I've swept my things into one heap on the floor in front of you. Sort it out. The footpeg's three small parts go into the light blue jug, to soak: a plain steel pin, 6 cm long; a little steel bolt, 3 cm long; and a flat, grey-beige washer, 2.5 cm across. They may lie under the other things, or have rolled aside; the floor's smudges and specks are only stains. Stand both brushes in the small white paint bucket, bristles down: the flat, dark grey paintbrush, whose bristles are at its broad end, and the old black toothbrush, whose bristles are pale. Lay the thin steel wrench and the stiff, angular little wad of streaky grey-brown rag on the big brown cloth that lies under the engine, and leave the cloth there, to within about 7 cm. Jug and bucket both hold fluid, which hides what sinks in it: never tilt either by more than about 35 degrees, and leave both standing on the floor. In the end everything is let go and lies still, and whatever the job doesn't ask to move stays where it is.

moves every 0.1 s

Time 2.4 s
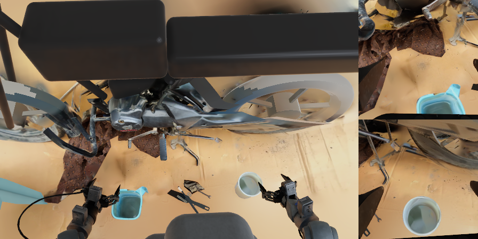C565 R590780314474560576595500532102e605723166 L428778309519557580597501476101e439739162

L508506501500503502500
L516512502501507503500
L531522502502512505500e478488500
L540531502501516507500e472489503
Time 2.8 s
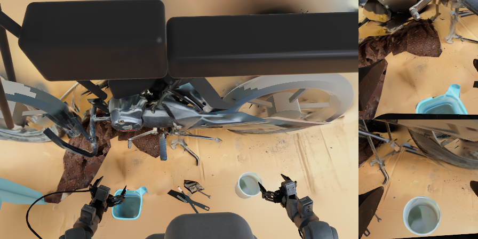C565 R590780314474560576595500532102e605723166 L436784311524556579593509464101e434737163

L549538501500520507500
L551538504502521508500
L553540505501521508492
L554540505500521508492
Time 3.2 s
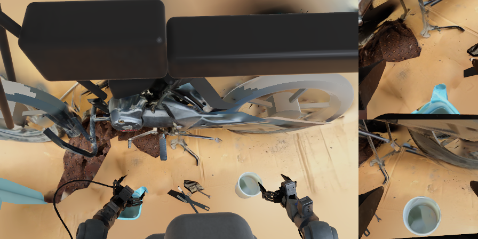C565 R590780314474560576595500532102e605723166 L454797312538559571579520442100e423738169

L553538506499521509484
L553538506497521509489
L553538506494521510487
L552538506492520510492
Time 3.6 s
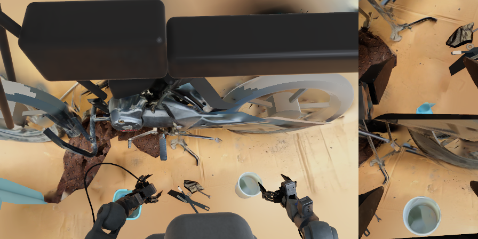C565 R590780314474560576595500532102e605723166 L477815315548570552551526418081e411750192

L553536508491518511500
L552537508490517512500
L554535508489516512500
L553537508488515513500
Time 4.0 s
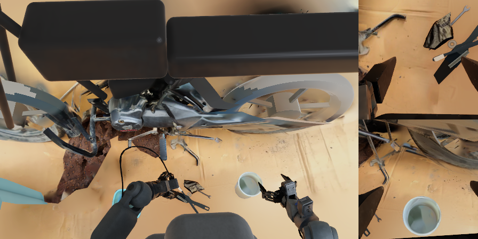C565 R590780314474560576595500532102e605723166 L495829317545584532529520406078e411762218

L546534508489512511500e540529566
L538532507489510510500e545523552
L529528504491507508500
L522524504493505507500
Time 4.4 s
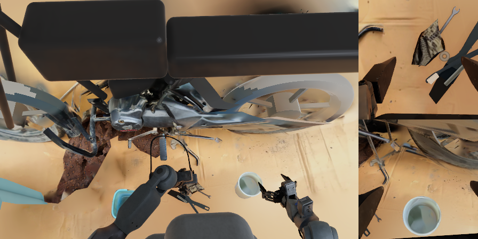C565 R590780314474560576595500532102e605723166 L513842320534593511512508401078e428772242

L515526501494504506500
L513526502495504505500e529507514
L505517500497502503500e520506504
L502506498
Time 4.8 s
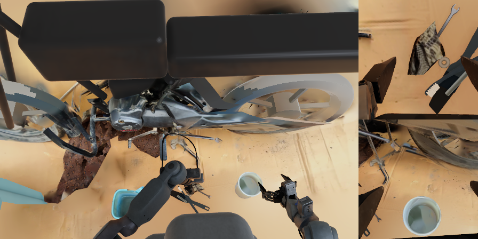C565 R590780314474560576595500532102e605723166 L517850321530595505507503400078e436774248

L499502499
hold
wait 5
L501509500500500501500
L502519500
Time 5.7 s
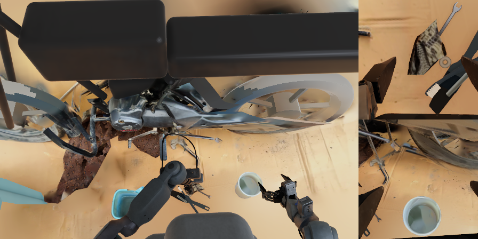C565 R590780314474560576595500532102e605723166 L517852321529595506508503400078e438774248

L504531498498500502500
L504539497497500503500
L504538498498501503500e523505500
L503534499e521504500
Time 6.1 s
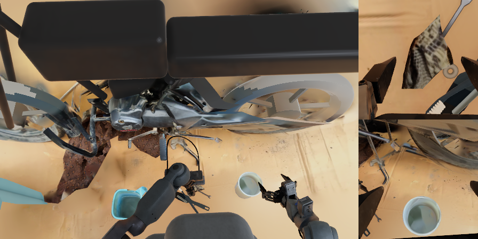C565 R590780314474560576595500532102e605723166 L519865321526596504507502400078e444776248

L502525498
L500517497498499501500
L501507499499500501460
L501501501500500500460
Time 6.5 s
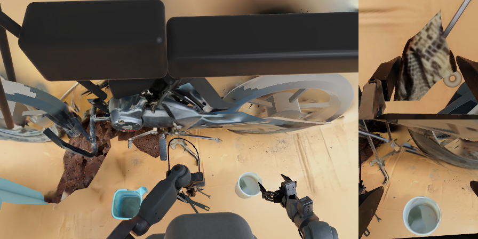C565 R590780314474560576595500532102e605723166 L519872320525597502507500400059e448776248

L500499502500500500460
L501500502500500500460
L501500501500500500460
L500500501500500500460
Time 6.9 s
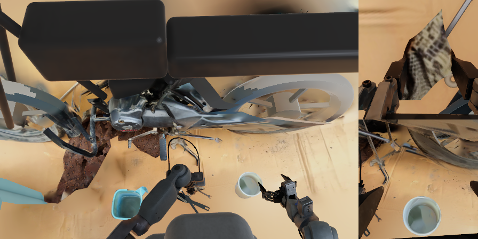C565 R590780314474560576595500532102e605723166 L520872320525597502508500400049e448776249

L500500501500500500460
L500491501
L500483500
L499469502
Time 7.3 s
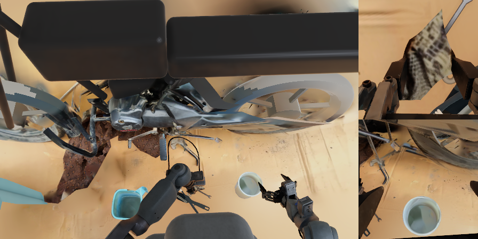C565 R590780314474560576595500532102e605723166 L519868319525597501508499400049e446776249

L498460502
L498460504
L498466503
L498481501
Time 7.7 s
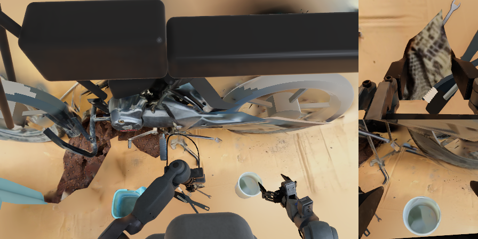C565 R590780314474560576595500532102e605723166 L518855320525597501508499400049e441775250

L500493501
Le503501497
hold
hold
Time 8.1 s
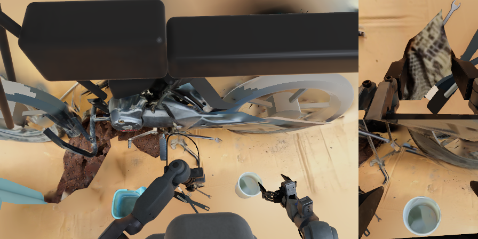C565 R590780314474560576595500532102e605723167 L518853320525597502508500400049e441775249

hold
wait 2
R491507499497498499500 L494492500
R482514498495497499500 L487483500502500500490
R466522498493495499500 L469476502504498501490
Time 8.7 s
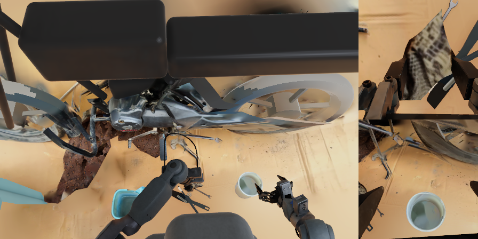C565 R587783313474563573594501534102e607724168 L516850320526597503507501400049e439774249

R456531497490494499500e534503526 L457473501504497501490
R448534496491493499500e537506532 L447472502505496501490
R447536493491493499500 L444473501505496500490e467490470
R451533492493496500477 L441476500504496500490e469489467
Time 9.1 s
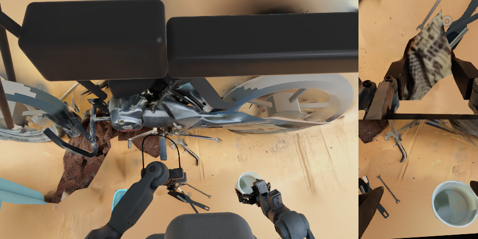C565 R567799311470574561591503541099e619729180 L492839320524597510513507401049e422770239

R457529494495498500477e512519526 L439478501505496500490
R458531491495499501460e509519525 L438480501505496500490
R456534489495498499468 L437482501504496501490
R459533488495499498460 L436486502504496501490
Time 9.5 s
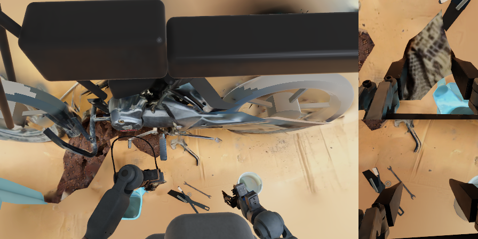C565 R551812308471578555591505541053e620738189 L467831320524596517518513402048e410762227

R461530488495499499471 L435488502504495501490
R470526488496498498478 L434494501503495501490
R476523489496498497490 L433497502503495500490
R478522489495498496500e517512546 L431503503501494501490
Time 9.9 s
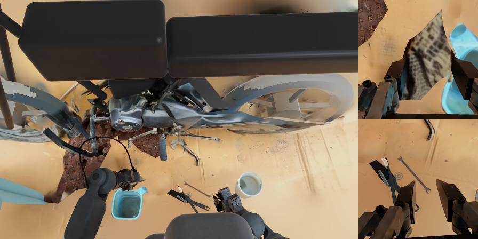C565 R539822303473582550591504542027e622746201 L442828321523595523524517404048e401754217

R478522489494497495500e517513553 L431507503500494502490e480478490
R478522489493496495500 L432512504500493501490e481480496
R478523488493495495500 L431516503498492502490
R483521490494495495500e503511554 L433520503497491503490
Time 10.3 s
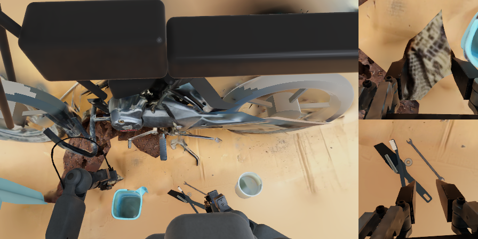C565 R530831298477589540589503545026e625751222 L416833322519595524532517407048e395748216

R486519491494495495500e501508552 L435521506497490503490
R489517494494495495500 L436523507496488503490
R489517493494495495500 L435524507496487504490
R489516493494496496500e493506539 L437527507496487505490
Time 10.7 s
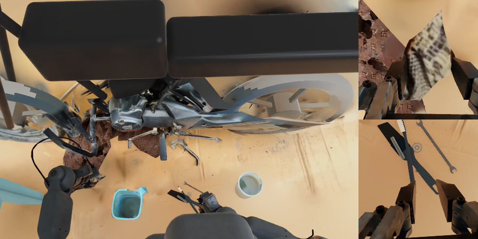C565 R526838293481594529586502550026e624755239 L391842325511597521546514412048e395749222

R490516494494496496500e493504539 L438530507496486505490
R491516496495496496500 L445534509496486505490
R491517495495496496500 L449537509496487505490
R494521494494496496500e490502530 L463534508497491503490
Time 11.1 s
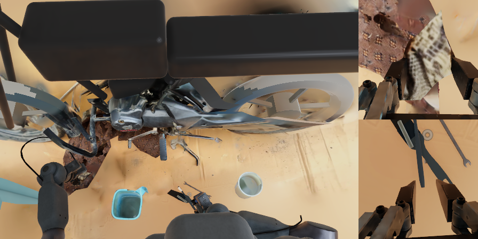C565 R522845290484597520584503555026e620757251 L369855329501598518559514421048e397752234

R496523497495496496500e490501529 L473529505498494502490
R499514501498498498500 L481527505499496501490
R499505500 L485526504499497501490
Re501493518 L490520502
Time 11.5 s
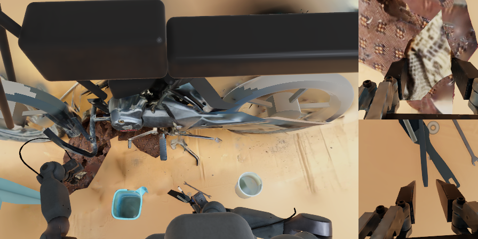C565 R520850289485598516582503557026e618757257 L362865332498599517563514423048e401754244

Re502490523 L494514501
R503500503 L497508501499499500534
R503501501 L498504500499499500534
R502501500e500494514 L499502500500500501530
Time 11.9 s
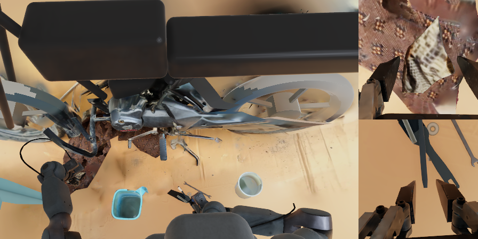C565 R521850290486598517582502557026e618755261 L361868332498599516564514424070e402755248

Re500493516 L499501499500500501512
R501500503
R501500500
hold
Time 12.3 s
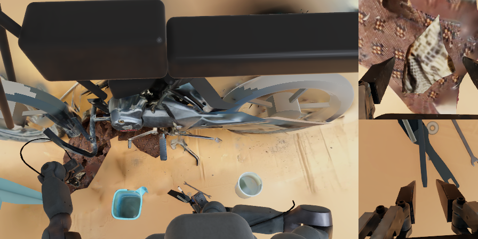C565 R521850290486598516582502557026e619754264 L361868332497599516564514424081e402755248

hold
hold
hold
hold
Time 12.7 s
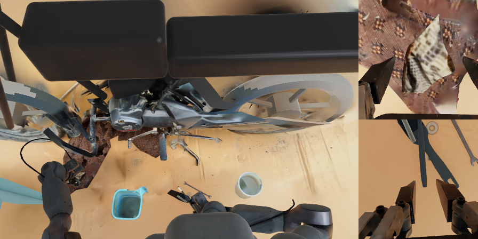C565 R521850290486598516582502557026e618753265 L361868332497599516564514424081e402755248

hold
R499508500499500499500
R499517500499500498500
R498527501498500497500
R498534501497500497500e482504521
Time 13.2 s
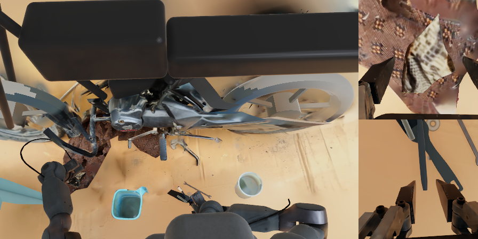C565 R520857290488598514583502556026e615755267 L361868332497599516564514424081e402755248

R499534501497500497500e481502525
R501531505499500496500
R500524503
R499518500499500499500e489499514
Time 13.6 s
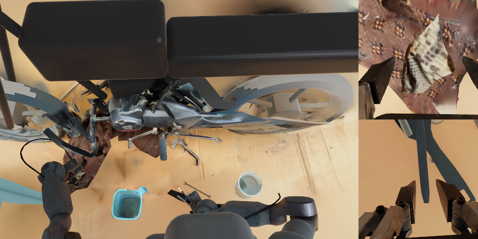C565 R520868291492599512583500556026e609757273 L361868332497599516564514424081e402755248

R500512499e492495517
R499507502
R499503501500499500473
R498501499500499500473
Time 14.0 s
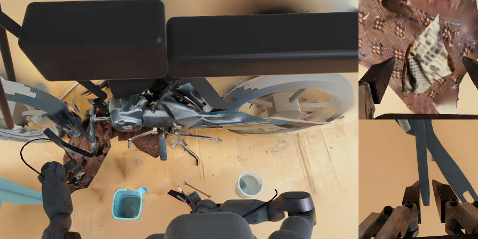C565 R520871291492599511583500556013e607756277 L361868332497599516564514424081e402755248

R498500500500500500483
R498500500500500500490
R498500500500500500490
R498500500500500500490
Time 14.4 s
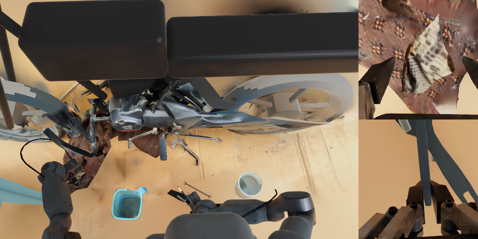C565 R520871291492599512583500556010e607755277 L361868332497599516564514424081e402755248

R499492500
R500483500
R499470500e509485513
R500461500e511481516
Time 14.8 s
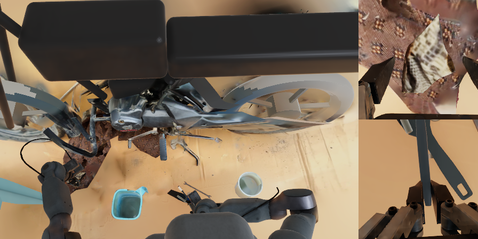C565 R520863290493599511583499556010e609753279 L361868332497599516564514424081e402755248

R499461501
R499466498
R499481498
R499493500e502494505
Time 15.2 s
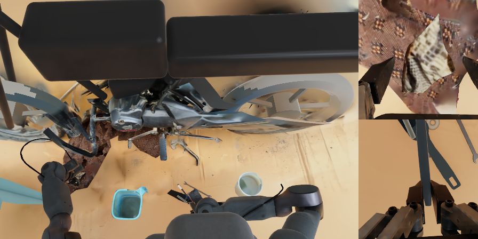C565 R520852290493599511583500556010e612749282 L361868332497599516564514424081e402755248

Re501496505
hold
hold
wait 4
R503491503502497501490 L502492499
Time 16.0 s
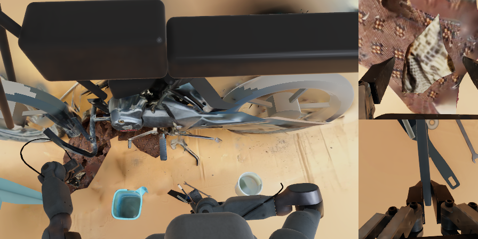C565 R521852290492599512582500557010e613747283 L362868332497599516564514424081e402755247

R507481506504494501490 L504484497
R514474512508489501490 L507476497501503499500
R518470516511484501490e523464512 L510474497501504499500
R524470516513482500490e524458513 L518471495501507498500
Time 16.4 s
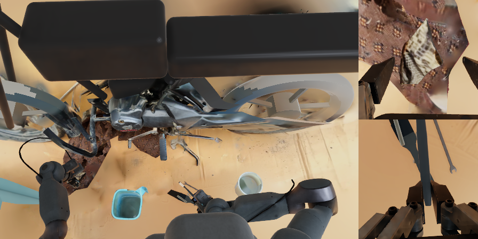C565 R526843294489597520573494568010e619739285 L364861330498599516562514422081e399753241

R524470519515480499490 L527468494501510497500
R526472516515481498490 L539466492502516497500
R526473516515481497490 L551465490503520496500
R527475515515482496490e520459500 L559469488502523495472
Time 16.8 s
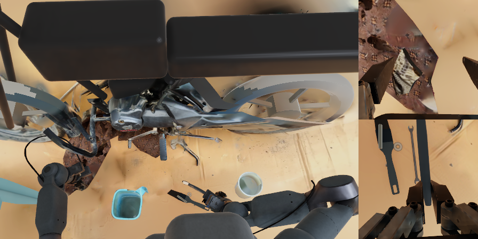C565 R537830304481589541549472583010e631721284 L382847325508598517542512410078e394748228

R528475516515483495490e517458500 L561472489502524496472
R529475516516483493490 L562475490501524497460
R530476517516484493490 L563477489499524497470
R530477515516485492490 L564479490498524498474e489486506
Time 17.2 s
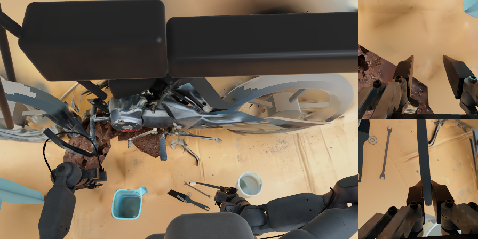C565 R547819312476579556524449582010e639706280 L408837321518598513510511401032e391745224

R531478516516487491490 L564481490498523499486e489487513
R531478514516487490490e512471485 L565485490497522500494
R533478515516487489490e511472482 L566489490496520501500
R535478514517488487490 L568493492497518501500
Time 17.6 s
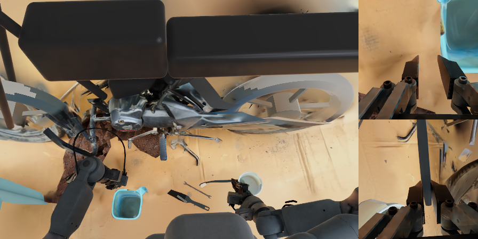C565 R559809318474567570499428569010e644695272 L433833316519598502481505402023e391745231

R536478514517490487490 L568496492498517500500e506507530
R535479513516490486490 L567501491498515500500e507506532
R535480513516490484490 L564505490499514502500
R533481511516491483490 L566509490499512501500
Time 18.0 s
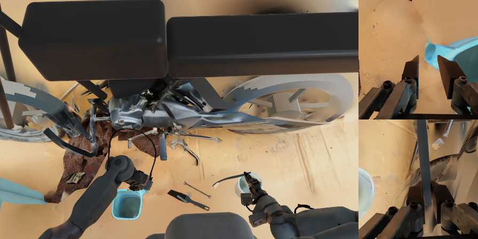C565 R572799323474554580473416547010e648688261 L460834313517598496461503408023e397750242

R531482509515491483490e512495448 L567511489499511501500e523517532
R528483507514491483490e512500435 L563515490500510502500e523513535
R527487510516492486490 L560518490500510502500
R514492509511494492490e502502487 L535511493499506501500
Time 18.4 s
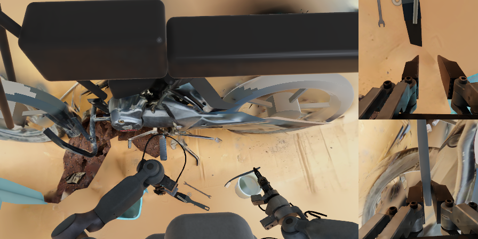C565 R580793326472541587451416525010e651687245 L486840309515599493449502414023e407757253

R510501503503499497490 L509504497
R502500501 L495501503e494493507
L497500501e494493507
L497500501
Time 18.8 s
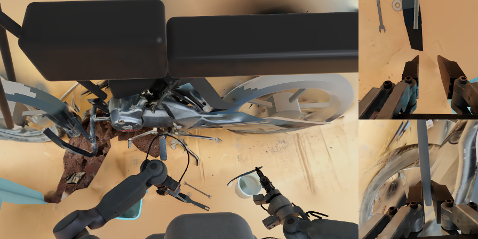C565 R582793327473540587450416523010e652687244 L486840309514599493449501414023e407757256

hold
hold
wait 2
R502500501503498498490 L506505499
R503500502506495496490 L514510498501501501500
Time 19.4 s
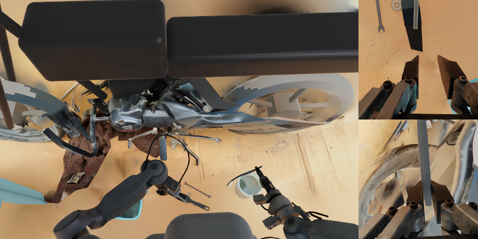C565 R581792327471538588448417519010e652688243 L487842308514599493449501414023e409758257

R509500504509493493490e501510483 L526517496501503501500e514503518
R512498505512491491490 L533521494500505501500e518504523
R514496505513492488490 L525518496500504502500
R515495506513493486490e499511472 L518514497500502501500
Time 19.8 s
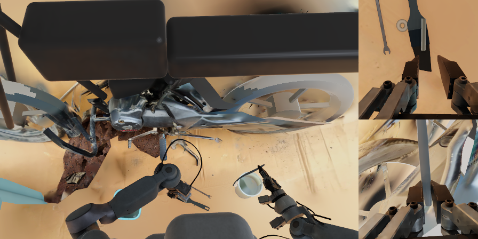C565 R584791328463527589435424496010e652692236 L499849306512599493444501417023e415760263

R515493505512493484490e498510467 L508507500
R517492504512493482490 L502502500e497492513
R515492504512494481490 Le494489515
R514493503511495480490e496506471 L497500502
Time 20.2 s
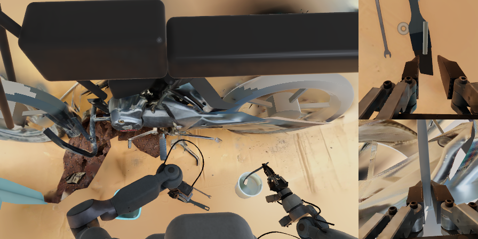C565 R589788329459522589419446476010e651695225 L500850306512599493444501417023e415758266

R513498502508496483490e495508474
R510503502507497485490
R507509502505498489490 Le497493510
R504512501503498493490e495518487 Le496491511
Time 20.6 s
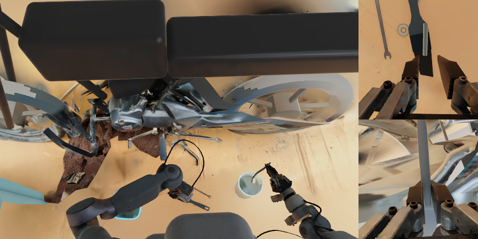C565 R592790330459522589412464468010e650697220 L500850306512599492444501417023e415757267

R503517500503499495490e492527479 L499500502
R503520500503500496490
R501528499502500497490
R500535499501500497490e479547473
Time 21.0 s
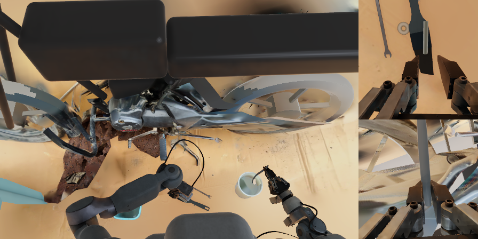C565 R592800328459522588411472465010e646711212 L500850306512599493444501417023e414756269

R499541497e472554469 Le497492510
R501540499501501499490 Le497492510
R500541500 L497500501
R499542499e468547487
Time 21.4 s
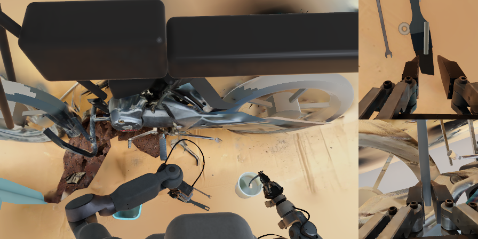C565 R590817327458522588410474464010e636729204 L500850307512599493444501417023e413755271

R499542498e463547485
R502540499
R503529501
R501519501e476523495 Le498494508
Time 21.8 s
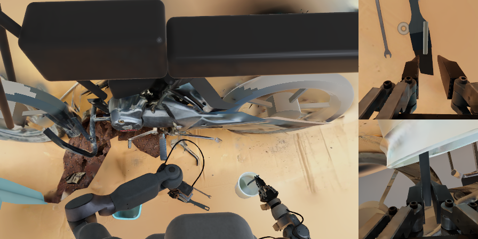C565 R590831326459522588410474464010e625743202 L500850306512599493444501417023e413754271

R500510501500500500524e476519490 Le498494508
R503503503501502500524
R503499503501501500520
R500499502501500500506e495504498
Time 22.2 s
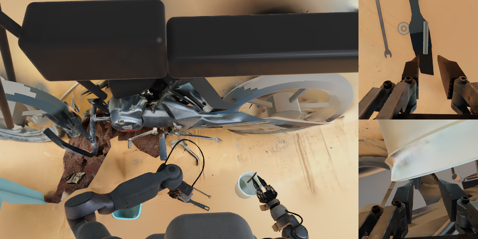C565 R590833326459522589410474465032e619748199 L500850307512599493444501417023e413753273

R500499502e495503498
R500499502
R500499502
hold
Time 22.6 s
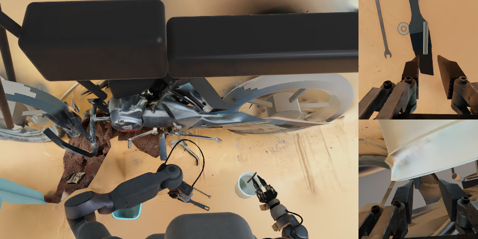C565 R590833326459522589410474465033e618748199 L500850306512599493444501417023e413753273

hold
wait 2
L500508501500500501500
L500516502499501501500
L500527501498501502500
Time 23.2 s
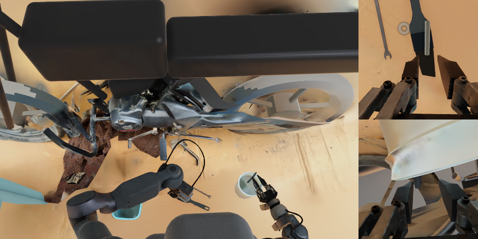C565 R590833326459522589410475465033e618748199 L500854307511599492443500417023e415754273

L499535500497500503500
L499536497496500503500
L498533498497500503500
L498525498
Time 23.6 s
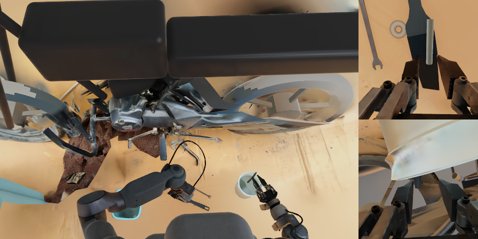C565 R590833326459522589410475465033e618749199 L500866307508599489443495418023e421758274

L499518497
L499511498
L500507499
L500504500499500500478
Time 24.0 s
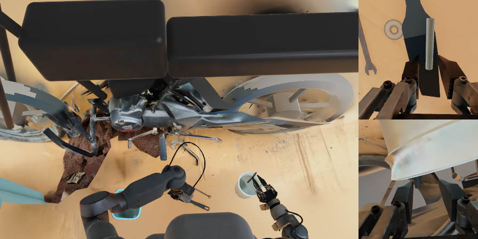C565 R590833326459522589410474465033e618749199 L500870307507599488444494418018e423759274

L501502499499500500478
L501501499500500500487
L501500499500500500493
L501500499500500500493
L501501499500500500493
L501492500
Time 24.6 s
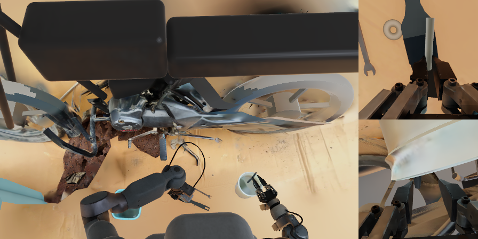C565 R590833326459522589410475465033e618749199 L500870306507599488444494418008e423759274

L501483500
L500470502
L499461504
L501461505
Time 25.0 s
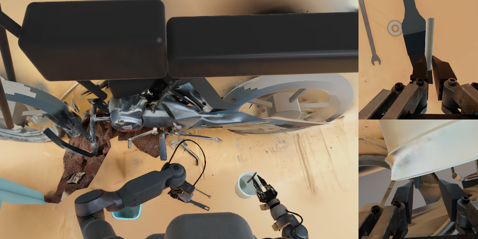C565 R590833326459522589410475465033e618749199 L499859306507599487444493418008e419756275

L502466504e489485512
L501481502e494489509
L499494502
hold
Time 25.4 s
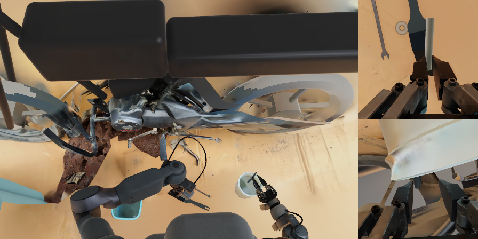C565 R590833326459522589410475465033e618748198 L500852307508599488444494418008e416752278

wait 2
R502489495 L494490499
R504479491 L490481498500501501493
R505471486498501502500e497482473 L477473497500502502493
R503468484496501504500e494480469 L465469495501503503493
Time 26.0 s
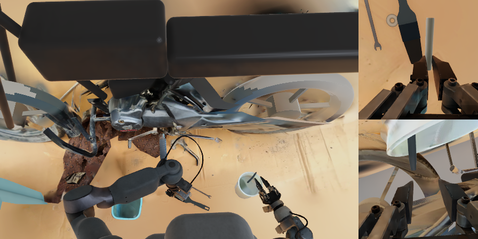C565 R592825322459523588410472466033e619743192 L492844305505599487442492419008e410747277

R499473485495502506500 L452469494502503504493e461466495
R496480489493503508500 L449470492502504503493e459462491
R490488490489505512500 L444475490502503504493
R487492490486507514500 L445479488502501504493
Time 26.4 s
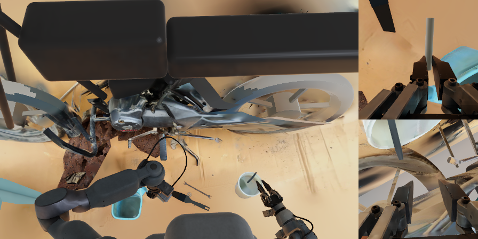C565 R590819317462530587413455478033e619735185 L470834302498599489440490420008e394733271

R484495490484508515500 L443484487502501504493
R483497491484508516500 L442487488502501504493
R482499492485509516500 L449496489502501503493
R483501492485510516500 L457503490502501502493
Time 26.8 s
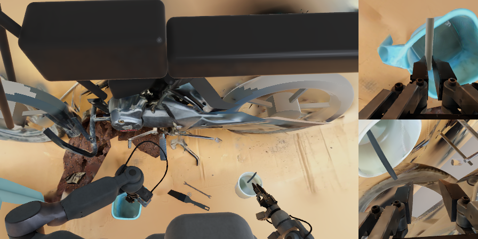C565 R584820314465542584425434502033e617731180 L447830297493599492440489421008e382722259

R481501492485511516500 L469515490e490486485
R482501493485511515500 L477524493e495494492
R481501493485511515500e494499494 L484534495501501500493
R482502494485512514500e494501496 L486541496
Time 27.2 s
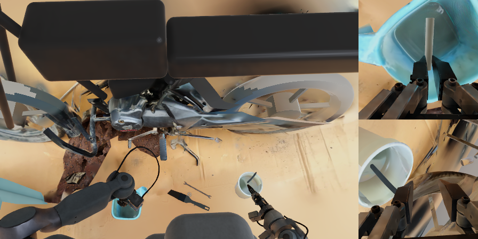C565 R578821311469554579444423531033e613732177 L439841295493600494439491421008e380720255

R479504492484511514500 L491544493500500499493
R477504492484511515500 L494543496
R477504494484510515500 L494541497500499499493
R475506494484509515500 L496539497
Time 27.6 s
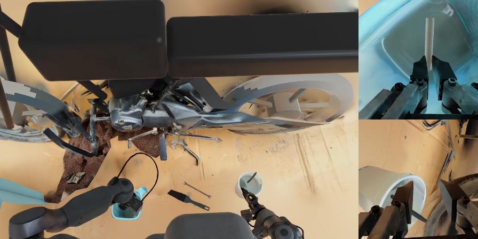C565 R570825307468566568468425558033e609735176 L437858294496600495439493421008e383726256

R473509493484509515506 L495528497e507516497
R471511492484508516506 L497518498e505512496
R471513492484508517506e496517511 L499509501501500500516
R472515492484508517500e495517512 L500505502501500499516
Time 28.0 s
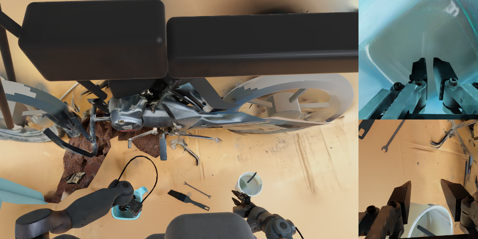C565 R560829304461572558491435575038e605741178 L436864293495600495439493421010e385731255

R472518491484508516500 L501502501500500499513
R472518491484509516500
R472519490483509515500
R472520490482509515500
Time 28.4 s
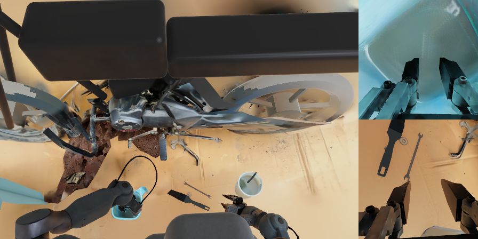C565 R547837300449574544517459589039e599750183 L436865293496600495439493421023e385731255

R471520491482509515500
R472522490482509514500
R473524490483509513500
R475525490483508512500
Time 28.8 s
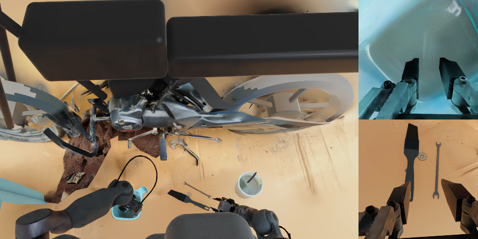C565 R536845296439572533535487593039e592757188 L436865294496600495439493421023e385731255

R481525492487506509500
R488524496491504506500
R493515496495502503500
R497505498
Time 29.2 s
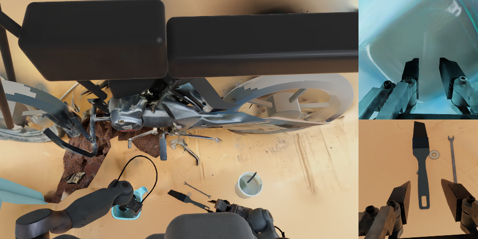C565 R532853295436571528540500592039e588762191 L436865294496600495439493421023e385731255

R499500498
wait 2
R496507500
R493515501
R489524504
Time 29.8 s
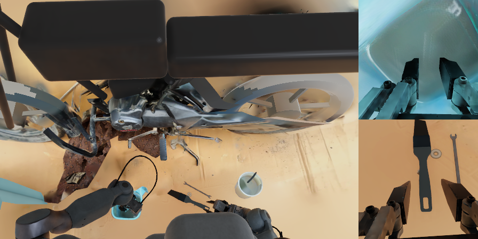C565 R530857295435571528540500592039e587763193 L436865294496600495439493421023e385731255

R487530505
R487531505
R488529504
R492522503
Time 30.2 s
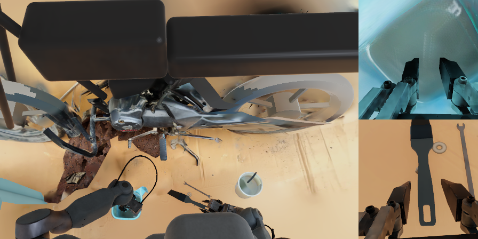C565 R526867297435571528540500592039e584767198 L436865294496600495439493421023e385731255

R494516502
R497510501
R498506500
R500503500500500500460
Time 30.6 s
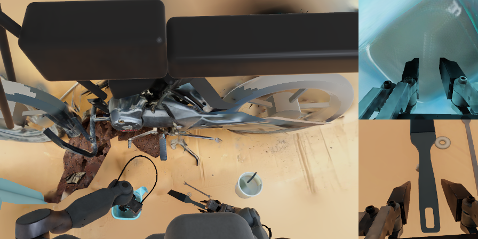C565 R524871297435571528540500592039e582768201 L436865294496600495439493421023e385731255

R500501501500500500460
R500500501500500500471
R500500501500500500480
R500500501500500500480
R500500501500500500480
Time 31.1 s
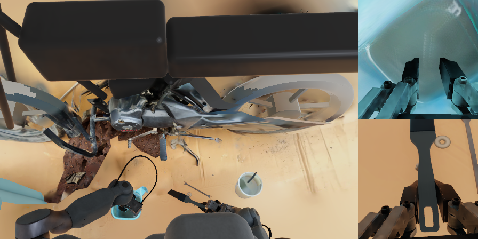C565 R524872298435571528540500592020e582768201 L436865294496600495439493421023e385731255

R500491500
R500482500
R504469498
R509461497
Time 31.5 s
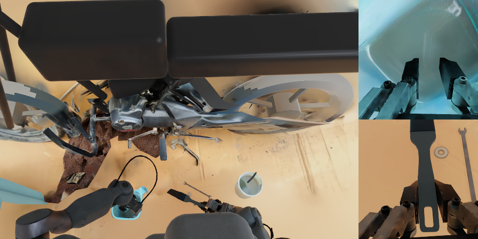C565 R524863297435571528540501592020e583767198 L436865294496600495439493421023e385731255

R512462497
R511466497
R507481497
R503494499
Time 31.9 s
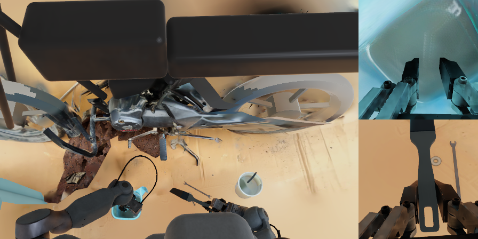C565 R528853296435571528540500592020e586763193 L436865294496600495439493421023e385731255

hold
R501500498
R501500498
R501500498
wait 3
R504489502501498498490 L500490500
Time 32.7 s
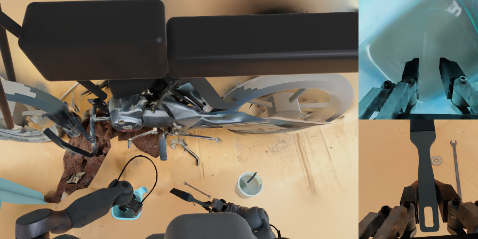C565 R528852296436571528540500592020e587762192 L436864293496600494439493421023e385730255

R508478503503497496490 L500481500500500501500
R518464510506492490490 L501464503500500502500
R526457513507488485490 L504452505
R529452520509486483490 L509444507500501501500
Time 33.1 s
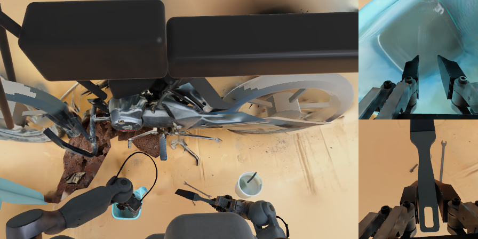C565 R537840298445580525527489596020e596759194 L436850293493599493440490421023e382725254

R530453521510484483490 L512442506500501502500
R531455521509484482490 L520453508e498494501
R532457520507484481490e534495529 L522465508e502501506
R531456520507485481490e536492535 L531478509501500500507
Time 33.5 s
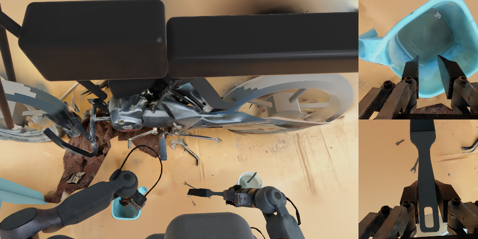C565 R551823305463590522500476597020e612756204 L443833295491599492440489421024e382723256

R533456521507486481490 L539486511501500500507
R534457519507485481490 L551495513501501498512
R535457519508485481490 L556502515502501498509
R535459519509485481490e548460538 L559509515502500498509
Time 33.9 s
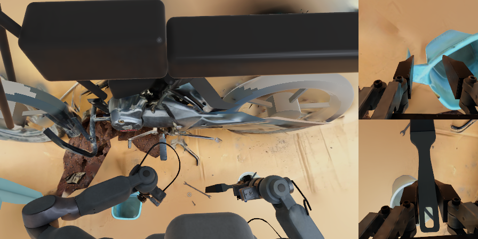C565 R566806312484595525473471592020e627748218 L465831301494600494439492421036e392732268

R535460519509484481490e549450537 L558512513501500498505
R536462517507484481490 L556516514502500498500e539521534
R534464516506484481490 L555518514502499498500e541519531
R535467518507484481490e528448524 L553521513502500499500
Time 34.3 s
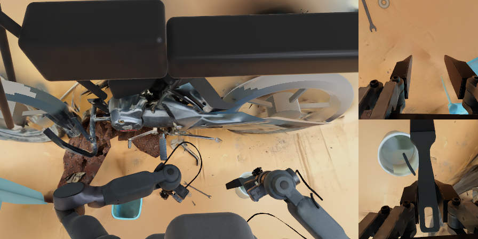C565 R581792318504594533445474580020e642731230 L490838306497600497439496421040e408743280

R535471517506484481490e526443521 L553524513503500499500
R530483512503486483490 L548528511503500499500
R524493511502489486490 L543531509502500499500
R517505507502492490490 L528529506
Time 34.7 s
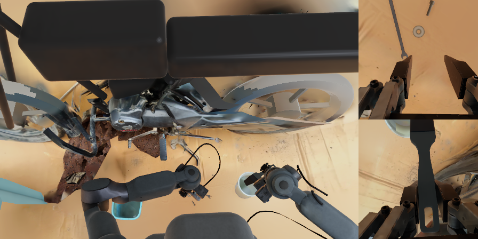C565 R592786323518590540427485566020e648717235 L510848310500600500439500421040e425751285

R512513505501494492490 L514526504
R506521499499496495490e492524492 L502516503
R502523500500498497490e488533488 L499506501
R500530498
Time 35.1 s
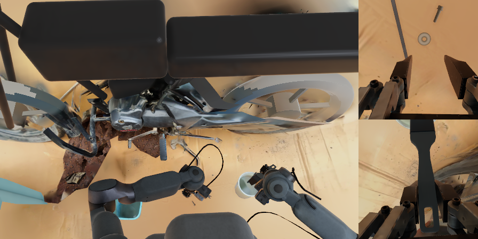C565 R595793324522588542422490562020e645724232 L512853311499600500439500421040e429754285

R499536497499499499490
R498542496e479539481
R497545496e471548474
R496547494499501500490
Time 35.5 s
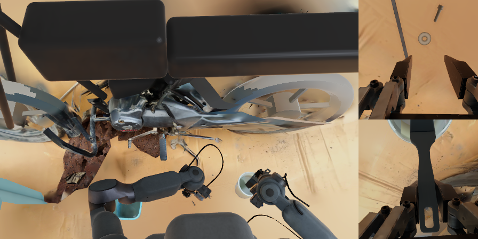C565 R594809324523588543422491561020e637738225 L512853311499600500439500421040e429754285

R498545496
R495543494e469533477
R496540494e469529478
R498527496
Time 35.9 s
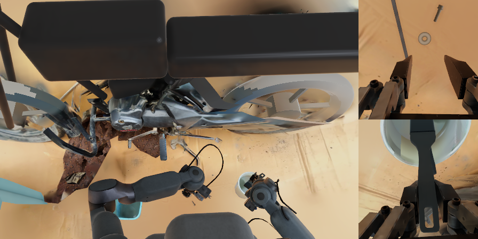C565 R592825322523588542422491561020e626750217 L512853311499600500439500421040e429754285

R500517497
R500508500500500500524e481514487
R499505500500500500524e475517484
R500503499500501501521
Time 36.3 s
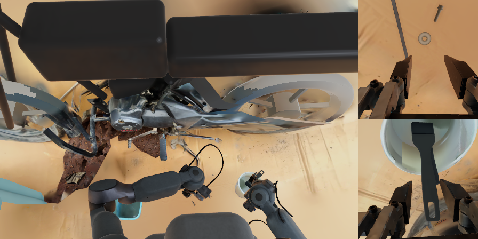C565 R592828322523588542422491561039e620754213 L512853311499600500439500421040e429754285

R501501500500500500507
hold
hold
hold
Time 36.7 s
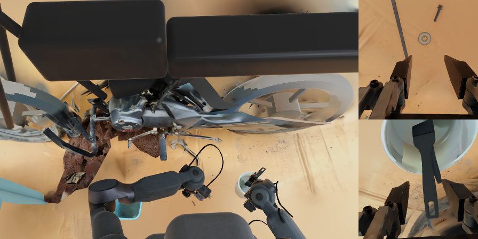C565 R592828322523588542422491562042e619754212 L512853311499600500439500421040e430754285

L500508500
L500516500
L500527498
L500534499
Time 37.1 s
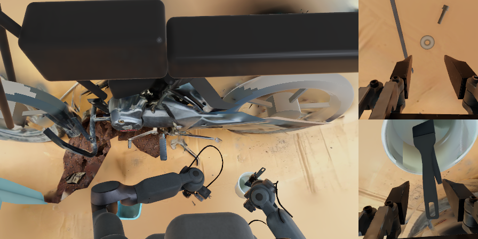C565 R592828322523588542422491561042e619754212 L513861311500600501439501421040e432756283

L498535498500500500500
L497532499e509515485
L497524499e508513486
L500516498
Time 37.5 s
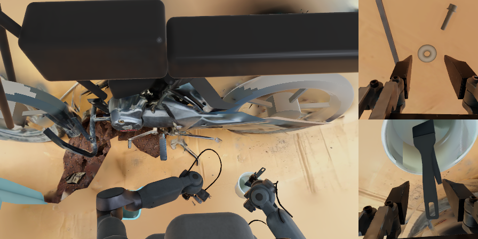C565 R592828322523588542422491561042e619754212 L512872311500600501439501421040e435761279

L499510500
L500506500
L500503501500499500493
L500503500500499500493
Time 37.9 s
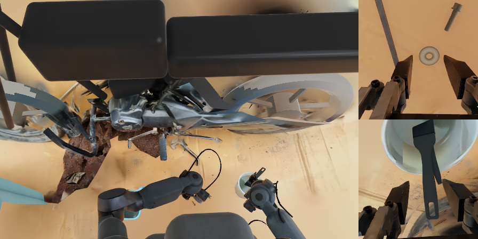C565 R592828322523588542422491561042e619754212 L513874311500600501439501421038e437762278

L499503499500500500462
L499503499500500500465
L500500500500500500477
L500500500500500500478
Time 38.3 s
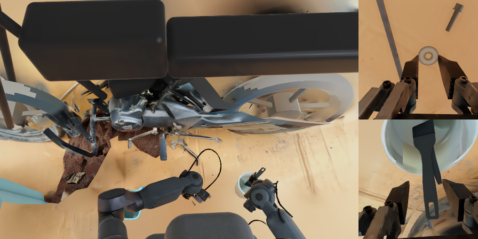C565 R592828322523588542422491561042e619754212 L513874311500600501439501421024e436762278

L500500500500500500478
hold
L500492500
L500483500
L500469501
L501461501
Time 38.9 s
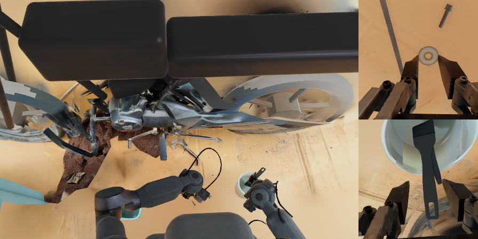C565 R592828322523588542422491561042e619754212 L512866311500600501439500420024e434760279

L503461502
L503465502e491494503
L502480502e495498500
L502493501
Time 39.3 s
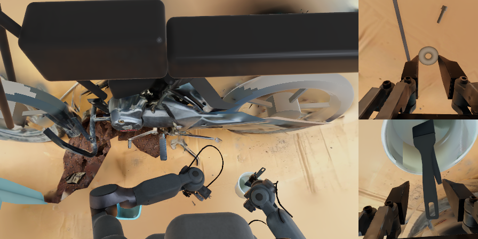C565 R592828322523588542422491561042e619754212 L513855311500600501439501421024e430757281

hold
hold
R499489498 L495490499
R498478497 L490481497
R497459495e488505488 L475474495500501501490
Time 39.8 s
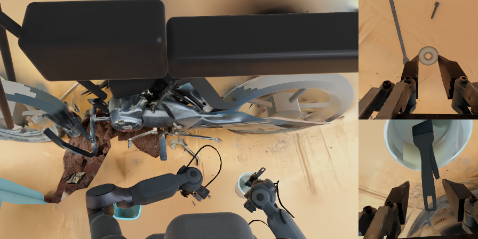C565 R592822321523588541421492561042e619754212 L509851310499600501439500421024e426755281

R497447493e486506487 L463470492500502502490
R499441494504500501500 L452470490499503502490
R505439496506498500500 L449471488499503502490
R506452495505499500500 L446473487499502502490
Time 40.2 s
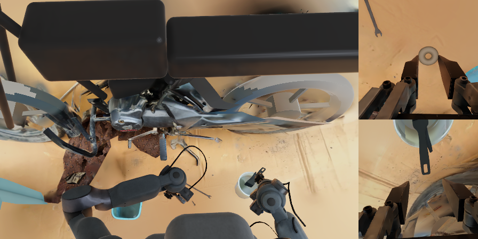C565 R592801318522587545421489560042e619753208 L488840306495600500437497423024e408746277

R506463498504500500500 L446473486499502501490
R503482498e514488502 L444477486e454462479
R502493500e515488504 L444480487499500501490e457460476
L442484487500500502490
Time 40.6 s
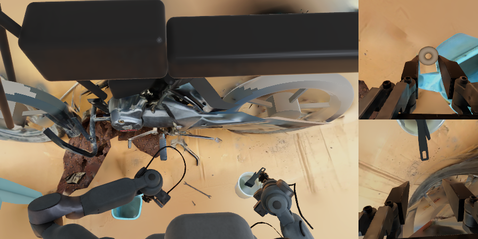C565 R594794318523585547421488560042e623749208 L464832300493600498436494423024e390731267

L442488486500500502490
L449496486
Re511490504 L457503489
Re514488505 L468514491
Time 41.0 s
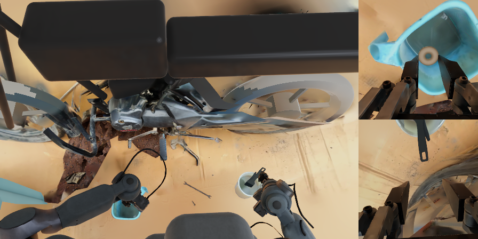C565 R593794317522585547421488560042e625747208 L444832296492600499436494423024e380720254

L476523493500499499490
L483534494500500498490
L485541495
Re512489506 L490543496500499499490
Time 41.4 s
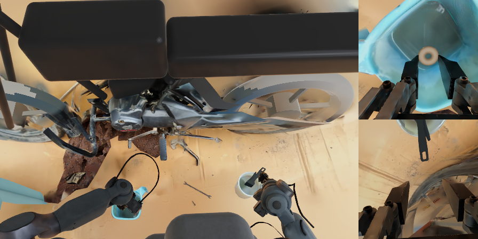C565 R593794317522585547421488560042e626746209 L438845295495600500436497423024e380721251

Re514487507 L494542497
L494540497500500499490
L496539497
L495528497e507516497
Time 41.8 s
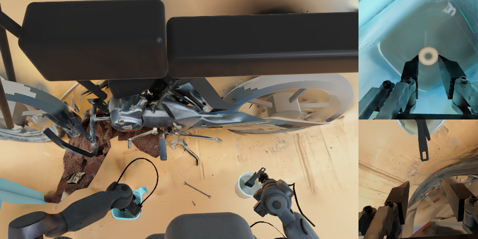C565 R593794317522585547421488560042e629744210 L437861294497600500436498423024e383727252

Re511489506 L497517498499500499490e505512496
Re513487507 L499508500500499499516
L499504501500499500516
L501502500500500500513
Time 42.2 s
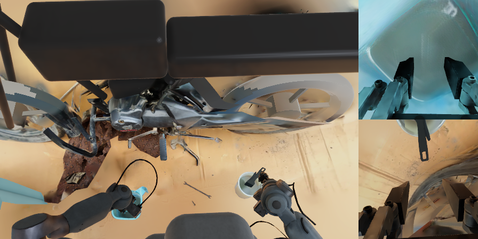C565 R593794317522585547421488560042e631741211 L437864293497600500436498423036e384730251

hold
hold
hold
hold
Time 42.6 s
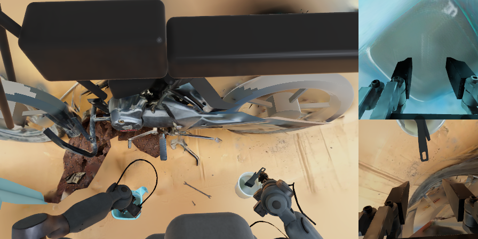C565 R593794317522585547421488560042e631741212 L437864293497600500436498423038e384730251

hold
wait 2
L501490501
L501480501
L502462502500500502500
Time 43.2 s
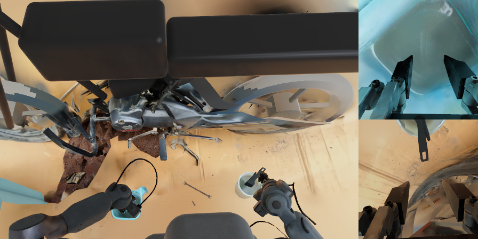C565 R593794317522585547421488560042e632741212 L436859293496600499436497423038e382728251

L504450502
L512443504500501501500
L513442503499501502500
L522454504
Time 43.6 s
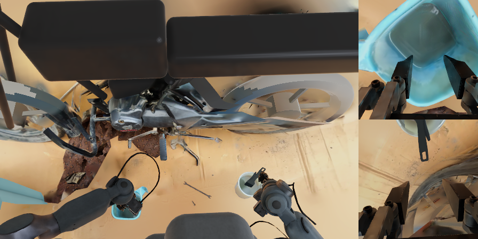C565 R593794317522585547421488560042e632741212 L439838294492600498436494423038e380721251

L525466504500502500500e503504505
L535479502498504499496e510516514
L545487503498504498500
L555497504498505496493
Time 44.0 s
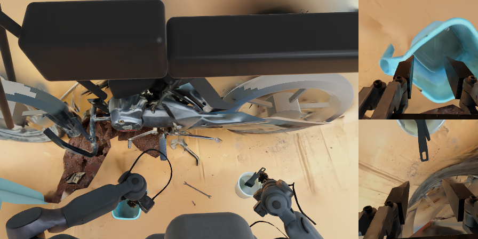C565 R593794317522585547421488560042e632741212 L452830294493600496433492426035e383726256

L561503505498506496494
L562510504497506496495
L562513504497506495500e537524539
L558516504496507496500e538518538
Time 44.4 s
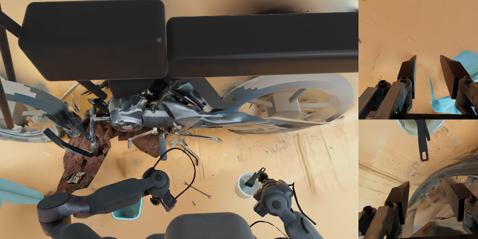C565 R593794317522585547421488560042e632741212 L481834296501600492425495434029e399740271

L556517505497508496500
L556521505498508496500
L556523504499508497500
L552526503499507497500e545512526
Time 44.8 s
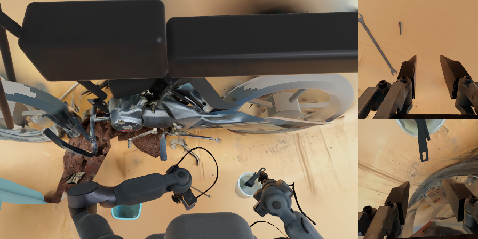C565 R593794317522585547421488560042e632741212 L506842298506599489418499443029e416748282

L547528503499506497500e543509523
L528527505500504500500
L516525502500502500500
L504516500
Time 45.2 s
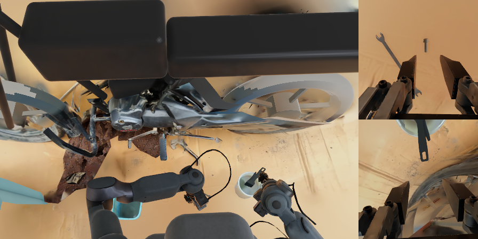C565 R593794317522585547421488560042e632741212 L518852299508599489415501448029e428751287

L499506499
hold
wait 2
L500508500
L500517499
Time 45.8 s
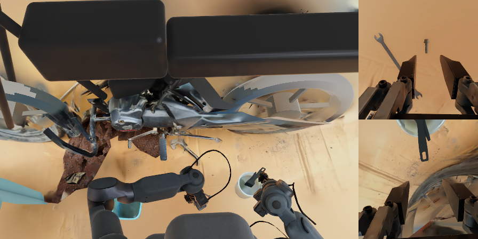C565 R593794317522585547421488560042e632741212 L518853300508599489415501448029e429752287

L499528497
L499535496
L499535496
L498532496
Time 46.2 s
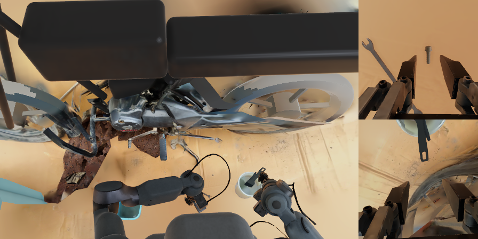C565 R593794317522585547421488560042e632741212 L519867299508599489415502448029e433756284

L498524498
L498518498
L499511499
L499507498
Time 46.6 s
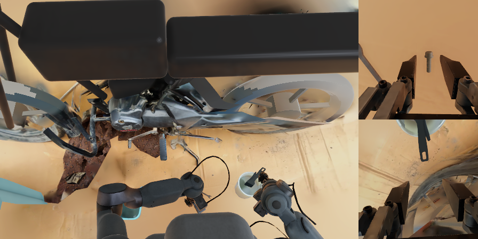C565 R593794317522585547421488560042e632741212 L519873298508599489415501448029e436758283

L499504499500500501471
L499502499500500501471
L499500499500500500482
L498500499500500500492
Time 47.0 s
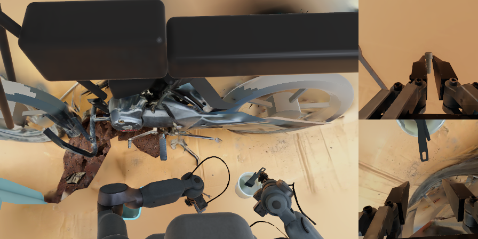C565 R593794317522585547421488560042e632741212 L519874298508599489415501448010e436758283

L499500499500500500492
L500500499500500500492
L500492500
L500483500
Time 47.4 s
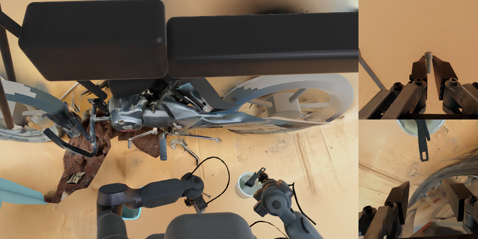C565 R593794317522585547421488560042e632741212 L519872297507599489415500448010e435758283

L500470502
L501460503
L502461504
L503466504
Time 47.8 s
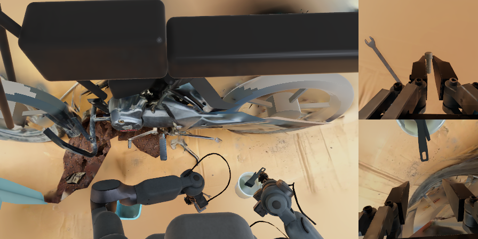C565 R593794317522585547421488560042e632741212 L518859298507599489415500448010e431754286

L501481502
L502492502
hold
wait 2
L494490500
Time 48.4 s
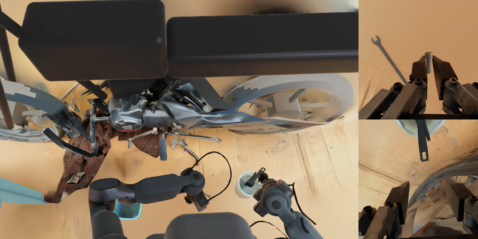C565 R593794317522585547421488560042e632741212 L518855298507599489415500448010e428752286

L488482500500501501492
L473475501
L460472499500502501492
L447472499501502503492e455467499
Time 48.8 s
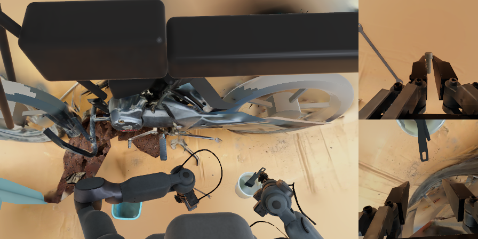C565 R593794317522585547421488560042e632741212 L506847298505599488414498449010e419747286

L446473498501502502492e455464496
L442475498501503502492
L440477497501502503492
L441479497502501504492
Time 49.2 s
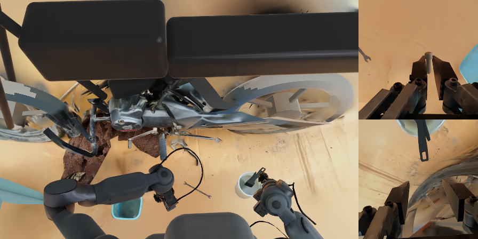C565 R593794317522585547421488560042e632741212 L479836297500600490413495451010e398731279

L440480497502501505492
L439483496502501505492
L438486497501501505492
L445496496500501504492
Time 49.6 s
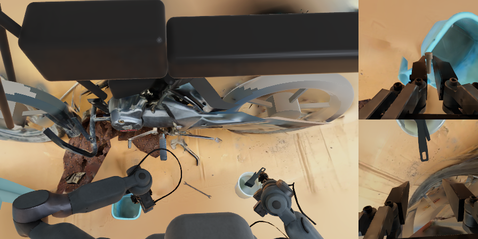C565 R593794317522585547421488560042e632741212 L454830296492599492413489452010e385720268

L453503498501501503492
L465515497
L474523497
L481535496500500500492
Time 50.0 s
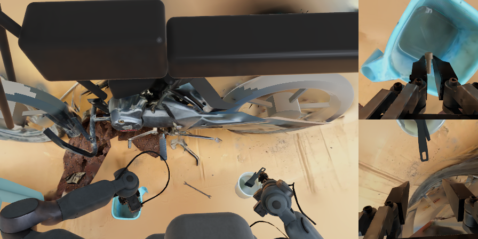C565 R593794317522585547421488560042e632741212 L441837295491599493413489452010e381716261

L484543496501500499492
L490545495
L492544495500499499492
L495542497
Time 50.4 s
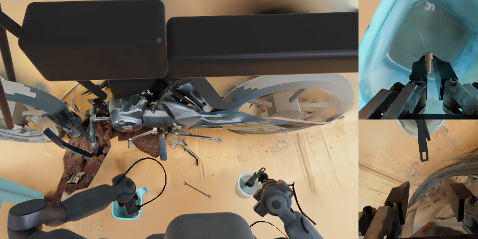C565 R593794317522585547421488560042e632741212 L438854294494600495413492452010e383722262

L493540496
L496529498500500500492
L496518498e504511497
L497509499500500500516e502507496
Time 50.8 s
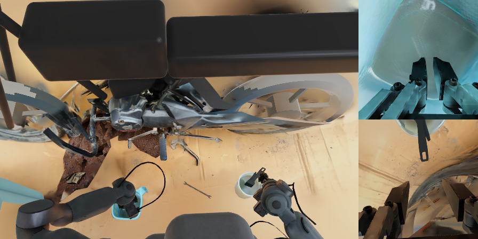C565 R593794317522585547421488560042e632741212 L436864293493600495413492452010e386727262

L501505500500500499516
L501503502500500499513
hold
hold
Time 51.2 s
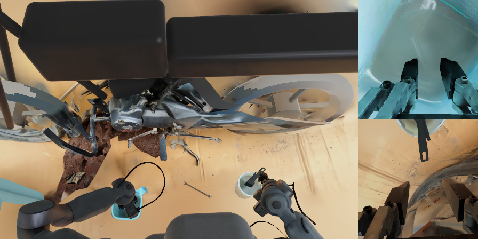C565 R593794317522585547421488560042e632741212 L436865294494600494413492452024e386727262

hold
hold
hold
hold
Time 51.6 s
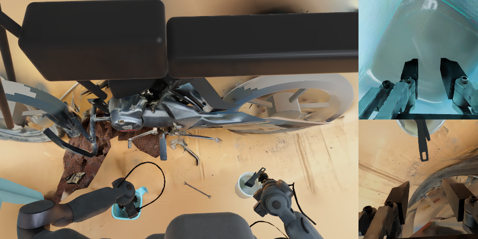C565 R593794317522585547421488560042e632741212 L437865294494600494413492452024e386727262

hold
L501489500
L501479500500500501500
L502460503500500502500
L505447504500500502500
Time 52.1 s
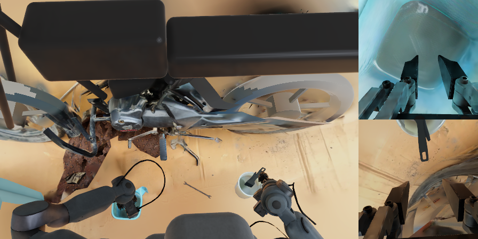C565 R593794317522585547421488560042e632741212 L436854293492599493413489452024e384723261

L511441508500500501500
L516441507500500501500
L522454510501499501500e499497502
L527468510501498500500e504504508
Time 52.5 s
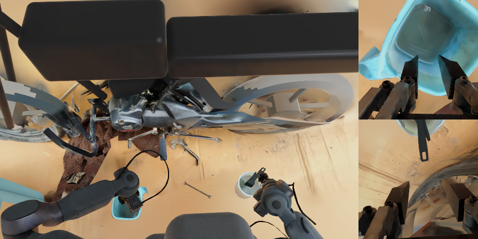C565 R593794317522585547421488560042e632741212 L442834296490599492414487450024e382719261

L540482511500497498500
L548489514500496498500
L557498518500494497500
L560505519500492496500
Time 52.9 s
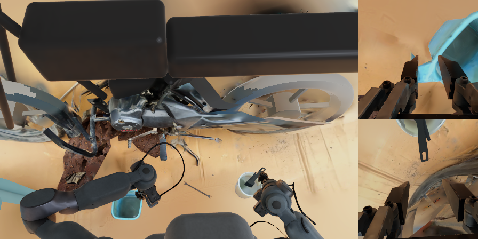C565 R593794317522585547421488560042e632741212 L461831300493599491417489445024e389725271

L562510519499490496500
L560513517498489495500
L560516518499485494500e537521526
L558519518499481495500e537520521
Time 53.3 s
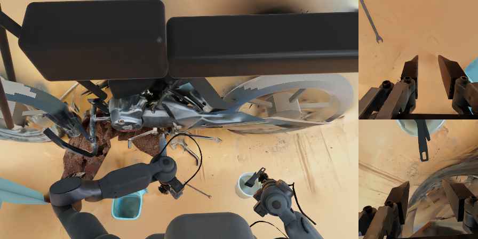C565 R593794317522585547421488560042e632741212 L491836309505599489430496429024e407738283

L557521518500483497500
L557523518501484498500
L553526515501486498500
L549528514501488498500
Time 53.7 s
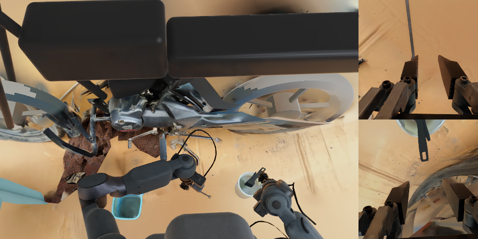C565 R593794317522585547421488560042e632741212 L515845316511599493447500415024e424748288

L532528509500491500500
L518526506500494500500
L504516504500497501500
L499506501
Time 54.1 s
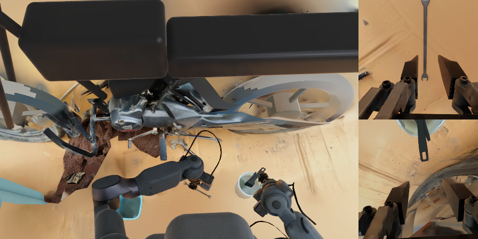C565 R593794317522585547421488560042e632741212 L522853318512599494453500412024e433753288

Le500503497
Le499503496
hold
hold
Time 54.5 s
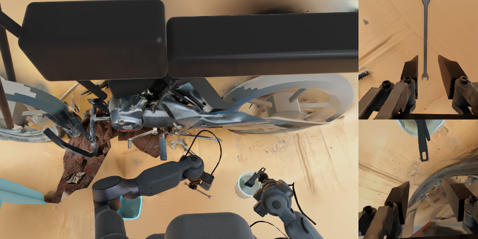C565 R593794317522585547421488560042e632741212 L522853318512599494453500412024e434754287

hold
L500508500
L500516499
L500527498
L500534498
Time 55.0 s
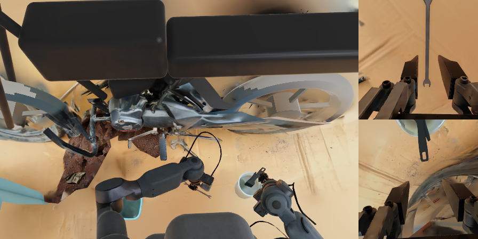C565 R593794317522585547421488560042e632741212 L523860318512599494452501412024e436756286

L499535497e513515486
L498533497e513515486
L500524498
L499517499
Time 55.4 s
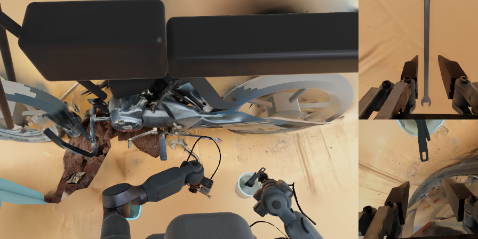C565 R593794317522585547421488560042e632741212 L523872317512599494452500412024e441761282

L499510501
L499507500
L500504501501500500493
L500503500500500500493
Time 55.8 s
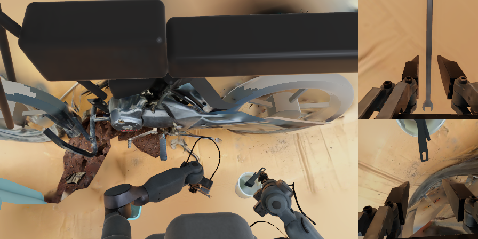C565 R593794317522585547421488560042e632741212 L523874317512599494453500412021e443761281

L500501499500500500478
L499501499500500500481
L499501499500500500491
L499501499500500500495
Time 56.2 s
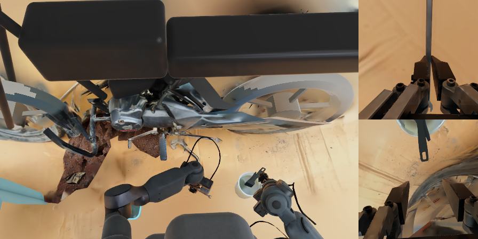C565 R593794317522585547421488560042e632741212 L523874317512599494453500412006e443761281

L499501499500500500495
L499501499500500500495
L499492500
L499484500
L500469502
L502459503
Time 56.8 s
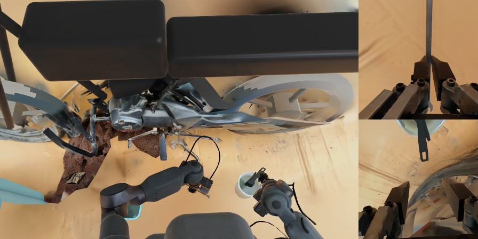C565 R593794317522585547421488560042e632741212 L521867316511599493453499412006e439760282

L503460504e486493503
L503464504e489495502
L502480503
L502492503
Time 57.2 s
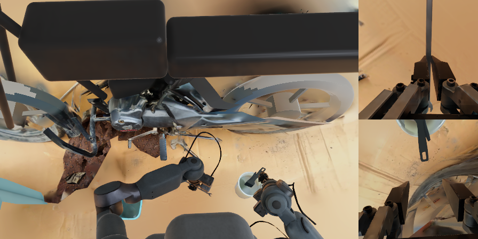C565 R593794317522585547421488560042e632741212 L522856317512599494453500412006e435758283

L501498502
L501498502
L501498502
L500498502
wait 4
L495493502501499500495
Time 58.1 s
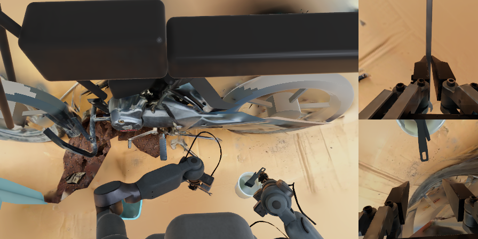C565 R593794317522585547421488560042e632741212 L522855317512599494453500412006e433757283

L491487503503497500495
L477482508507494499495
L466480510510492497495
L452482512512489497495
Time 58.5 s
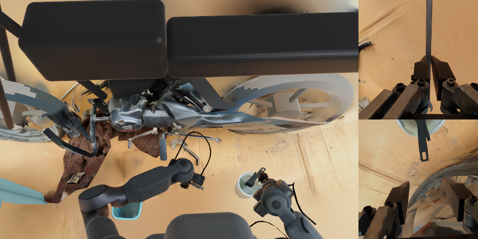C565 R593794317522585547421488560042e632741212 L512849322513599505461509409006e423755279

L448483511512487496495e451500449
L444486511512487495495e455500439
L444490510511486493495
L441493510510486494495
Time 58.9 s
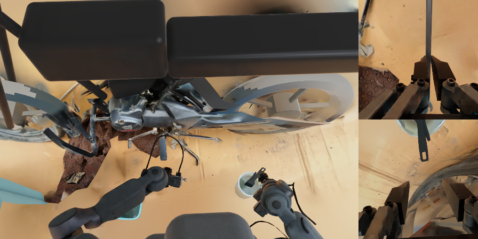C565 R593794317522585547421488560042e632741212 L488844328516595525480528406006e404753258

L440495510509487494495
L440498509508488493495e476486447
L437501509507488494495e481486450
L436504507505487494495
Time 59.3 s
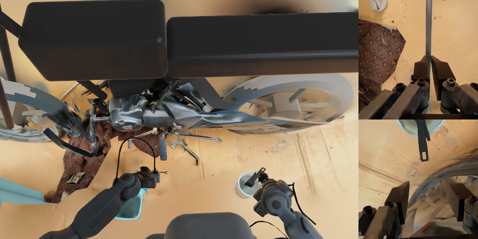C565 R593794317522585547421488560042e632741212 L460842334519589542503542409006e392746236

L433507508504488494495
L433509507502489494495
L431511507501488494495
L432512508501489495495e495491484
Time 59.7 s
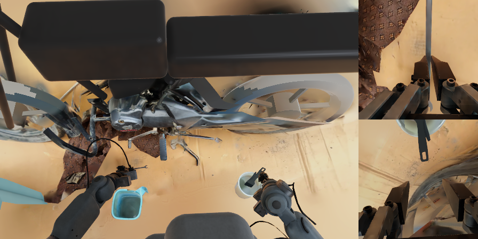C565 R593794317522585547421488560042e632741212 L438844337521585548519544412006e386738228

L431513506500489495495e498495488
L431514506499488495495
L429514507499489497495
L430515507497489498495
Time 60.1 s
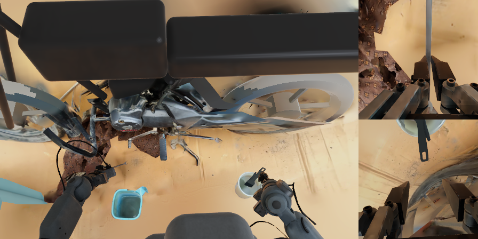C565 R593794317522585547421488560042e632741212 L409849340520584550536541416006e386737226

L430514507496488498495
L432512511496488500495
L432513511495487502495
L441512514494487506495e510515523
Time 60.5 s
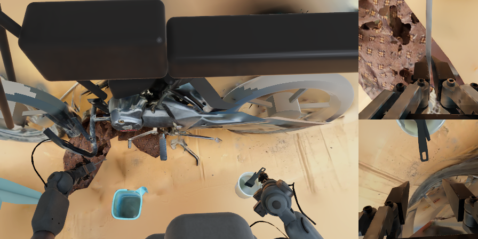C565 R593794317522585547421488560042e632741212 L382854344510588547549537421006e388740233

L449512514492488509495e512515527
L467513517494491508495
L475515516496494508495
L486520510496496506495
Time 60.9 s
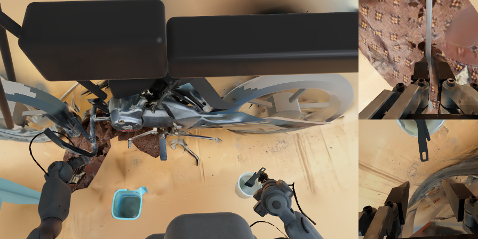C565 R593794317522585547421488560042e632741212 L369860350494592540554536424006e393746244

L491520507497497504495
L492519506498498502495
L493519505
L494516503
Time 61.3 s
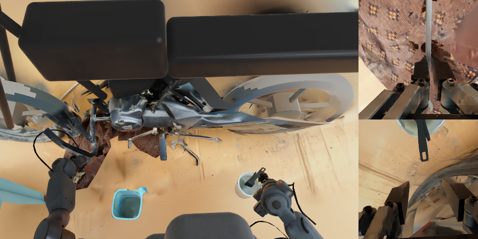C565 R593794317522585547421488560042e632741212 L366866353492592538554536424006e397749251

L495514501
L496509500500499501524
L498505500500500501524
L500503499500500501519
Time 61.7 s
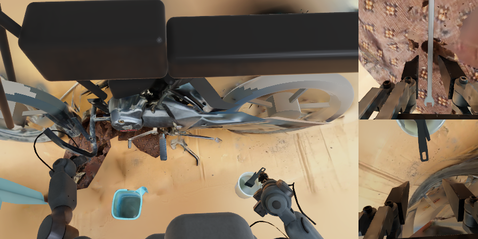C565 R593794317522585547421488560042e632741212 L365869354490592538554537424026e399750254

L501502499500500500506
L502502499
L502502499
L501502498
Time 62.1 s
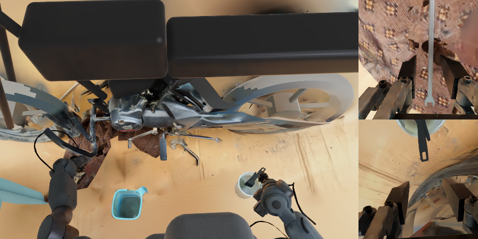C565 R593794317522585547421488560042e632741212 L365870354490592538554537424029e399750254

L501502499
L501502499
hold
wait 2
L501493499
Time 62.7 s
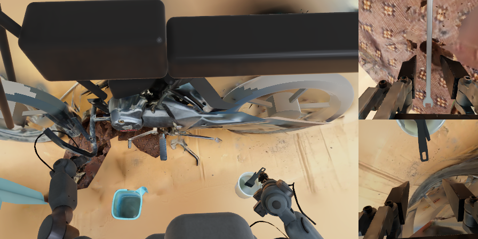C565 R593794317522585547421488560042e632741212 L365870353491592538554536424029e399750254

L502487498
L501481498
L502479498501501499500
L502469496502502497500
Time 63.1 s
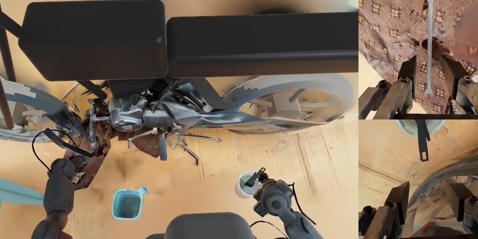C565 R593794317522585547421488560042e632741212 L366862352492592538554536424029e394747248

L500460493502502496500
L497446491503503495500
L497438488504504494500
L494437487502503496500
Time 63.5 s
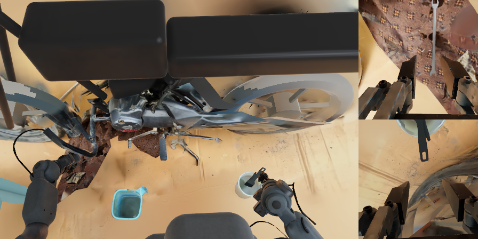C565 R593794317522585547421488560042e632741212 L364841347500591541555534424029e384735236

L495441487499503498500
L499454491498502500500
L498466493e491480489
L502484496e497493493
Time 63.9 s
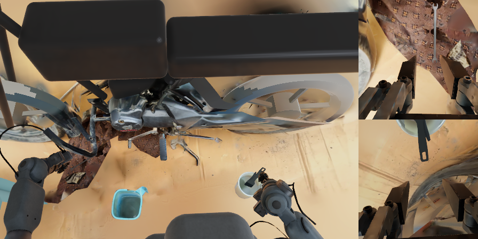C565 R593794317522585547421488560042e632741212 L363824343502592540554533422029e379724230

L501494499
hold
hold
L498499500
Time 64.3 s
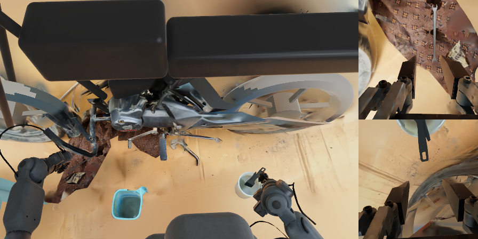C565 R593794317522585547421488560042e632741212 L363824343502592540554533422029e378723229

hold
hold
hold
hold
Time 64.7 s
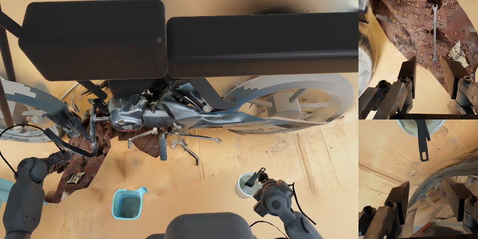C565 R593794317522585547421488560042e632741212 L363823343502592540554533422029e378723229

hold
hold
hold
hold
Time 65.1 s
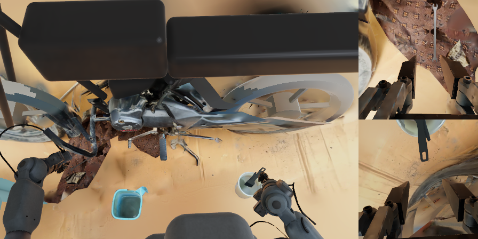C565 R593794317522585547421488560042e632741212 L363824343502592540554533422029e378723229

hold
hold
hold
hold
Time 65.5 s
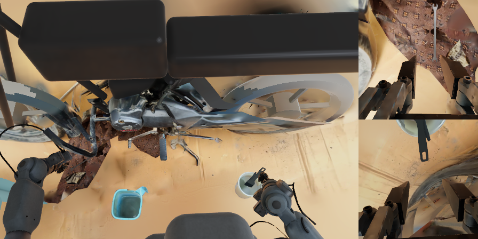C565 R593794317522585547421488560042e632741212 L363824343502592540554533422029e378723229

done
